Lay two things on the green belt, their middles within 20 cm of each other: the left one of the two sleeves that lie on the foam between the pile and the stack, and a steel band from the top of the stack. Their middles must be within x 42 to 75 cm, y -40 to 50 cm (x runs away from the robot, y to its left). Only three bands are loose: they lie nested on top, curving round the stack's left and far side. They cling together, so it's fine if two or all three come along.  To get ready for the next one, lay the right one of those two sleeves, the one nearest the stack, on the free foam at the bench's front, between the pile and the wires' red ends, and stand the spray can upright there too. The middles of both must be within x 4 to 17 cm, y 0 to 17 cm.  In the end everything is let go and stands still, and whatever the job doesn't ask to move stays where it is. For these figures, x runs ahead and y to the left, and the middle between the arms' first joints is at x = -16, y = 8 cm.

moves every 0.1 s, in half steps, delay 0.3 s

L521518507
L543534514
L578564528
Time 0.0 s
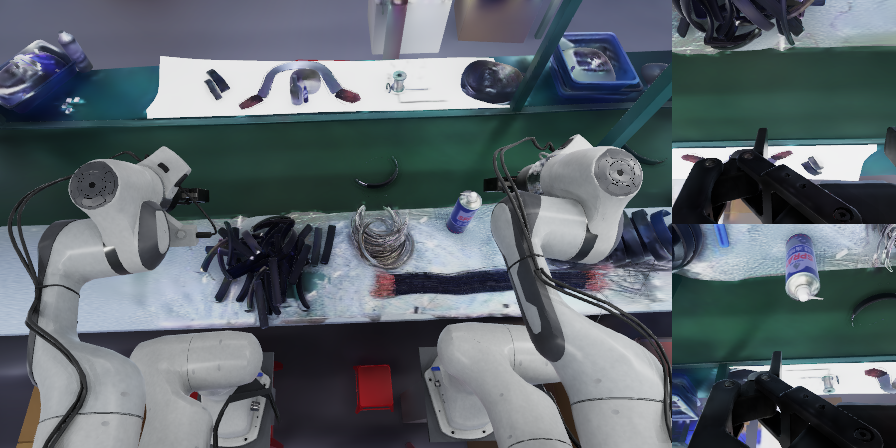C562 R595689375498586550400498500088e580651224 L411691369496588548400498496088e431650220

L608584540
L627600546
L634608547
L634608547
L631608548
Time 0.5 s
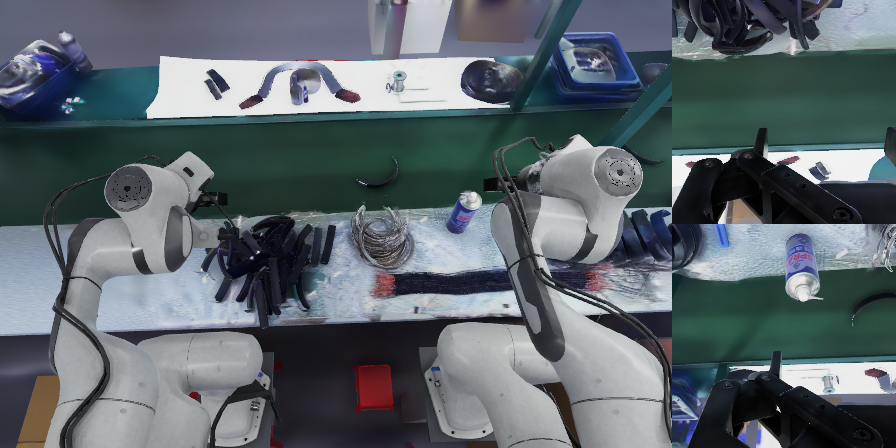C562 R595689375498586550400498500088e580651224 L421700372495588547400497496088e431648222

L631608548497500496500
L633610549496500495500
L633614549486506497500
L634618550479508498500
L634620554469514499500
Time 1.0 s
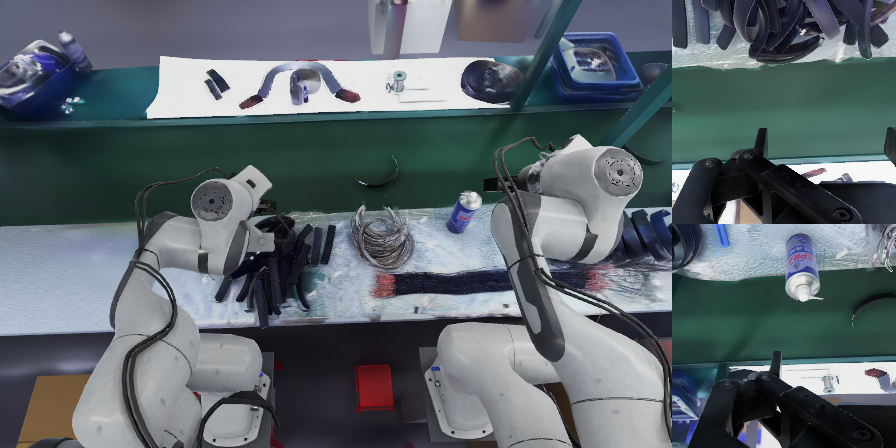C562 R595689375498586550400498500088e580651224 L444720380495588548400496497088e431637236

L631622560460518499500
L623624562452524501500
L617626561444528502500
L595608551447524501500
L576588545453522502500
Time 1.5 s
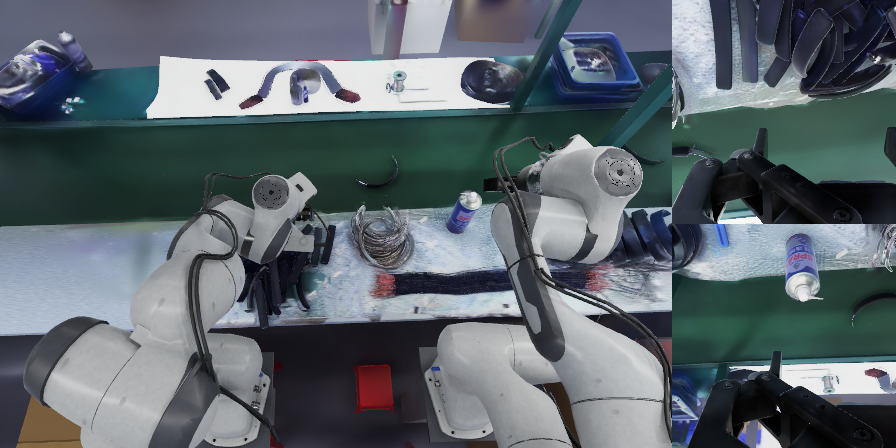C562 R595689375498586550400498500088e580651224 L467742384496594534400494507088e437625266

L546554536470516502500
L527524526483510502500
L513504518493506501500
L504492509496504503500
L500488504
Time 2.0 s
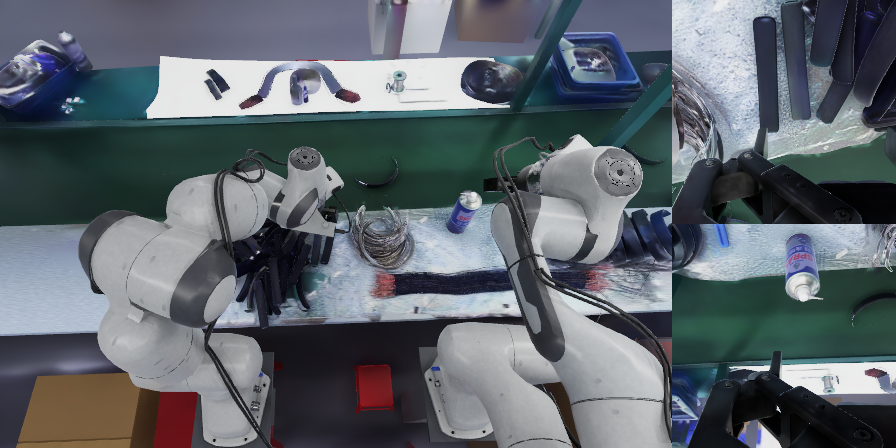C562 R595689375498586550400498500088e580651224 L481760390498600508402497520088e438625300

L498488504
L498490504
L496492503
L497496501
hold
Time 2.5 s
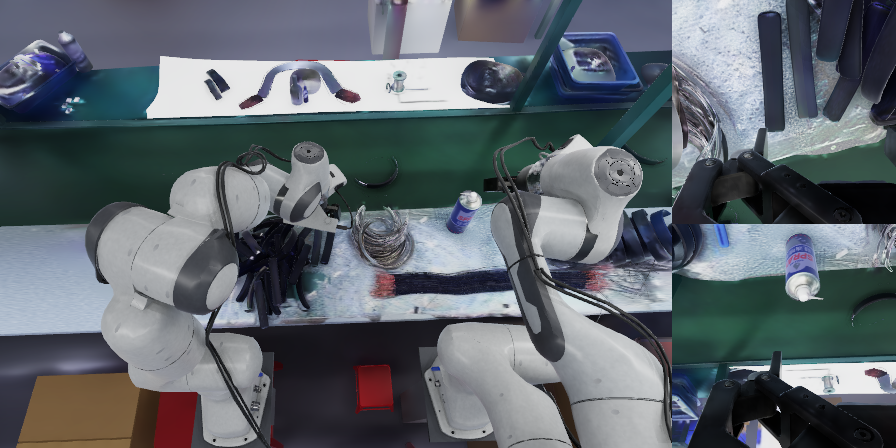C562 R595689375498586550400498500088e580651224 L482760392498600505402497522088e438626304

hold
hold
L500528496504494497460
L501556494506486497460
L504602493508478493460
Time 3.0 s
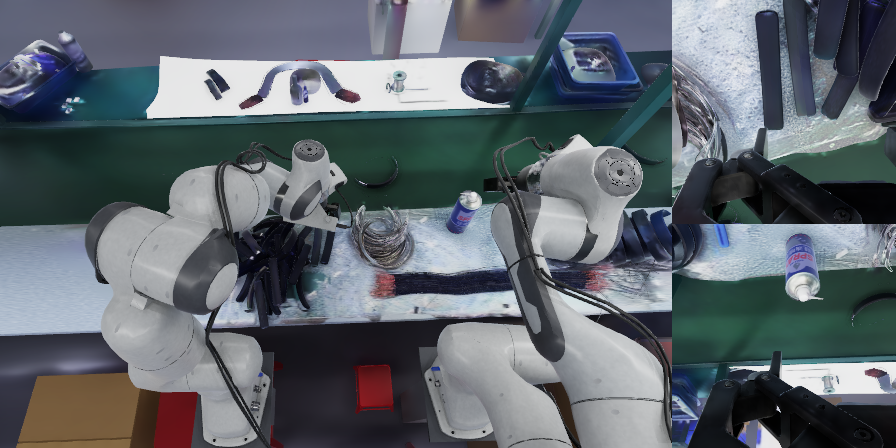C562 R595689375498586550400498500088e580651224 L482760392498600505403497522088e438626304

L508640493510472490460
L511646497507478488468
L516636500504486488477
L519606503500492491487
L519580508502494492500
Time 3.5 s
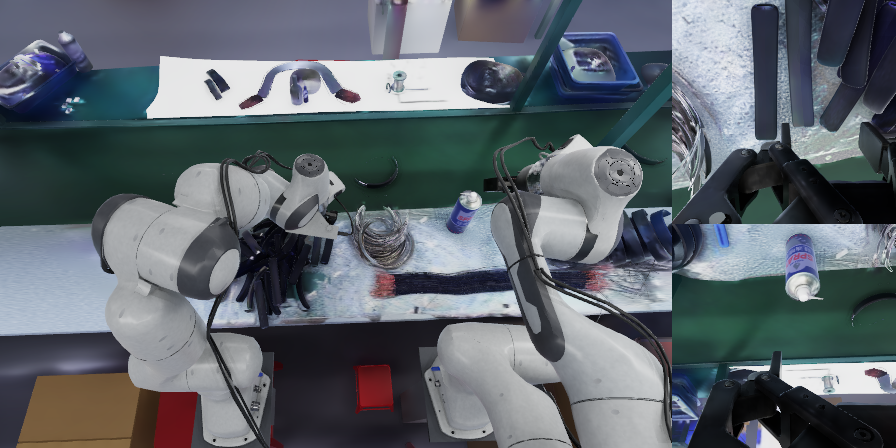C562 R595689375498586550400498500088e580651224 L481771392497600509401495515051e438628311

L520546513503494495500
L518526512505494496500
L518514510505496496500
L517512507503496495500
L513512505503496495500
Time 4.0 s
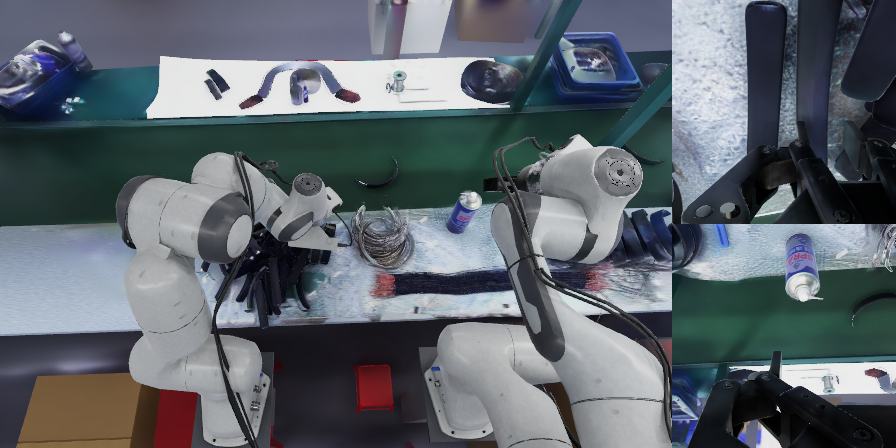C562 R595689375498586550400498500088e580651224 L481787391499600508401498511033e439635325

L512514504503496495500
L511512501503496495500
L509510500
L504506500
hold
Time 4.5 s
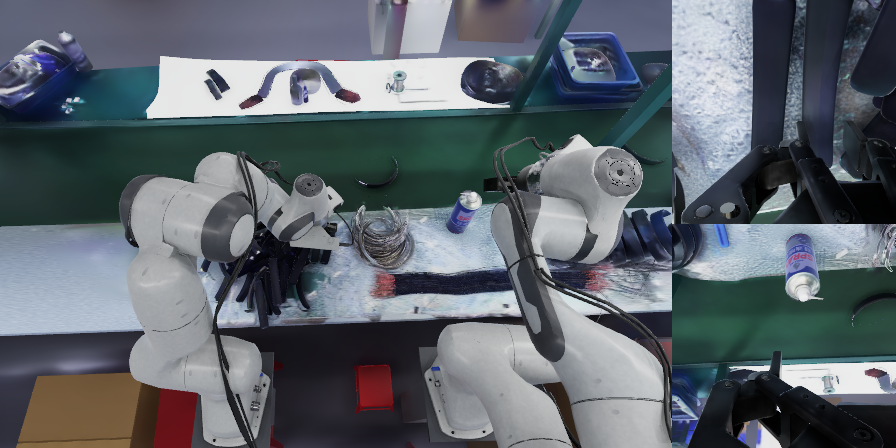C562 R595689375498586550400498500088e580651224 L482787392500600510401499510033e440636326

L499496502
L499496502
L500496500
hold
hold
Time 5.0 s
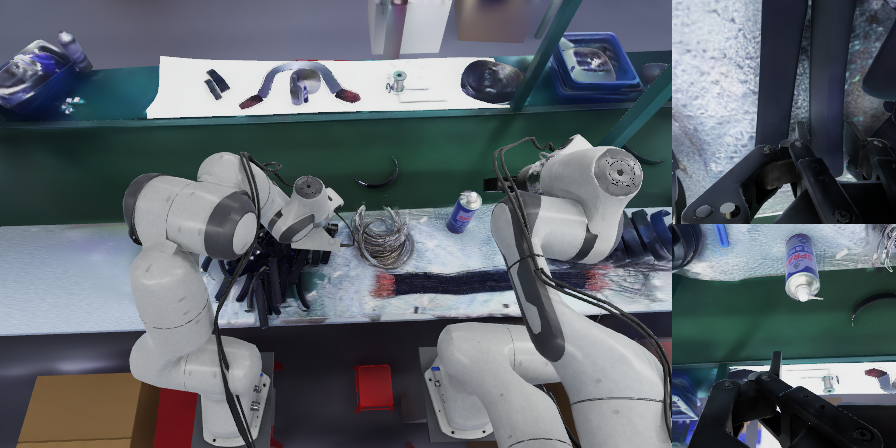C562 R595689375498586550400498500088e580651224 L483789392501599510400500509033e441637327

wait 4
L498496499499500502468
L498496499499500502468
L498496499499500502471
L499496497499500502476
L501490510509500500476
L504482522521500500476
L508472545536500497490
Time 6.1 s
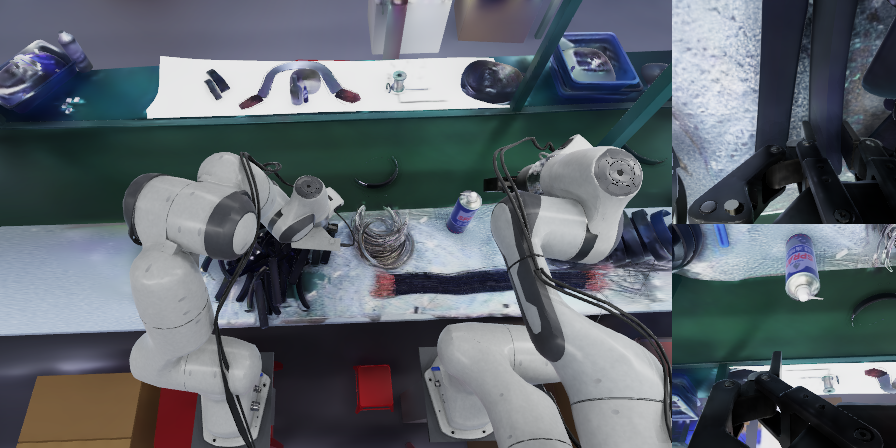C562 R595689375498586550400498500088e580651224 L483789392501599510400500509024e441637327

L507474547539500496490
L510474537535500494490
L513474548530500496490
L518476567525500495490
L520472590518500496490
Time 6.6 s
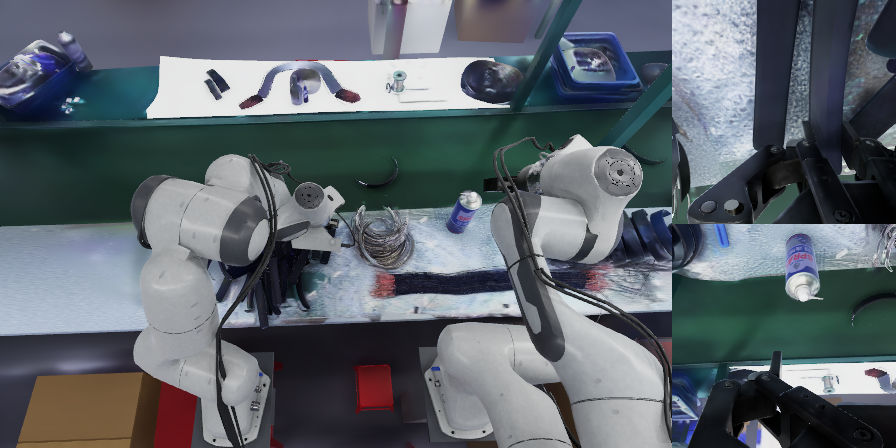C562 R595689375498586550400498500088e580651224 L484785399501596528400499510024e446636324

L519472604508500498490
L509472593
L497470580
L491482550
L492494523
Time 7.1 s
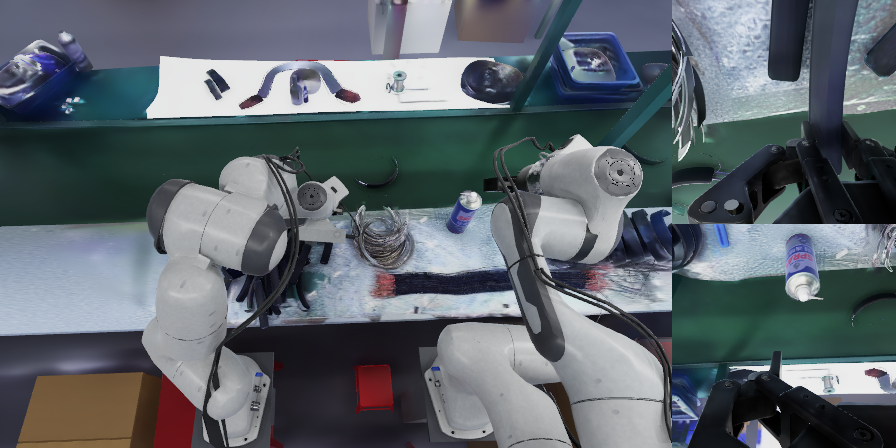C562 R595689375498586550400498500088e580651224 L488776411504591541400500509024e452636322

L495504504
L496508498
L495508497
L491508500
L490506501
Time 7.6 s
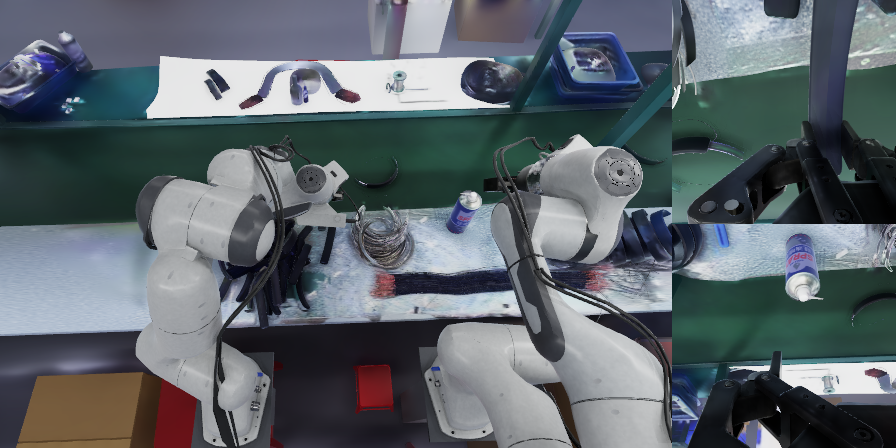C562 R595689375498586550400498500088e580651224 L488772420505591541400501509024e447637325

L493504501
L497504501
hold
hold
hold
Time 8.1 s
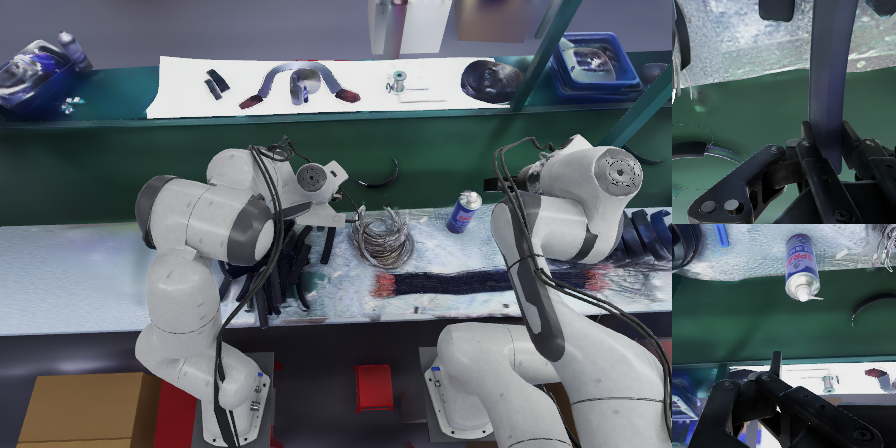C562 R595689375498586550400498500088e580651224 L487773419504592540400500509024e447637325

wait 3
L486504522495502502490
L474504545487504502490
L449506586478510502490
L431506620473514504490
L421508642469516503490
L425514652467516503490
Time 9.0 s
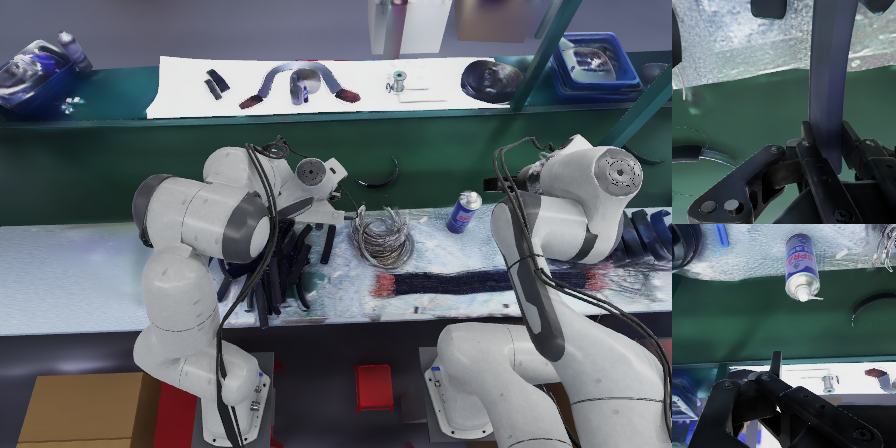C562 R595689375498586550400498500088e580651224 L486773420503593537400499510024e445637326

L437534646468514501490
L447556640470514500490
L463588610480510498490
L472610585490506497490
L487606554
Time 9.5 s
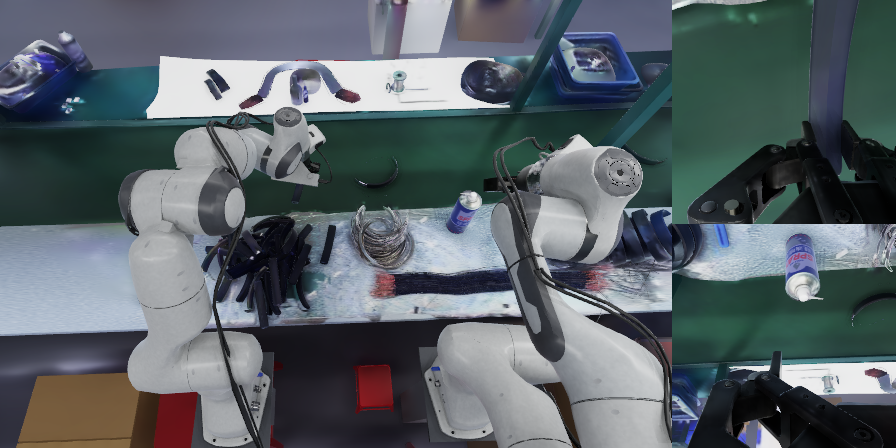C562 R595689375498586550400498500088e580651224 L468773443500599515402497519024e432647340

L492590536
L494554528
L494524528
L493506526505500503490
L492500523507500504490
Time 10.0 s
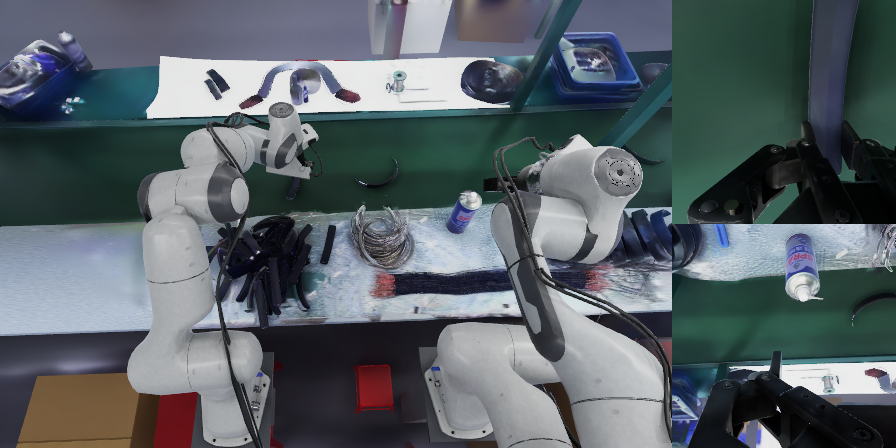C562 R595689375498586550400498500088e580651224 L464790453503600506402502522024e429663352

L492500519504500505490
L494504515504500505490
L493506512
L495506509
L496506507
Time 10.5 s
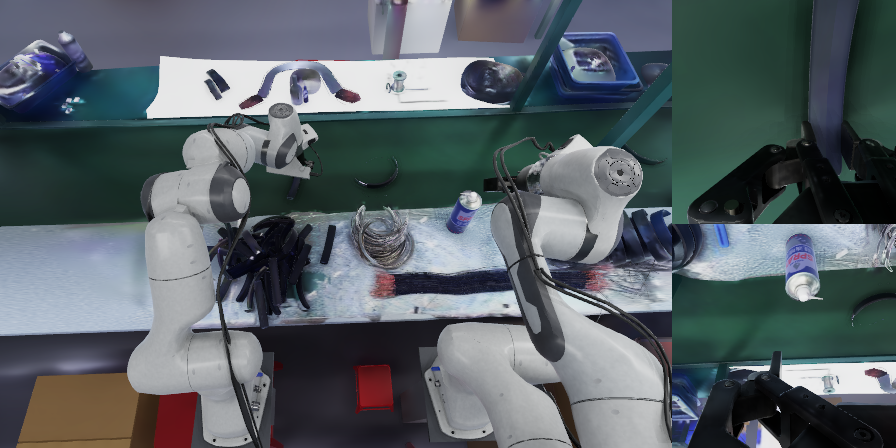C562 R595689375498586550400498500088e580651224 L464791455503600507402502522024e429665354

L497502505
L498500504
hold
hold
hold
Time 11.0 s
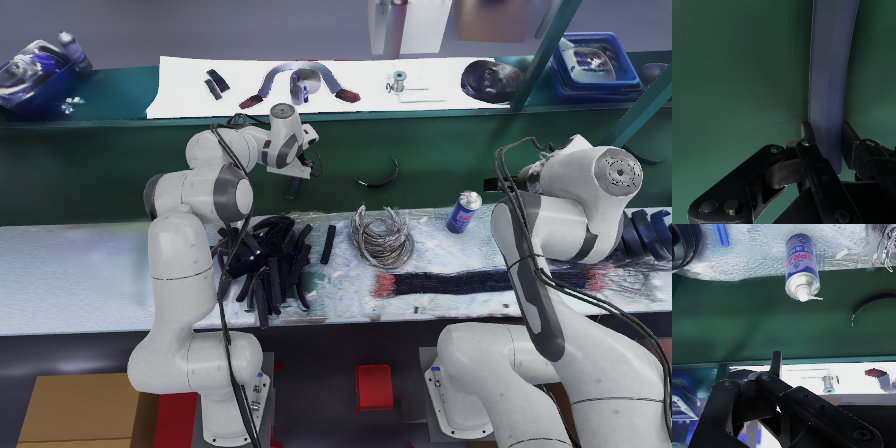C562 R595689375498586550400498500088e580651224 L463792456502600508403500522024e430666354

hold
L500474496500500500516
L499450493500500500516
L505406478498500499516
L508370459498500499509
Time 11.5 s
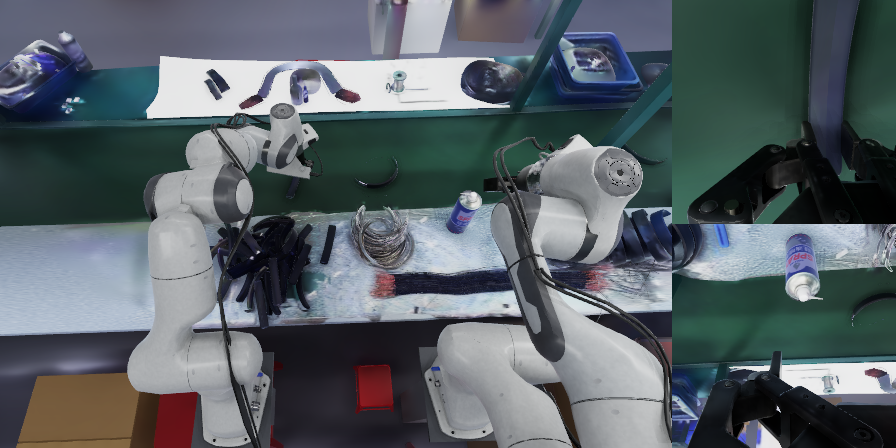C562 R595689375498586550400498500088e580651224 L463792456502600509402500522024e430666354

L528370410492498498500
L541386365488498498500
L551418330483498498500
L557444310480496498500
L555460305480496498500
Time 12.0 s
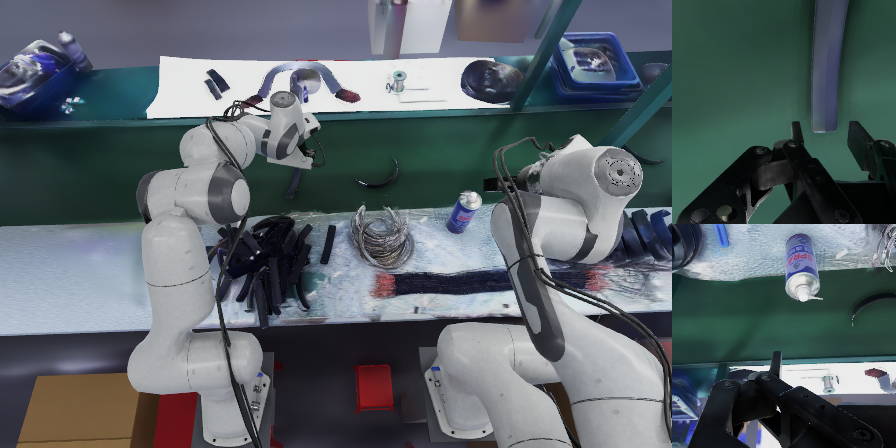C562 R595689375498586550400498500088e580651224 L465779458502599512402499522040e430660350

L554464307482496499500
L553468310485496499500
L552472312488496498500
L547482316491496500500
L541492322496496500500
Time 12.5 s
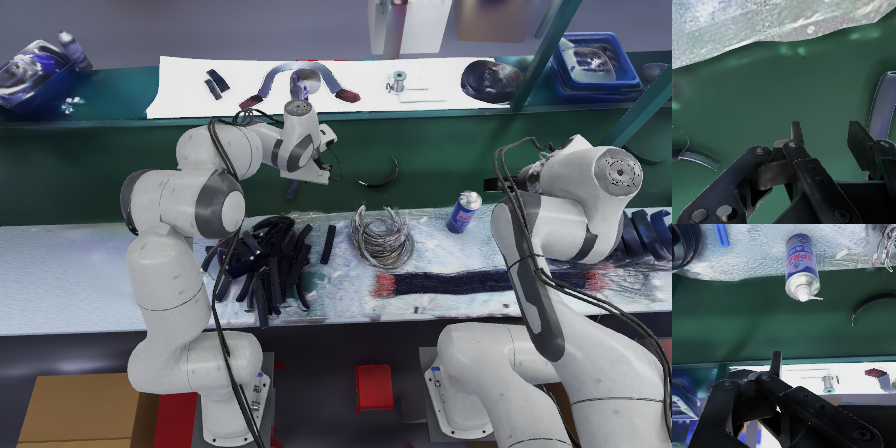C562 R595689375498586550400498500088e580651224 L480768430504600504402503521040e434643336

L529498350
L517502375
L500498416
L492494448
L488490468
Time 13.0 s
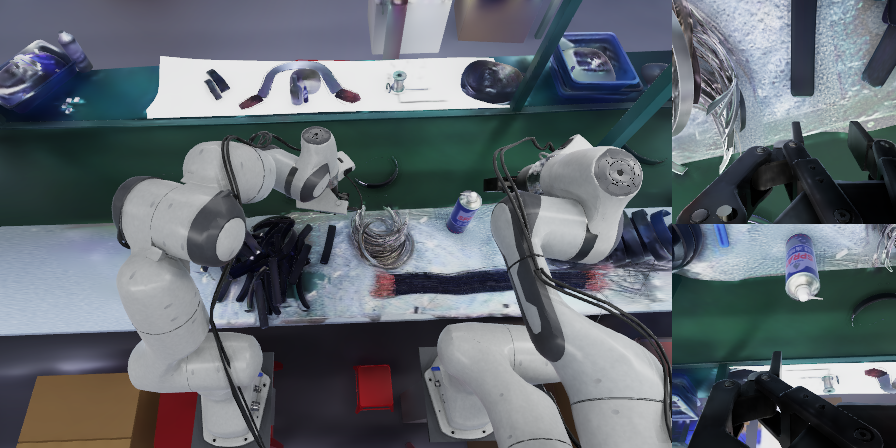C562 R595689375498586550400498500088e580651224 L492768405505600499402505520040e437634324

L490490476
L491490479
L491490479
L492490482
L493492487
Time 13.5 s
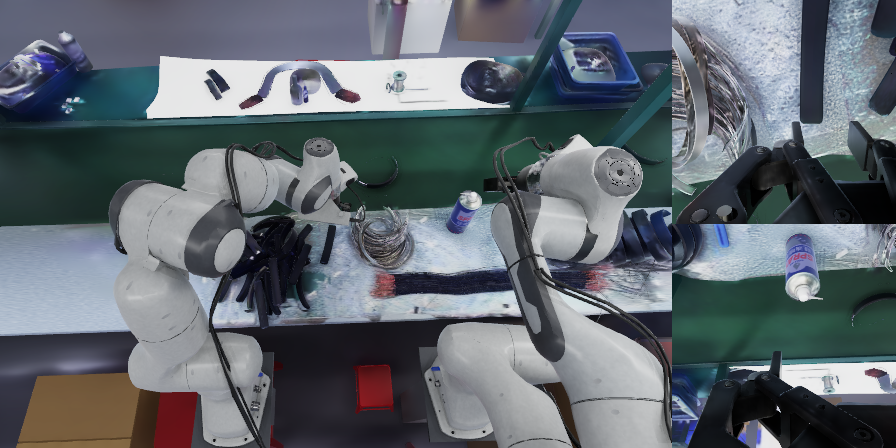C562 R595689375498586550400498500088e580651224 L493768397504600499402505519040e438632319

L498494492
hold
hold
L501504503
L503504504
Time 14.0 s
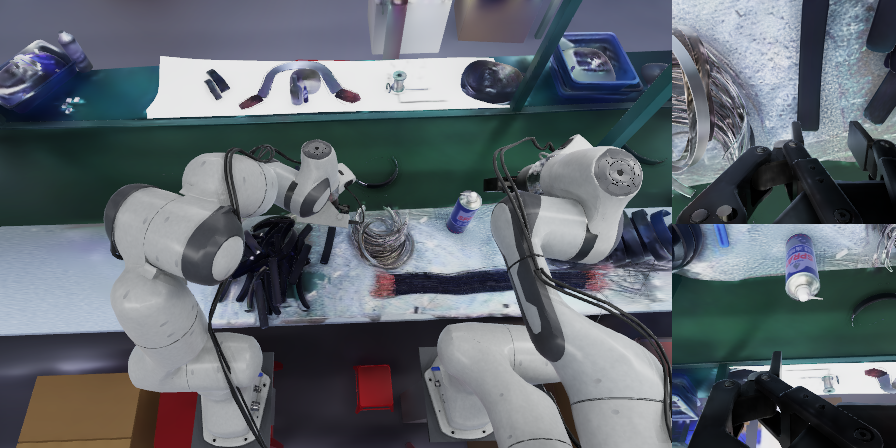C562 R595689375498586550400498500088e580651224 L492767394505600499402505518040e439630316

L503504504
L504504502
L504504502
L504504502
L504504502
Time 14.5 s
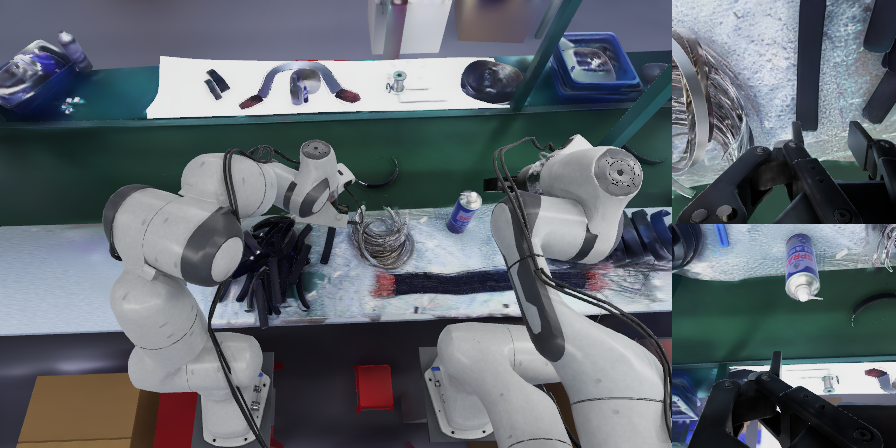C562 R595689375498586550400498500088e580651224 L491767394505600499402505519040e438630316

L504504502
L505524498
L506544494498502499500
L507574490
L505596487
L502598492
L503592495
L502572501
L502554505
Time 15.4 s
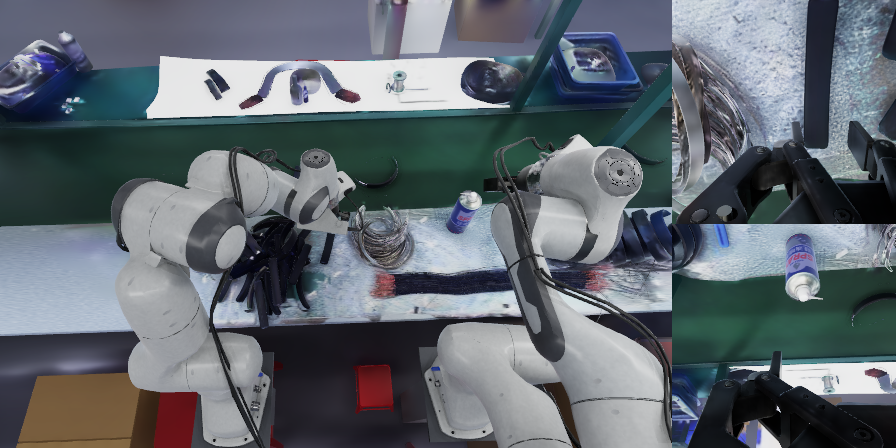C562 R595689375498586550400498500088e580651224 L493776392507600498402507520040e439633322

L501530510
L501512512503500506500
R501518512495492497500 L500502513503500506500
R501538523489482494500 L500500513504500505500
R501570544480466491500 L499500511503500506460
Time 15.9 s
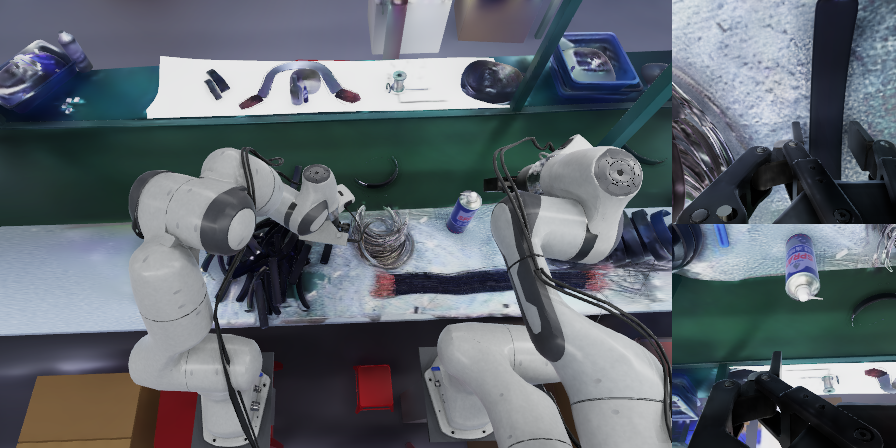C562 R595689375498586550400498500088e581650225 L493788390507600497402508520040e440639330

R504596564473454488500 L497500510503498506460
R507612579466448486500 L499500506503498504464
R509616589463444485500 L498500504501500503473
R512616595462442482500 L496484498499500502476
R516616597462442482500 L496468495499500502476
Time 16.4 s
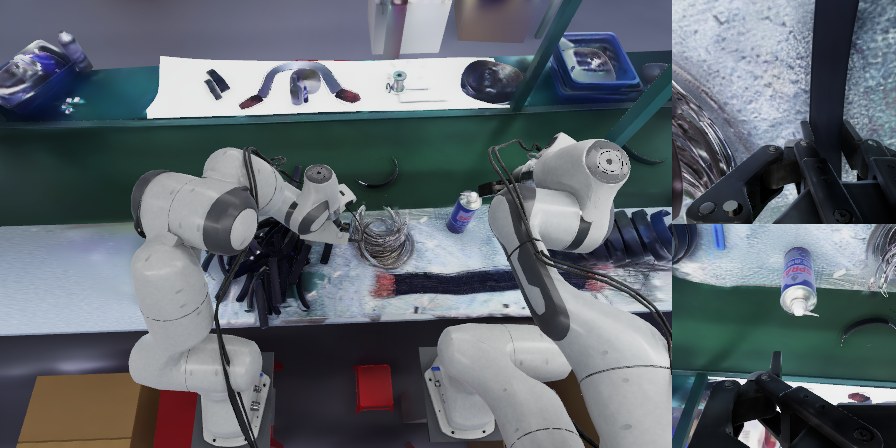C562 R594699378494591542401501484088e584643233 L493788392506600499402506520025e441639330

R517614598465444481500 L493446480499500502476
R518612596465444481500 L488424464
R518594585470452484500 L483422452
R516574575475462487500 L476430444
R513544552484476491500 L472450451
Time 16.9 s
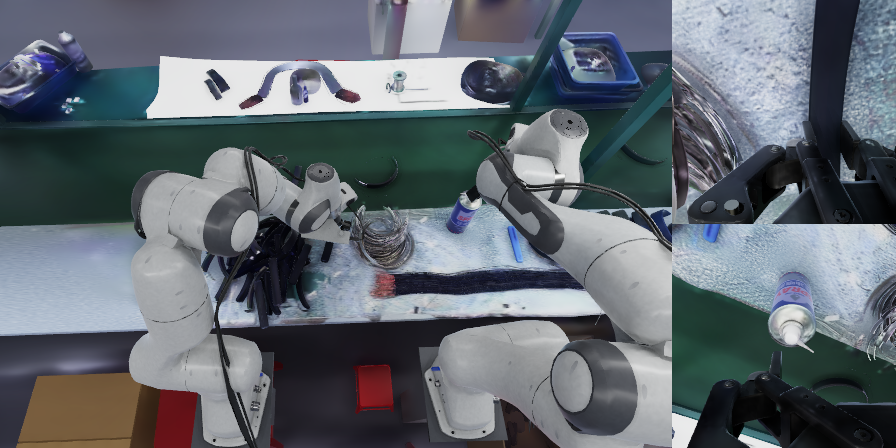C562 R594722391492598518414502450088e591626263 L494786393506600500402505520024e441638329

R509518534493486496500 L474470459
R505500521497494501500 L476484469
R503490511 L480490473
R501488507 L484492475
R497490505 L486490479
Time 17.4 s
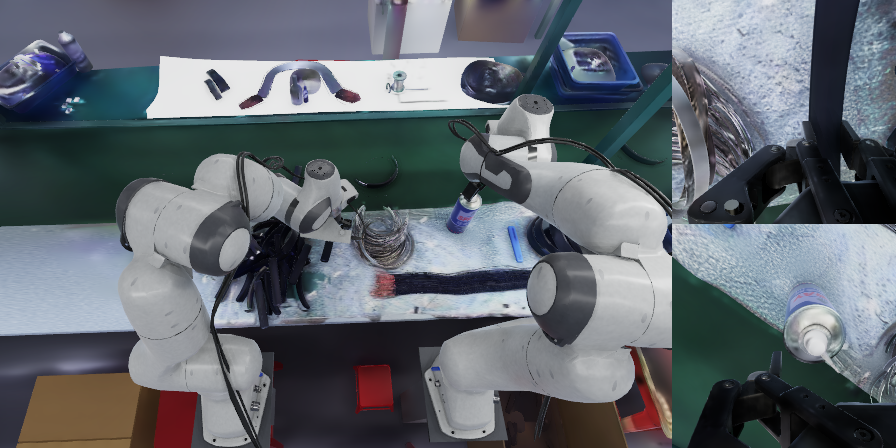C562 R596735400498600504425501434088e589622288 L494777389505600501402505519024e440633320

R496492503 L489490483
R496496500 L491490488
L495492493
L499496497
hold
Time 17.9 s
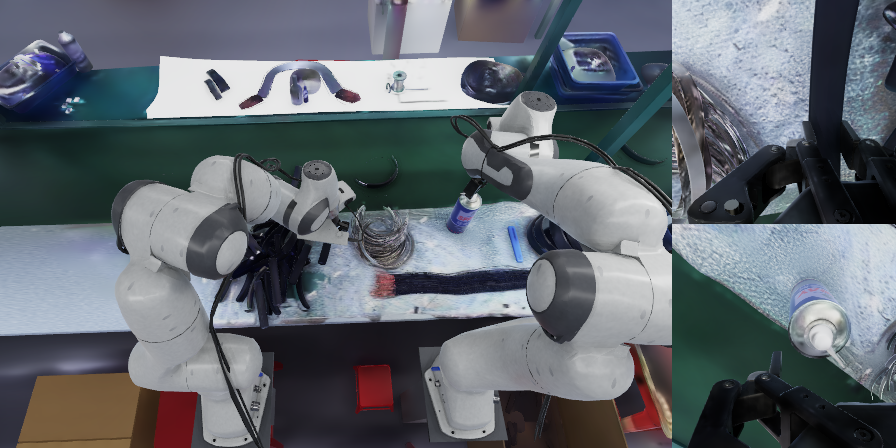C562 R597733402497600505425501433088e589622288 L492777386505600499402505520024e439632319

hold
L504504502
L502504501
L502504501
L504504502
L502504501
L502504501
L504504502
R503520506497500496500 L504504480498494499490
R505540512492500493500 L506506460498488499490
R506572515493500492500 L510508419500478500490
R505594516493500492500 L512504390503470499490
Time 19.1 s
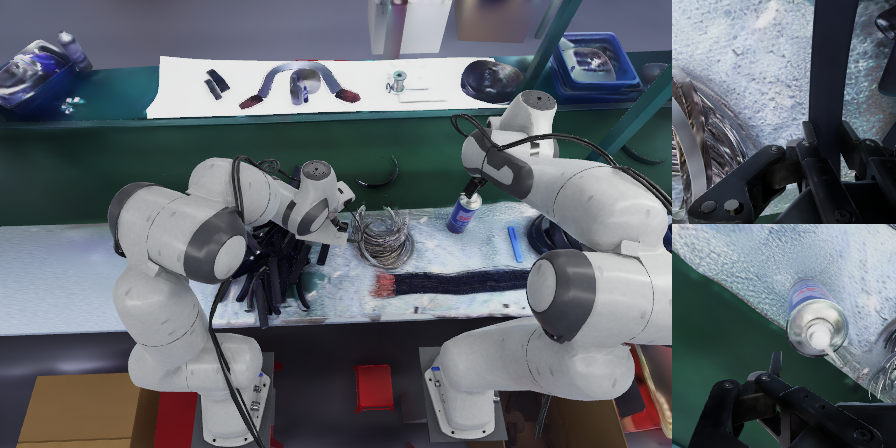C562 R596733401496600504426500433088e589623289 L491776385504600499402505520024e440631316

R504604518497500494500 L511504370507466499490
R501604514 L506502362509464500490
R501588510 L492522393510472503490
R502572505 L484542428511482501490
R501544503 L484546466509490500490
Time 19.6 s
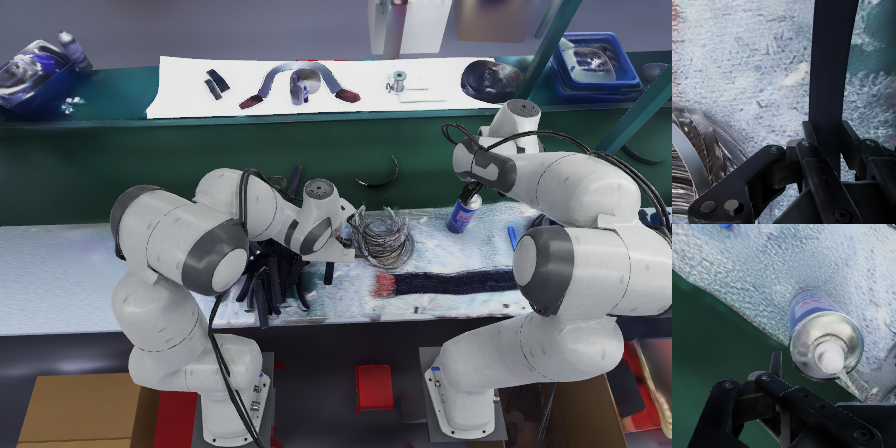C562 R597746402499600499426498433088e586623299 L494780368506600495400506506024e441629313

R499522502506498501500 L491546491507494499490
R497508501506500501500 L501532503505496496490
R498502499506500501500 L511520506505498496490
R498502499506500501460 L515508506505498496490
R498500499506500501460 L514502508505498496490
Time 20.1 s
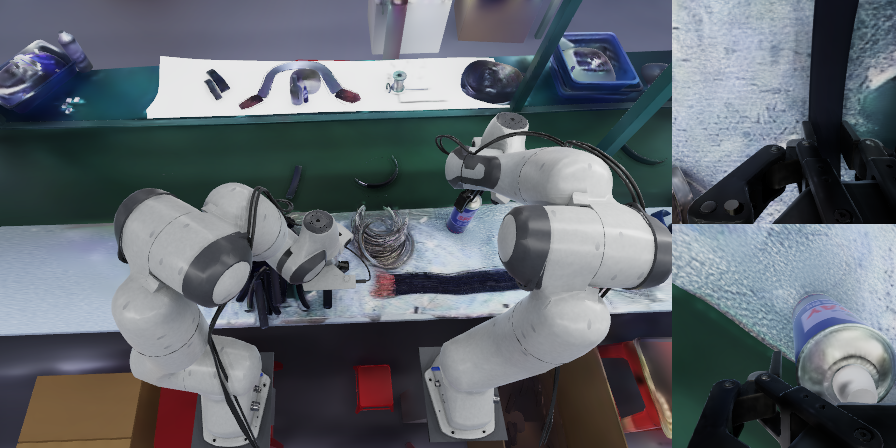C562 R597757403500600497426498433088e584625308 L491786356503600498400503497024e443629310

R497500496504500500460 L516500509506500497522
R498500495503500499460 L514500508506500497522
R498498495502500501460 L511500506504500497522
R498498495502500501460 L508502502501500498514
R497498496500500500460 L504502502500500500505
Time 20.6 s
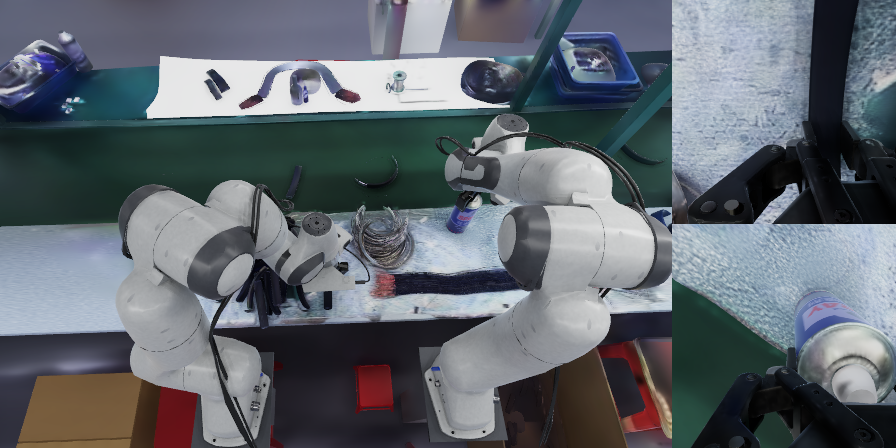C562 R597757404500600499426499433067e584625308 L491788356504600498400504496024e444630313

R499498497
hold
hold
hold
hold
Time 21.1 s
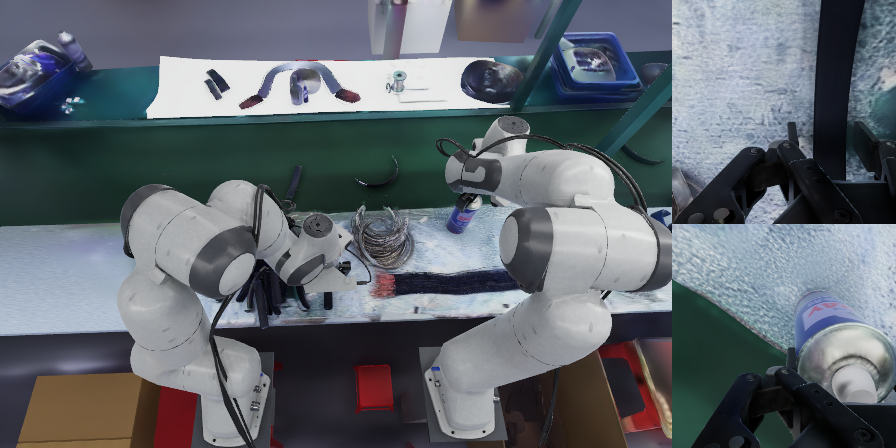C562 R597757404500600500425500433067e584625306 L493788356505600500400505496046e444630313

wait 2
R498472495
R496448491
R491434479
R487428470
R491446475
R494466481
R501484489
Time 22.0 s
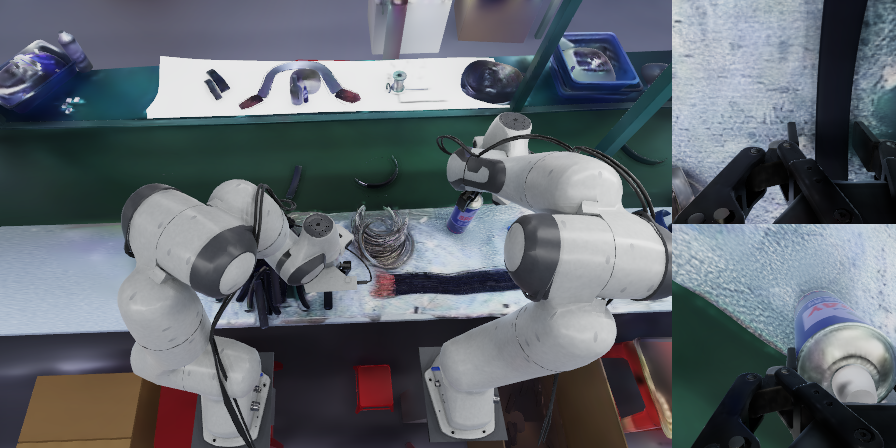C562 R596752402499600499426499433067e585624303 L493788356505600500400505496046e444630313

R504494497
R506496501
R507496504
R504494505
R504494505
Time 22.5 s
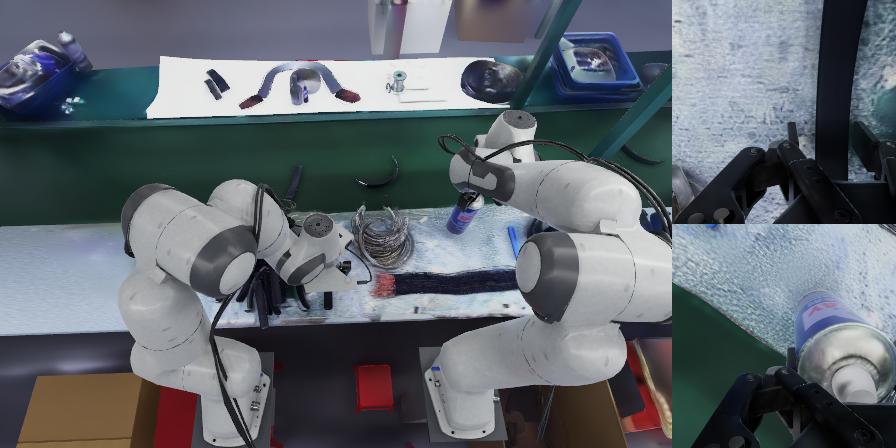C562 R594747398498600500426499432067e587623295 L493788356505600500400505496046e444630313

R504494505
R504496505
R503496504
R501498503
hold
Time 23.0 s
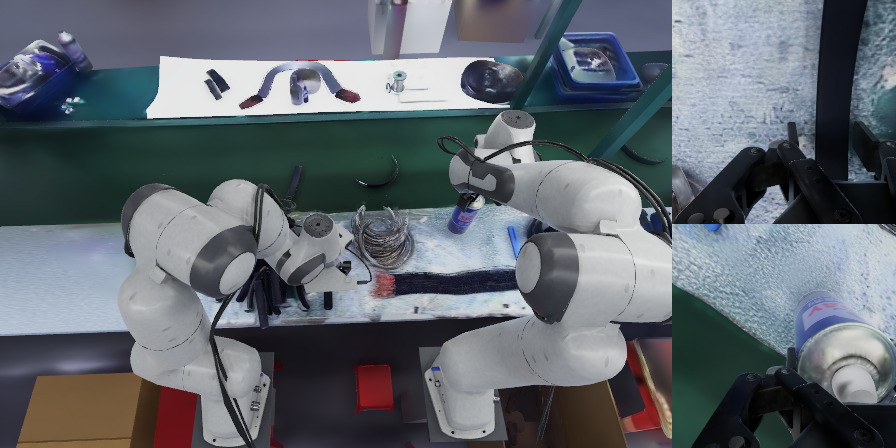C562 R595747398500600500425500433067e587623295 L493788356505600500400505496046e444630313

hold
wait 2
R485500481 L499470502
R470500459 L499440502
R447500426 L499388502
R428500398 L492346502
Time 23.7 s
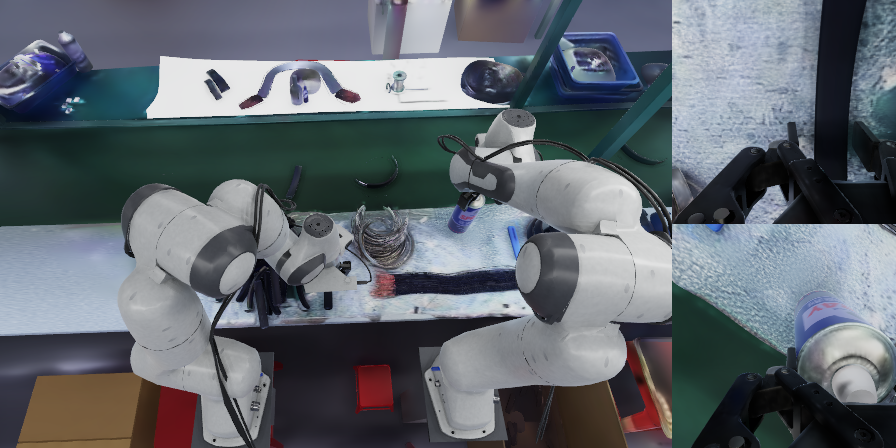C562 R595747399500600500425500433067e587623294 L493788356505600500400505496046e444629312

R416498377 L468322505506502501500
R414494369 L444312506508502502500
R413494367505498503490 L405336512509502500500
R413494367505498503490 L375362517509502500500
R411496370505500503490 L349396519505500498500
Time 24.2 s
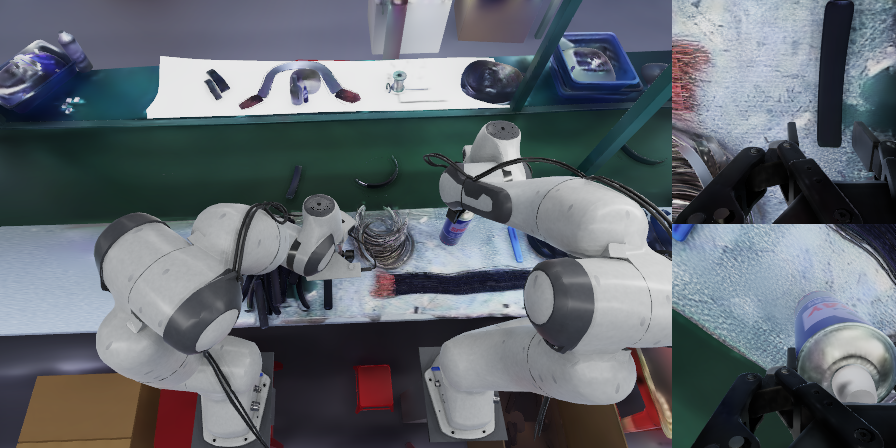C562 R585747387501600498425500433067e588623285 L494769357505600496400505495046e442624292

R407498373504502505490 L337422516
R396498385506508506490 L331436518
R383500396505516507490 L328442519
R369502414505526507490 L332444521
R361504429502532508490 L336444521
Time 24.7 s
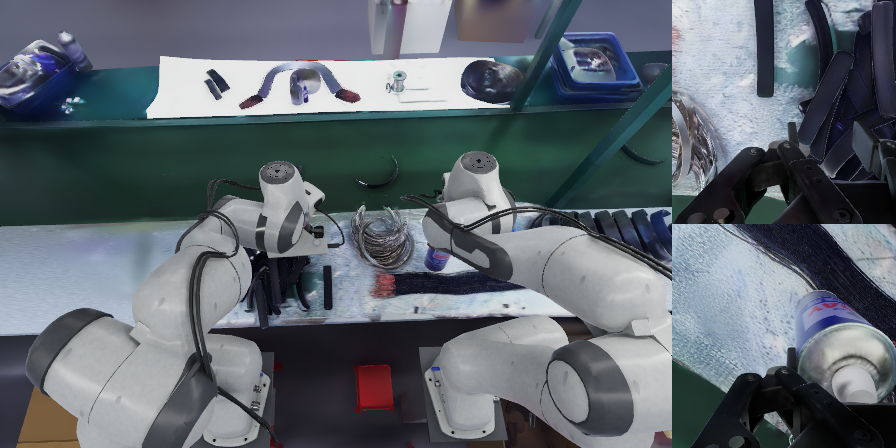C562 R570746365503600498425501434067e591626263 L471745363505600498400505495046e436625263

R357506450501540507490 L364452515
R353506464501544507490 L392458515
R350508478499548506490 L436474509
R345508489498550508490 L468486505
R339512495496552507490 L488496501
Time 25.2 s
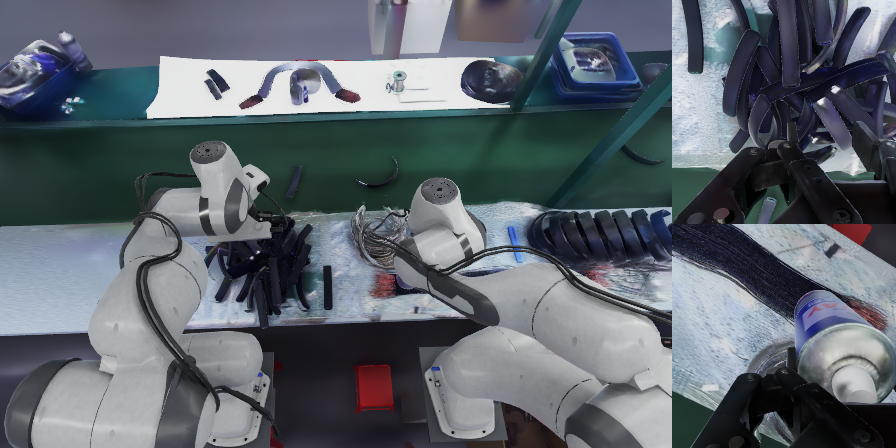C562 R550746353503600501415503447067e594630253 L443735367505600499400505494046e435627255

R338514497495552509490 L494498499
R365540498493540508490 L494500499
R392566498493526508490 L494500499
R430572499493516508490 L493500501
R456570501493510508490 L496500500
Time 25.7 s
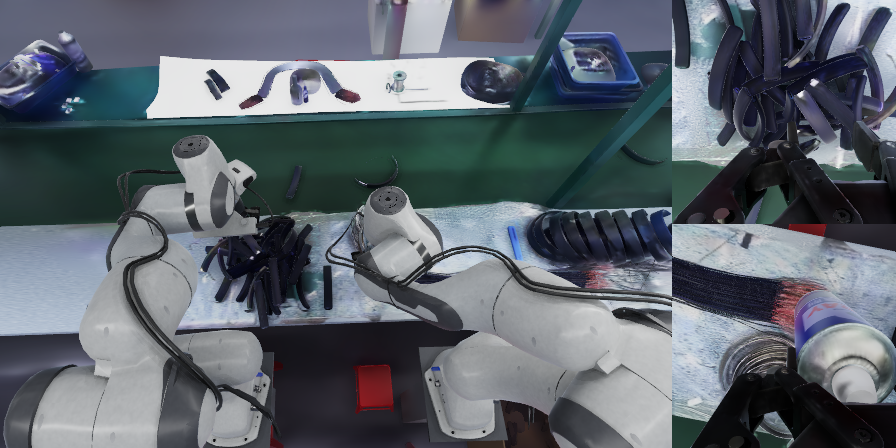C562 R523745349503600503402504479067e586626262 L436732368505600500400505495046e435627255

R473546504494506506490
R481526506497504505490
R485512508499502506490
R485504508
R487504507
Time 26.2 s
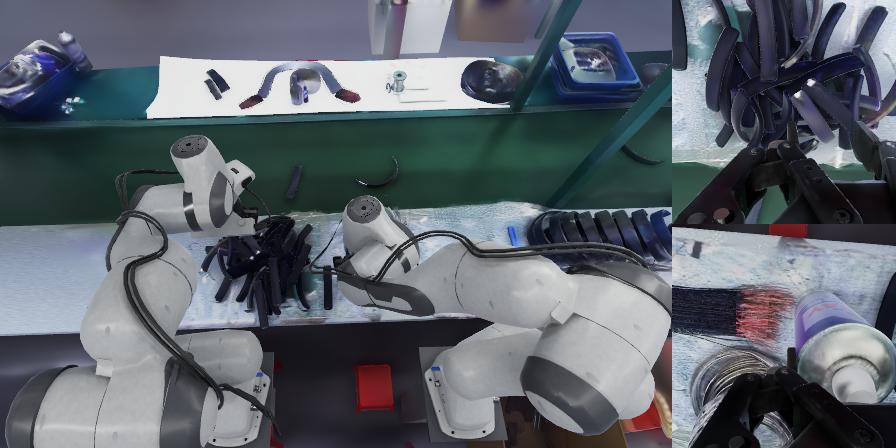C562 R514755348502600500401502487067e578623274 L435732368505600499400505496046e436627255

R488504505
R489504503
R493504501
R496504500
hold
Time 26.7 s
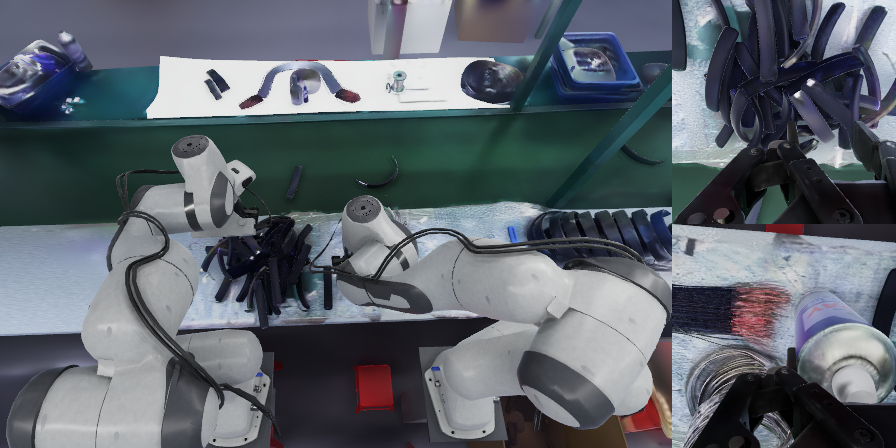C562 R513756349501600501401501487067e577623276 L435732368505600499400505496046e436627255

hold
hold
hold
hold
R502498501500500500521
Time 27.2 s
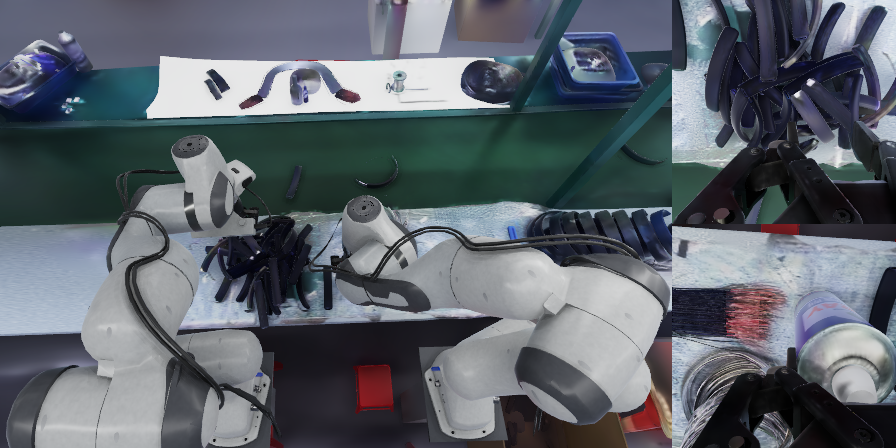C562 R512757349500600500401500488067e577623277 L435732368505600500400504496046e436627255

R502498501500500500521
R501474512500500500521
R501454523498500499513
R509424546498504504500
R518402564498508508500
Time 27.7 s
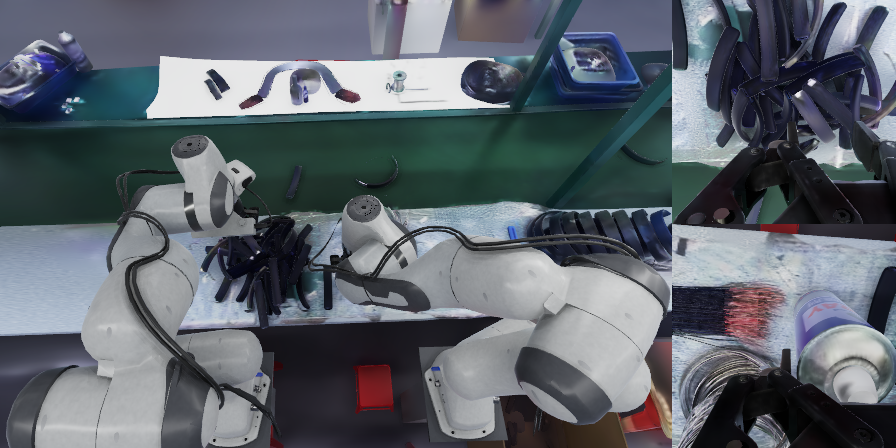C562 R511756349499600501401499488079e577623277 L435732368505600500400505496046e436627255

R539426575499520522500
R557460576499528536500
R572498568499534545500
R578522567501538548500
R578536562501538548460
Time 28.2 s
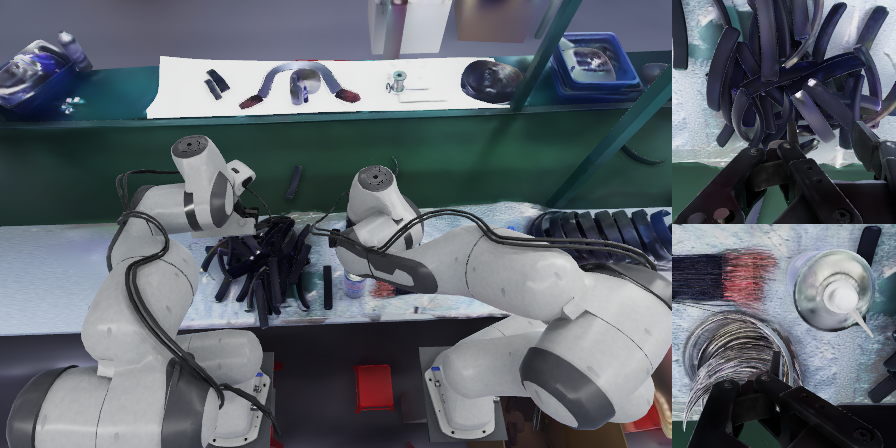C562 R511744360493600502401493492088e579623274 L435732368505600500400505496046e436627255

R574542561501538548460
R551568562501534544460
R531594565500530538460
R507604549498518521465
R492604541497508505475
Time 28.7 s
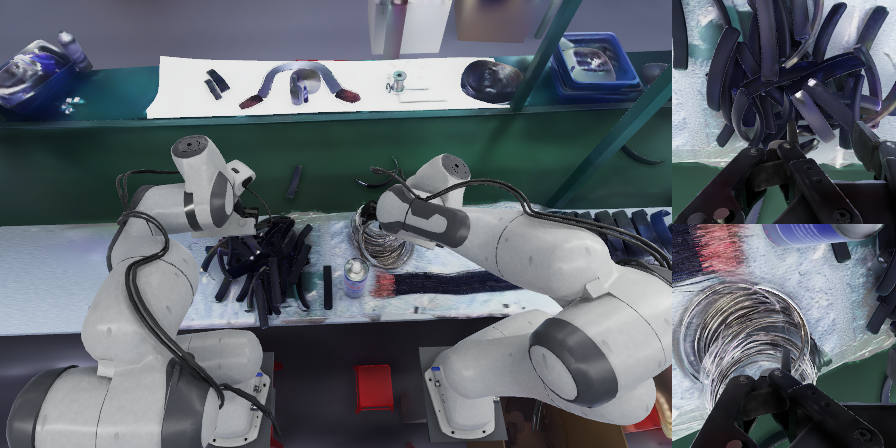C562 R524743376461592508410460515074e585623277 L435732368505600500400505496046e436627255

R485576528496502495484
R484550517497500494494
R492528507
R497516501
R500512496
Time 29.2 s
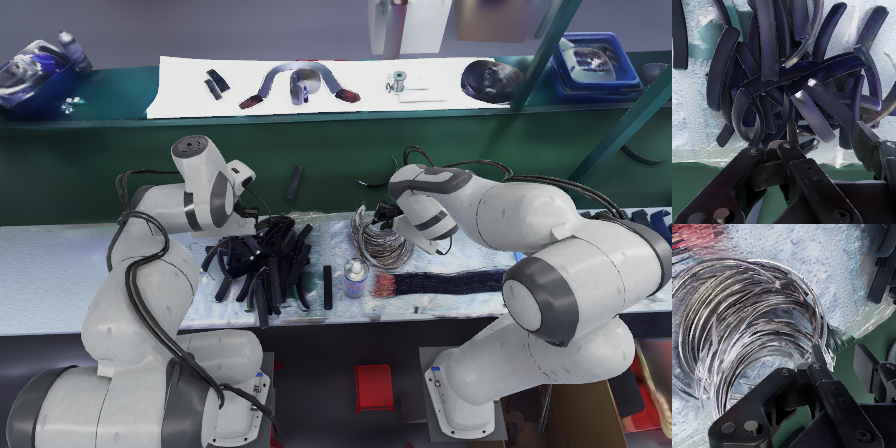C562 R527756386446583515421444526029e580623296 L435732368505600500400505496046e436627255

R499512493
R500512491
R500510491
R501508494
R502504496
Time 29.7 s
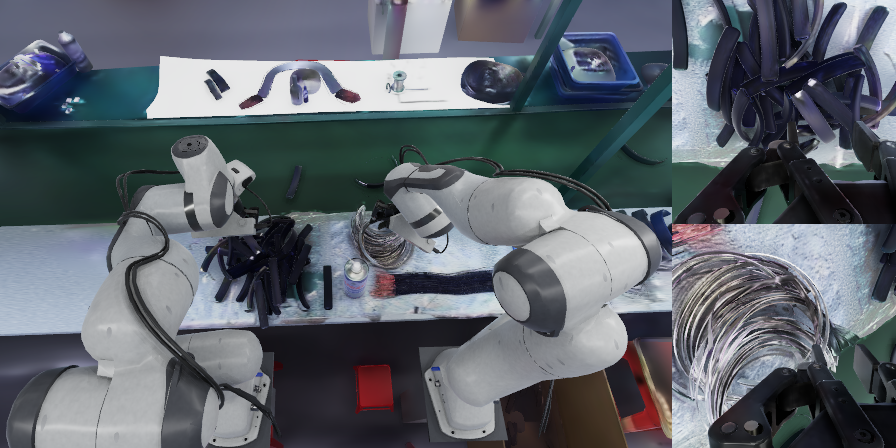C562 R526758388447583515421445526029e578623299 L435732368505600500400505496046e436627255

R502500496
hold
hold
hold
hold
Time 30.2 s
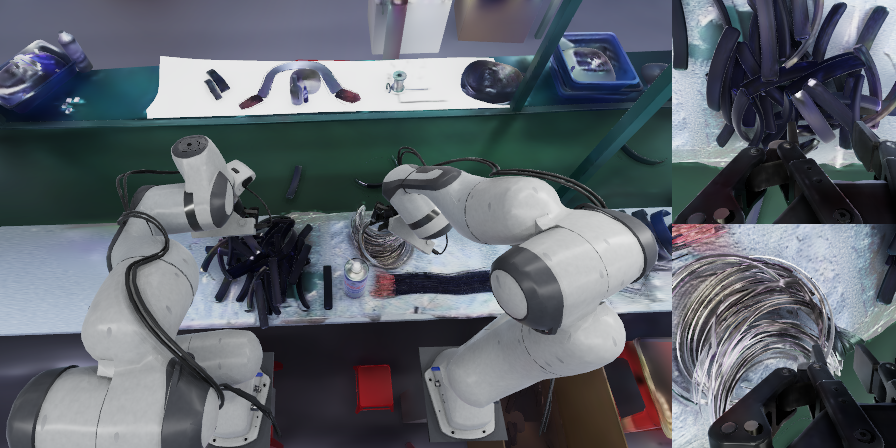C562 R526759387448584514420446526029e577623300 L435732368505600500400505496046e436627255

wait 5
R489514503
R480530507
R468550512
R461568518
R462570525
R465566527
R470558527
R472550526
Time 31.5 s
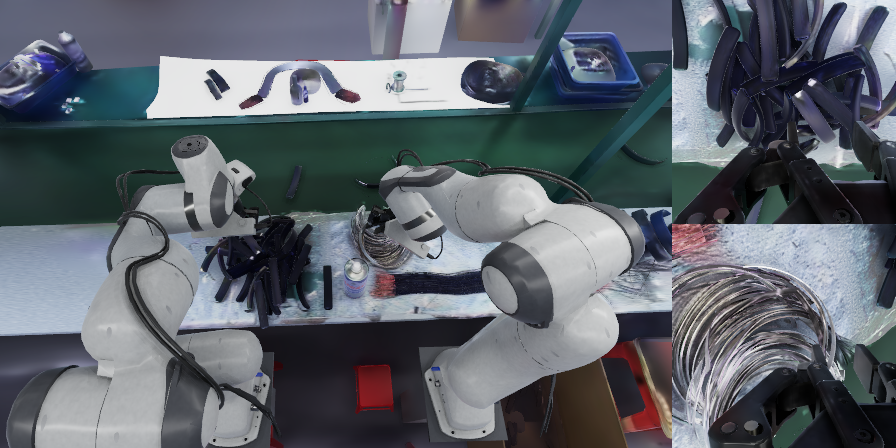C562 R524763386446583515422444528029e575624302 L435732368505600500400505496046e436627255

R479536523
R482526520
R486518517
R490514515
R491512513
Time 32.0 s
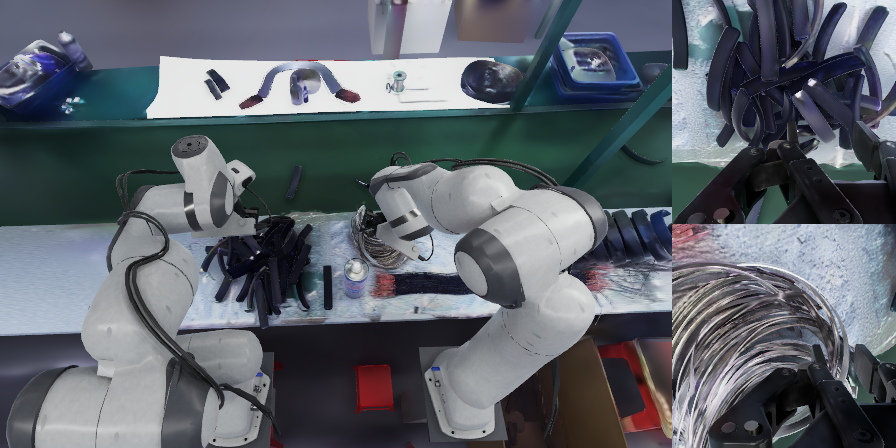C562 R519771388447584514421446528029e567627310 L435732368505600500400505496046e436627255

R491512513
R492512511
R495510509
R498506504
R501504503
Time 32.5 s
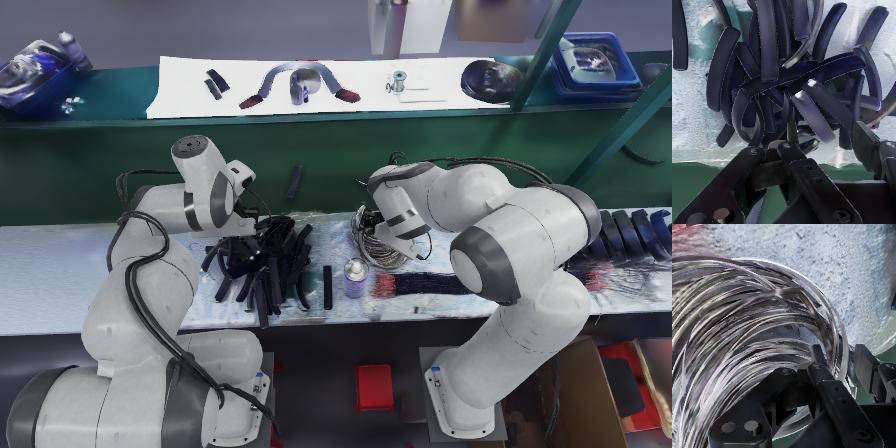C562 R518772389447584514420446527029e566628312 L435732368505600500400505496046e436627255

hold
hold
R500502500499500502471
R500500500499500502471
R500500500499500502475
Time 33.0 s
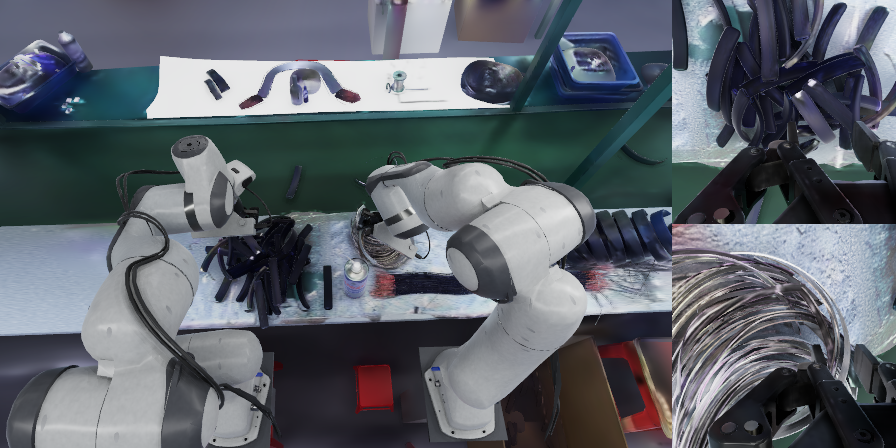C562 R518773390448584515420446526029e565628313 L435732368505600500400505496046e436627255

R503500499500500500483
R504482497500500500484
R504462497500500500484
R504426497
R504390497
R505356496
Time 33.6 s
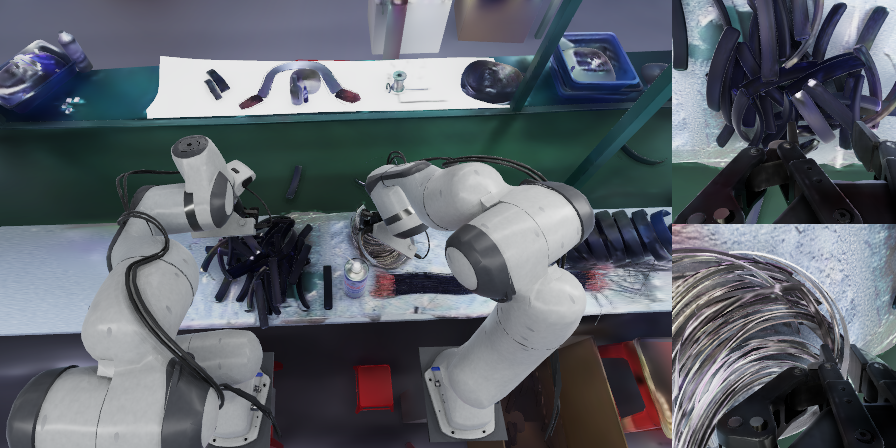C562 R518773390448584515420446526016e565629313 L435732368505600500400505496046e436627255

R508338489
R511354479
R513382468499502506490
R512426461495500504490
R511460463494500503490
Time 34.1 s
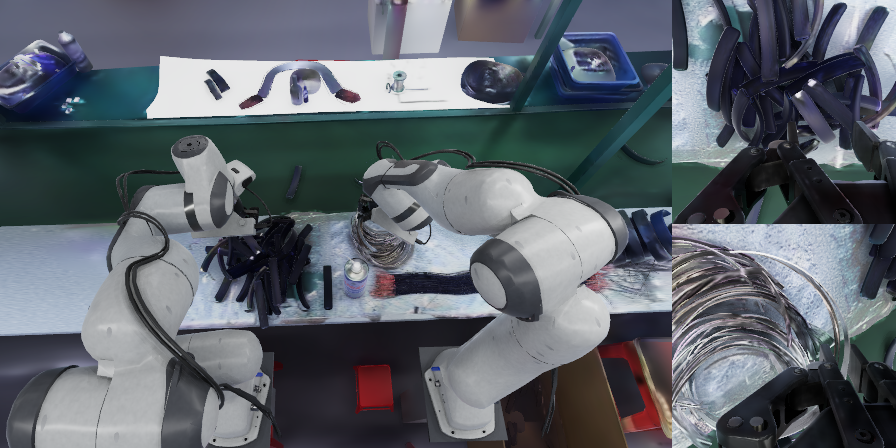C562 R516756394449585515419447525016e572625304 L435732368505600500400505496046e436627255

R512482465495500502490
R510490469
R509490471
R507488474
R505486478
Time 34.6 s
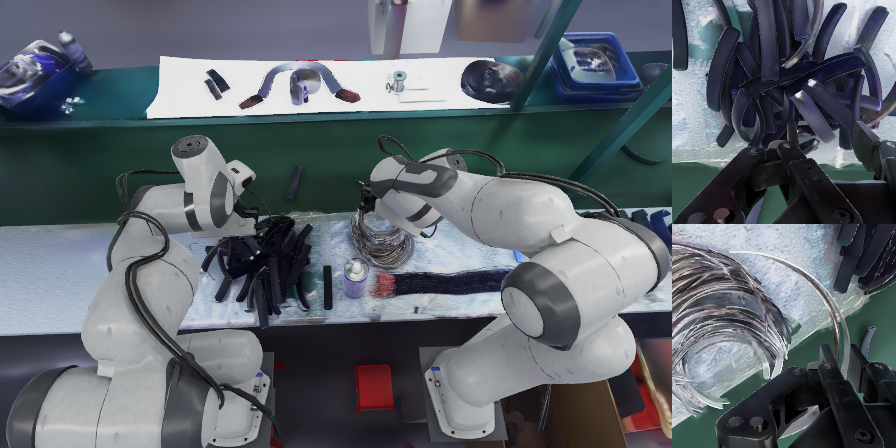C562 R517745393448584516420445525016e580623295 L435732368505600500400505496046e436627255

R504488484
R503492490
R500496496
hold
R499502502
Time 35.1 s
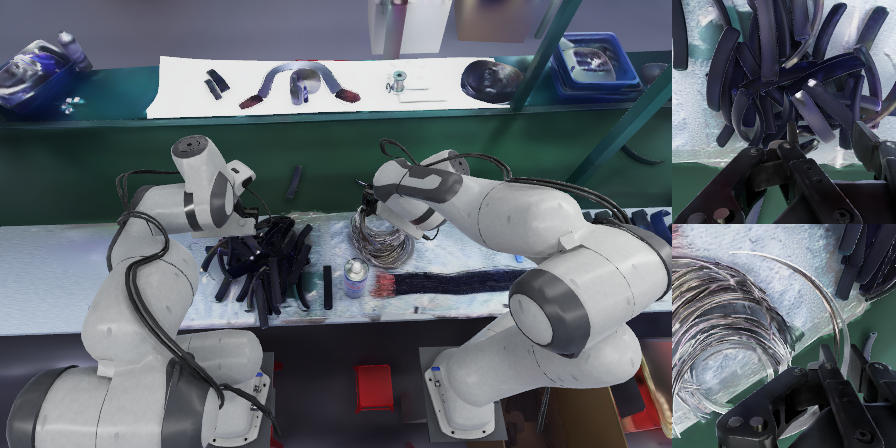C562 R518744390448584515420446526016e582622292 L435732368505600500400505496046e436627255

R500504504
R500504504
R500504504
R500504504
R500504504
R500504504
R500504504
R498502504
R498500504
R497500505
R497498505
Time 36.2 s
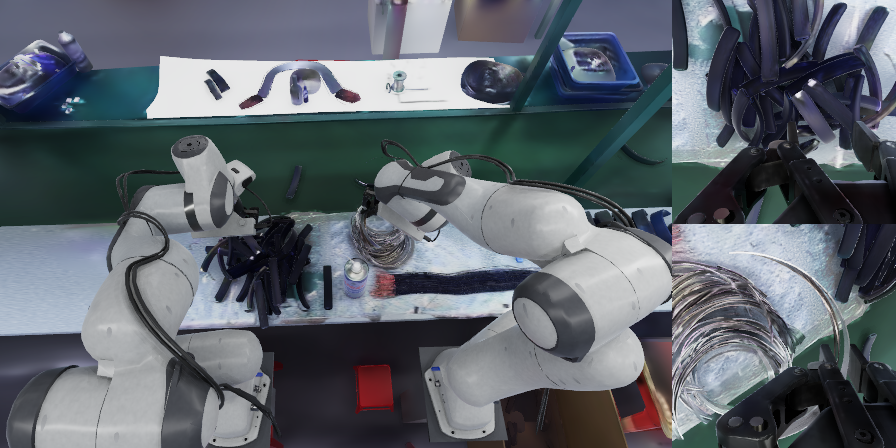C562 R518744389447584514420446526016e582622291 L435732368505600500400505496046e436627255

R497498505
R498498504
hold
hold
hold
hold
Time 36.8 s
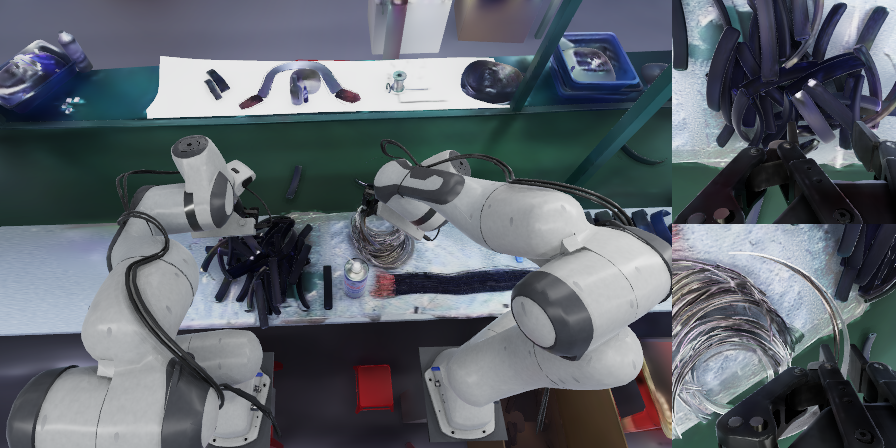C562 R518744390447584514420446526016e582622292 L435732368505600500400505496046e436627255

R487504520499498493490
R473508542498496487490
R447516576495494475490
R426524603491492466490
R410532624490492460490
R404536637488492459490
R403540646489492458490
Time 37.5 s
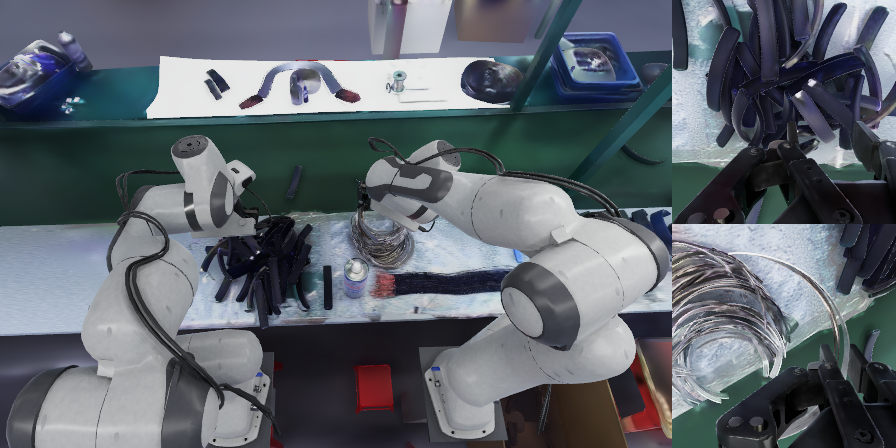C562 R515744396454588513415452523016e578623297 L435732368505600500400505496046e436627255

R404540648489492458490
R400538648491492459490
R395536648491492459490
R396550642492492459490
R401564637493492462490
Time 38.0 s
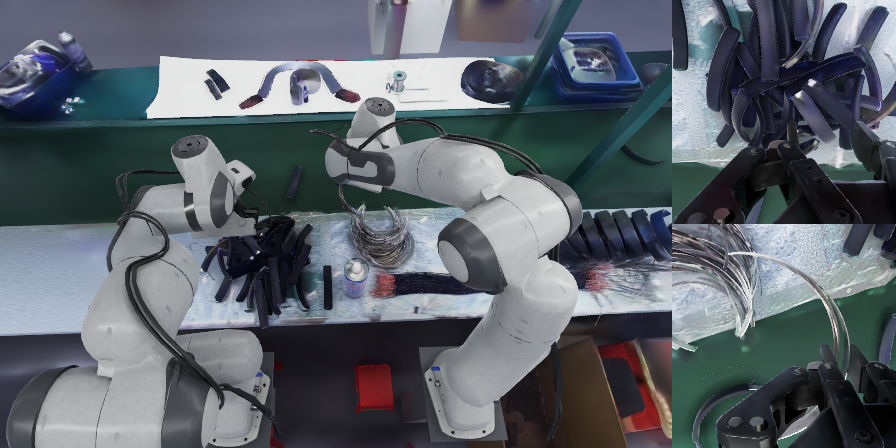C562 R500748418479598505404478519016e561633319 L435732368505600500400505496046e436627255

R412586621497494471490
R416592614504494480490
R427592593507496490490
R445602564506498494490
R461608543505498496490
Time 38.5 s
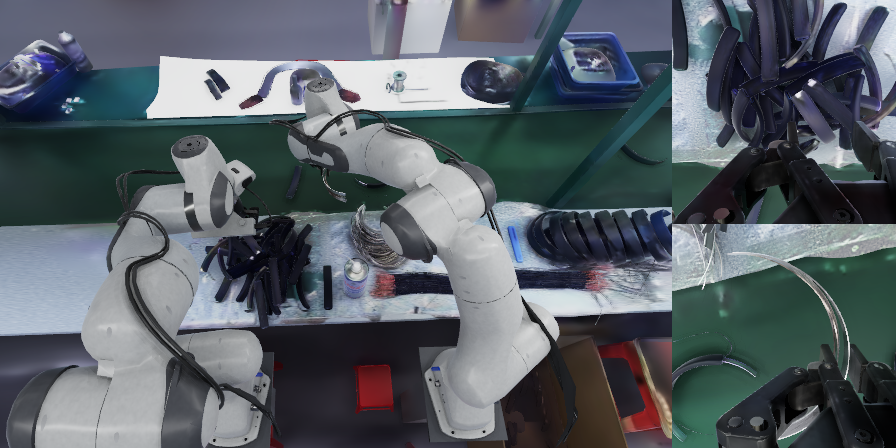C562 R488762437502600496401502515016e544657340 L435732368505600500400505496046e436627255

R469608533
R473584524
R475560521
R477530517
R478508515
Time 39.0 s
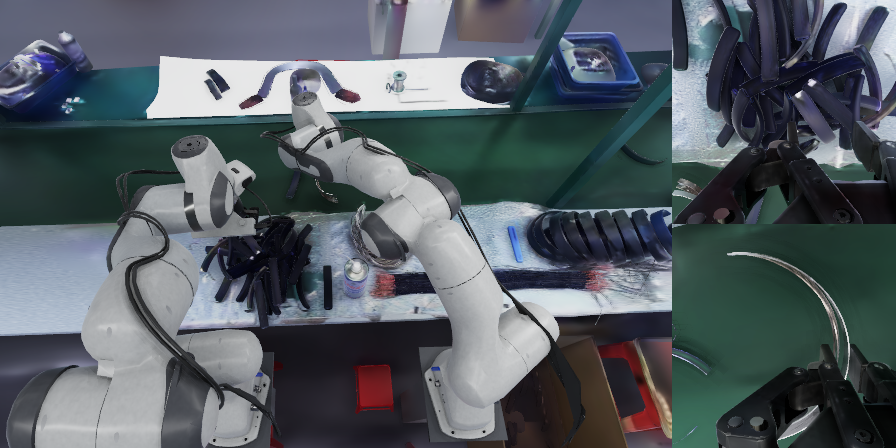C562 R482783446506600497401506514016e537679349 L435732368505600500400505496046e436627255

R482498513
R483496511
R483496507
R483496507
R485498503
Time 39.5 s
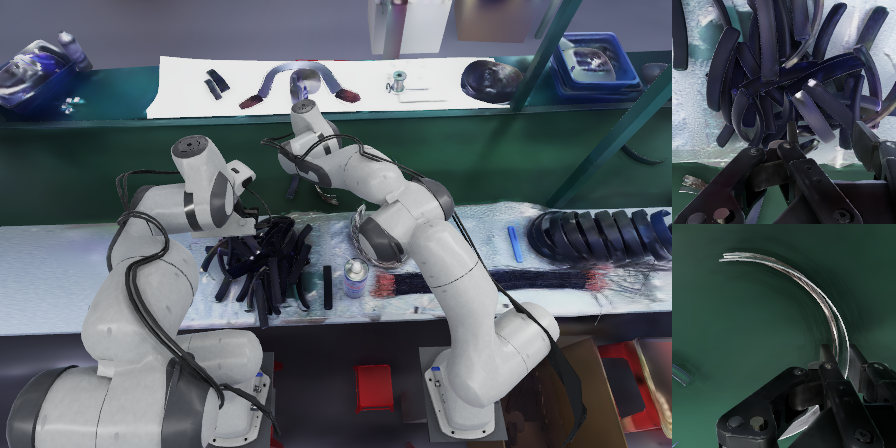C562 R481789448506600498401506514016e536686351 L435732368505600500400505496046e436627255

R488498501
R489500499
R493500496
hold
hold
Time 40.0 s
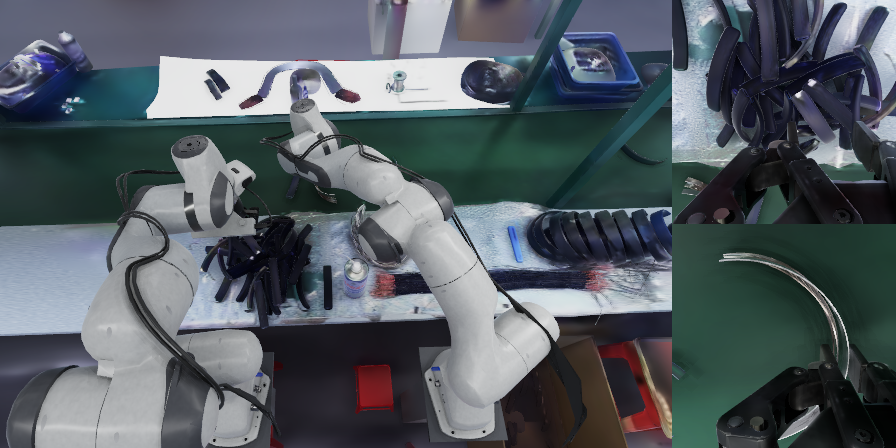C562 R480789449505600499401505514016e536686351 L435732368505600500400505496046e436627255

hold
hold
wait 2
R503500499500500500529
R503500499500500500529
R503474499500500500528
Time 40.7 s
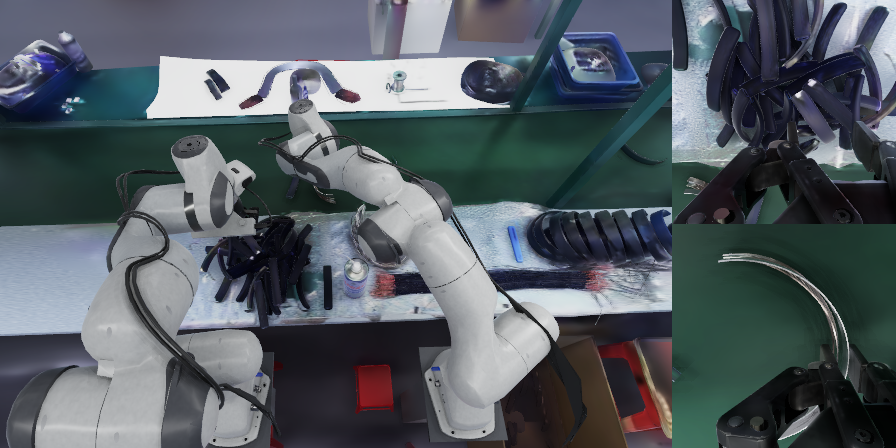C562 R478789449505600500401505513016e535687351 L435732368505600500400505496046e436627255

R503448499498500499519
R506400494498500499509
R509360487
R522338468
R533334452
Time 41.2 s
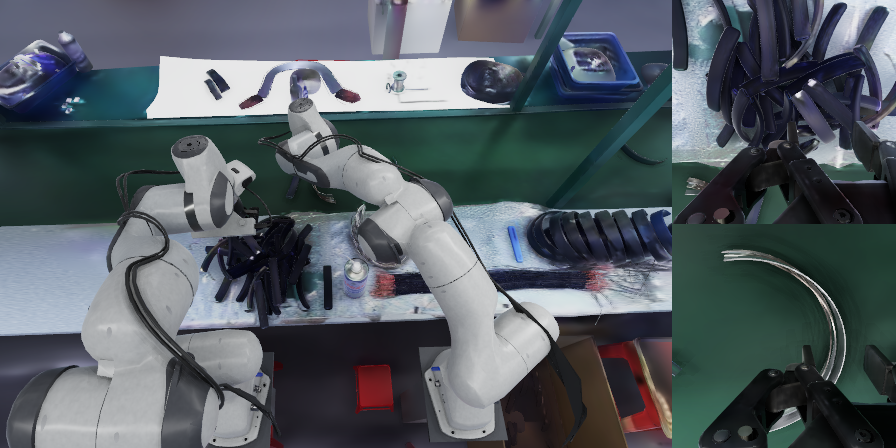C562 R478787449505600500401505513044e535686351 L435732368505600500400505496046e436627255

R539364441493502496500
R539394437493500496500
R532440445493500496500
R527474453493500496500
R522494464493500496500
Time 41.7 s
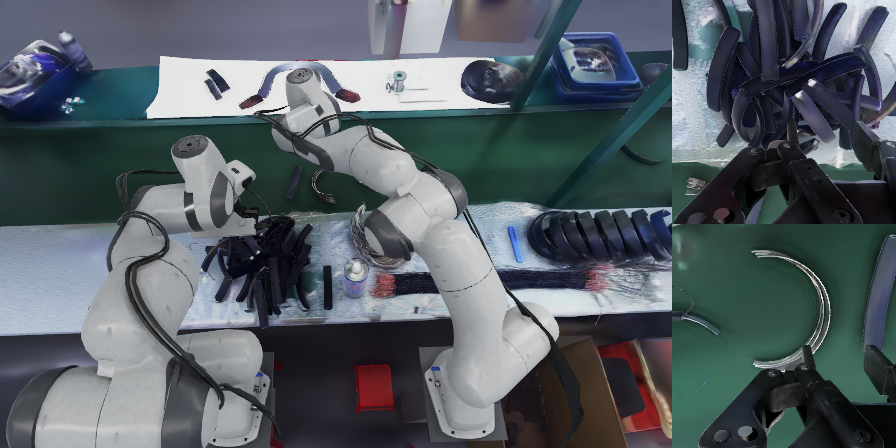C562 R479759449504600502401503514044e538671347 L435732368505600500400505496046e436627255

R518500471496500495500
R515498476
R511494479
R509492484
R506492489
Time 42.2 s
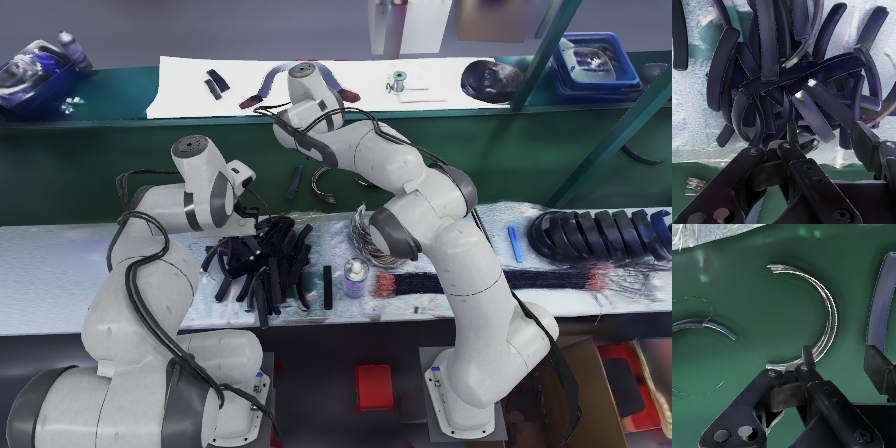C562 R481754445504600501401504514044e540664344 L435732368505600500400505496046e436627255

R506496494
hold
hold
R498502504
R495502504
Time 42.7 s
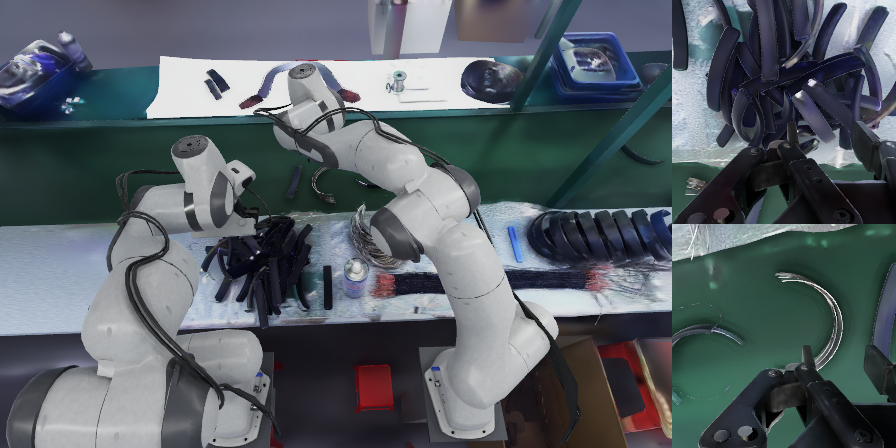C562 R483753442506600500401506514044e540661342 L435732368505600500400505496046e436627255

R495502504
R495502504
R495502504
R497502505
R497502505
R497502505
R497502505
R498502504
R498502504
R498502504
R498502504
R498502504
R498500504
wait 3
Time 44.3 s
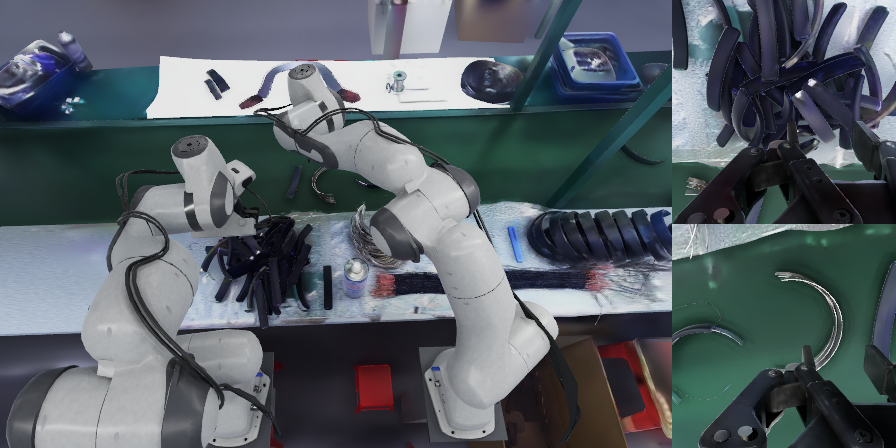C562 R483754443506600500401506514044e540661342 L435732368505600500400505496046e436627255

done
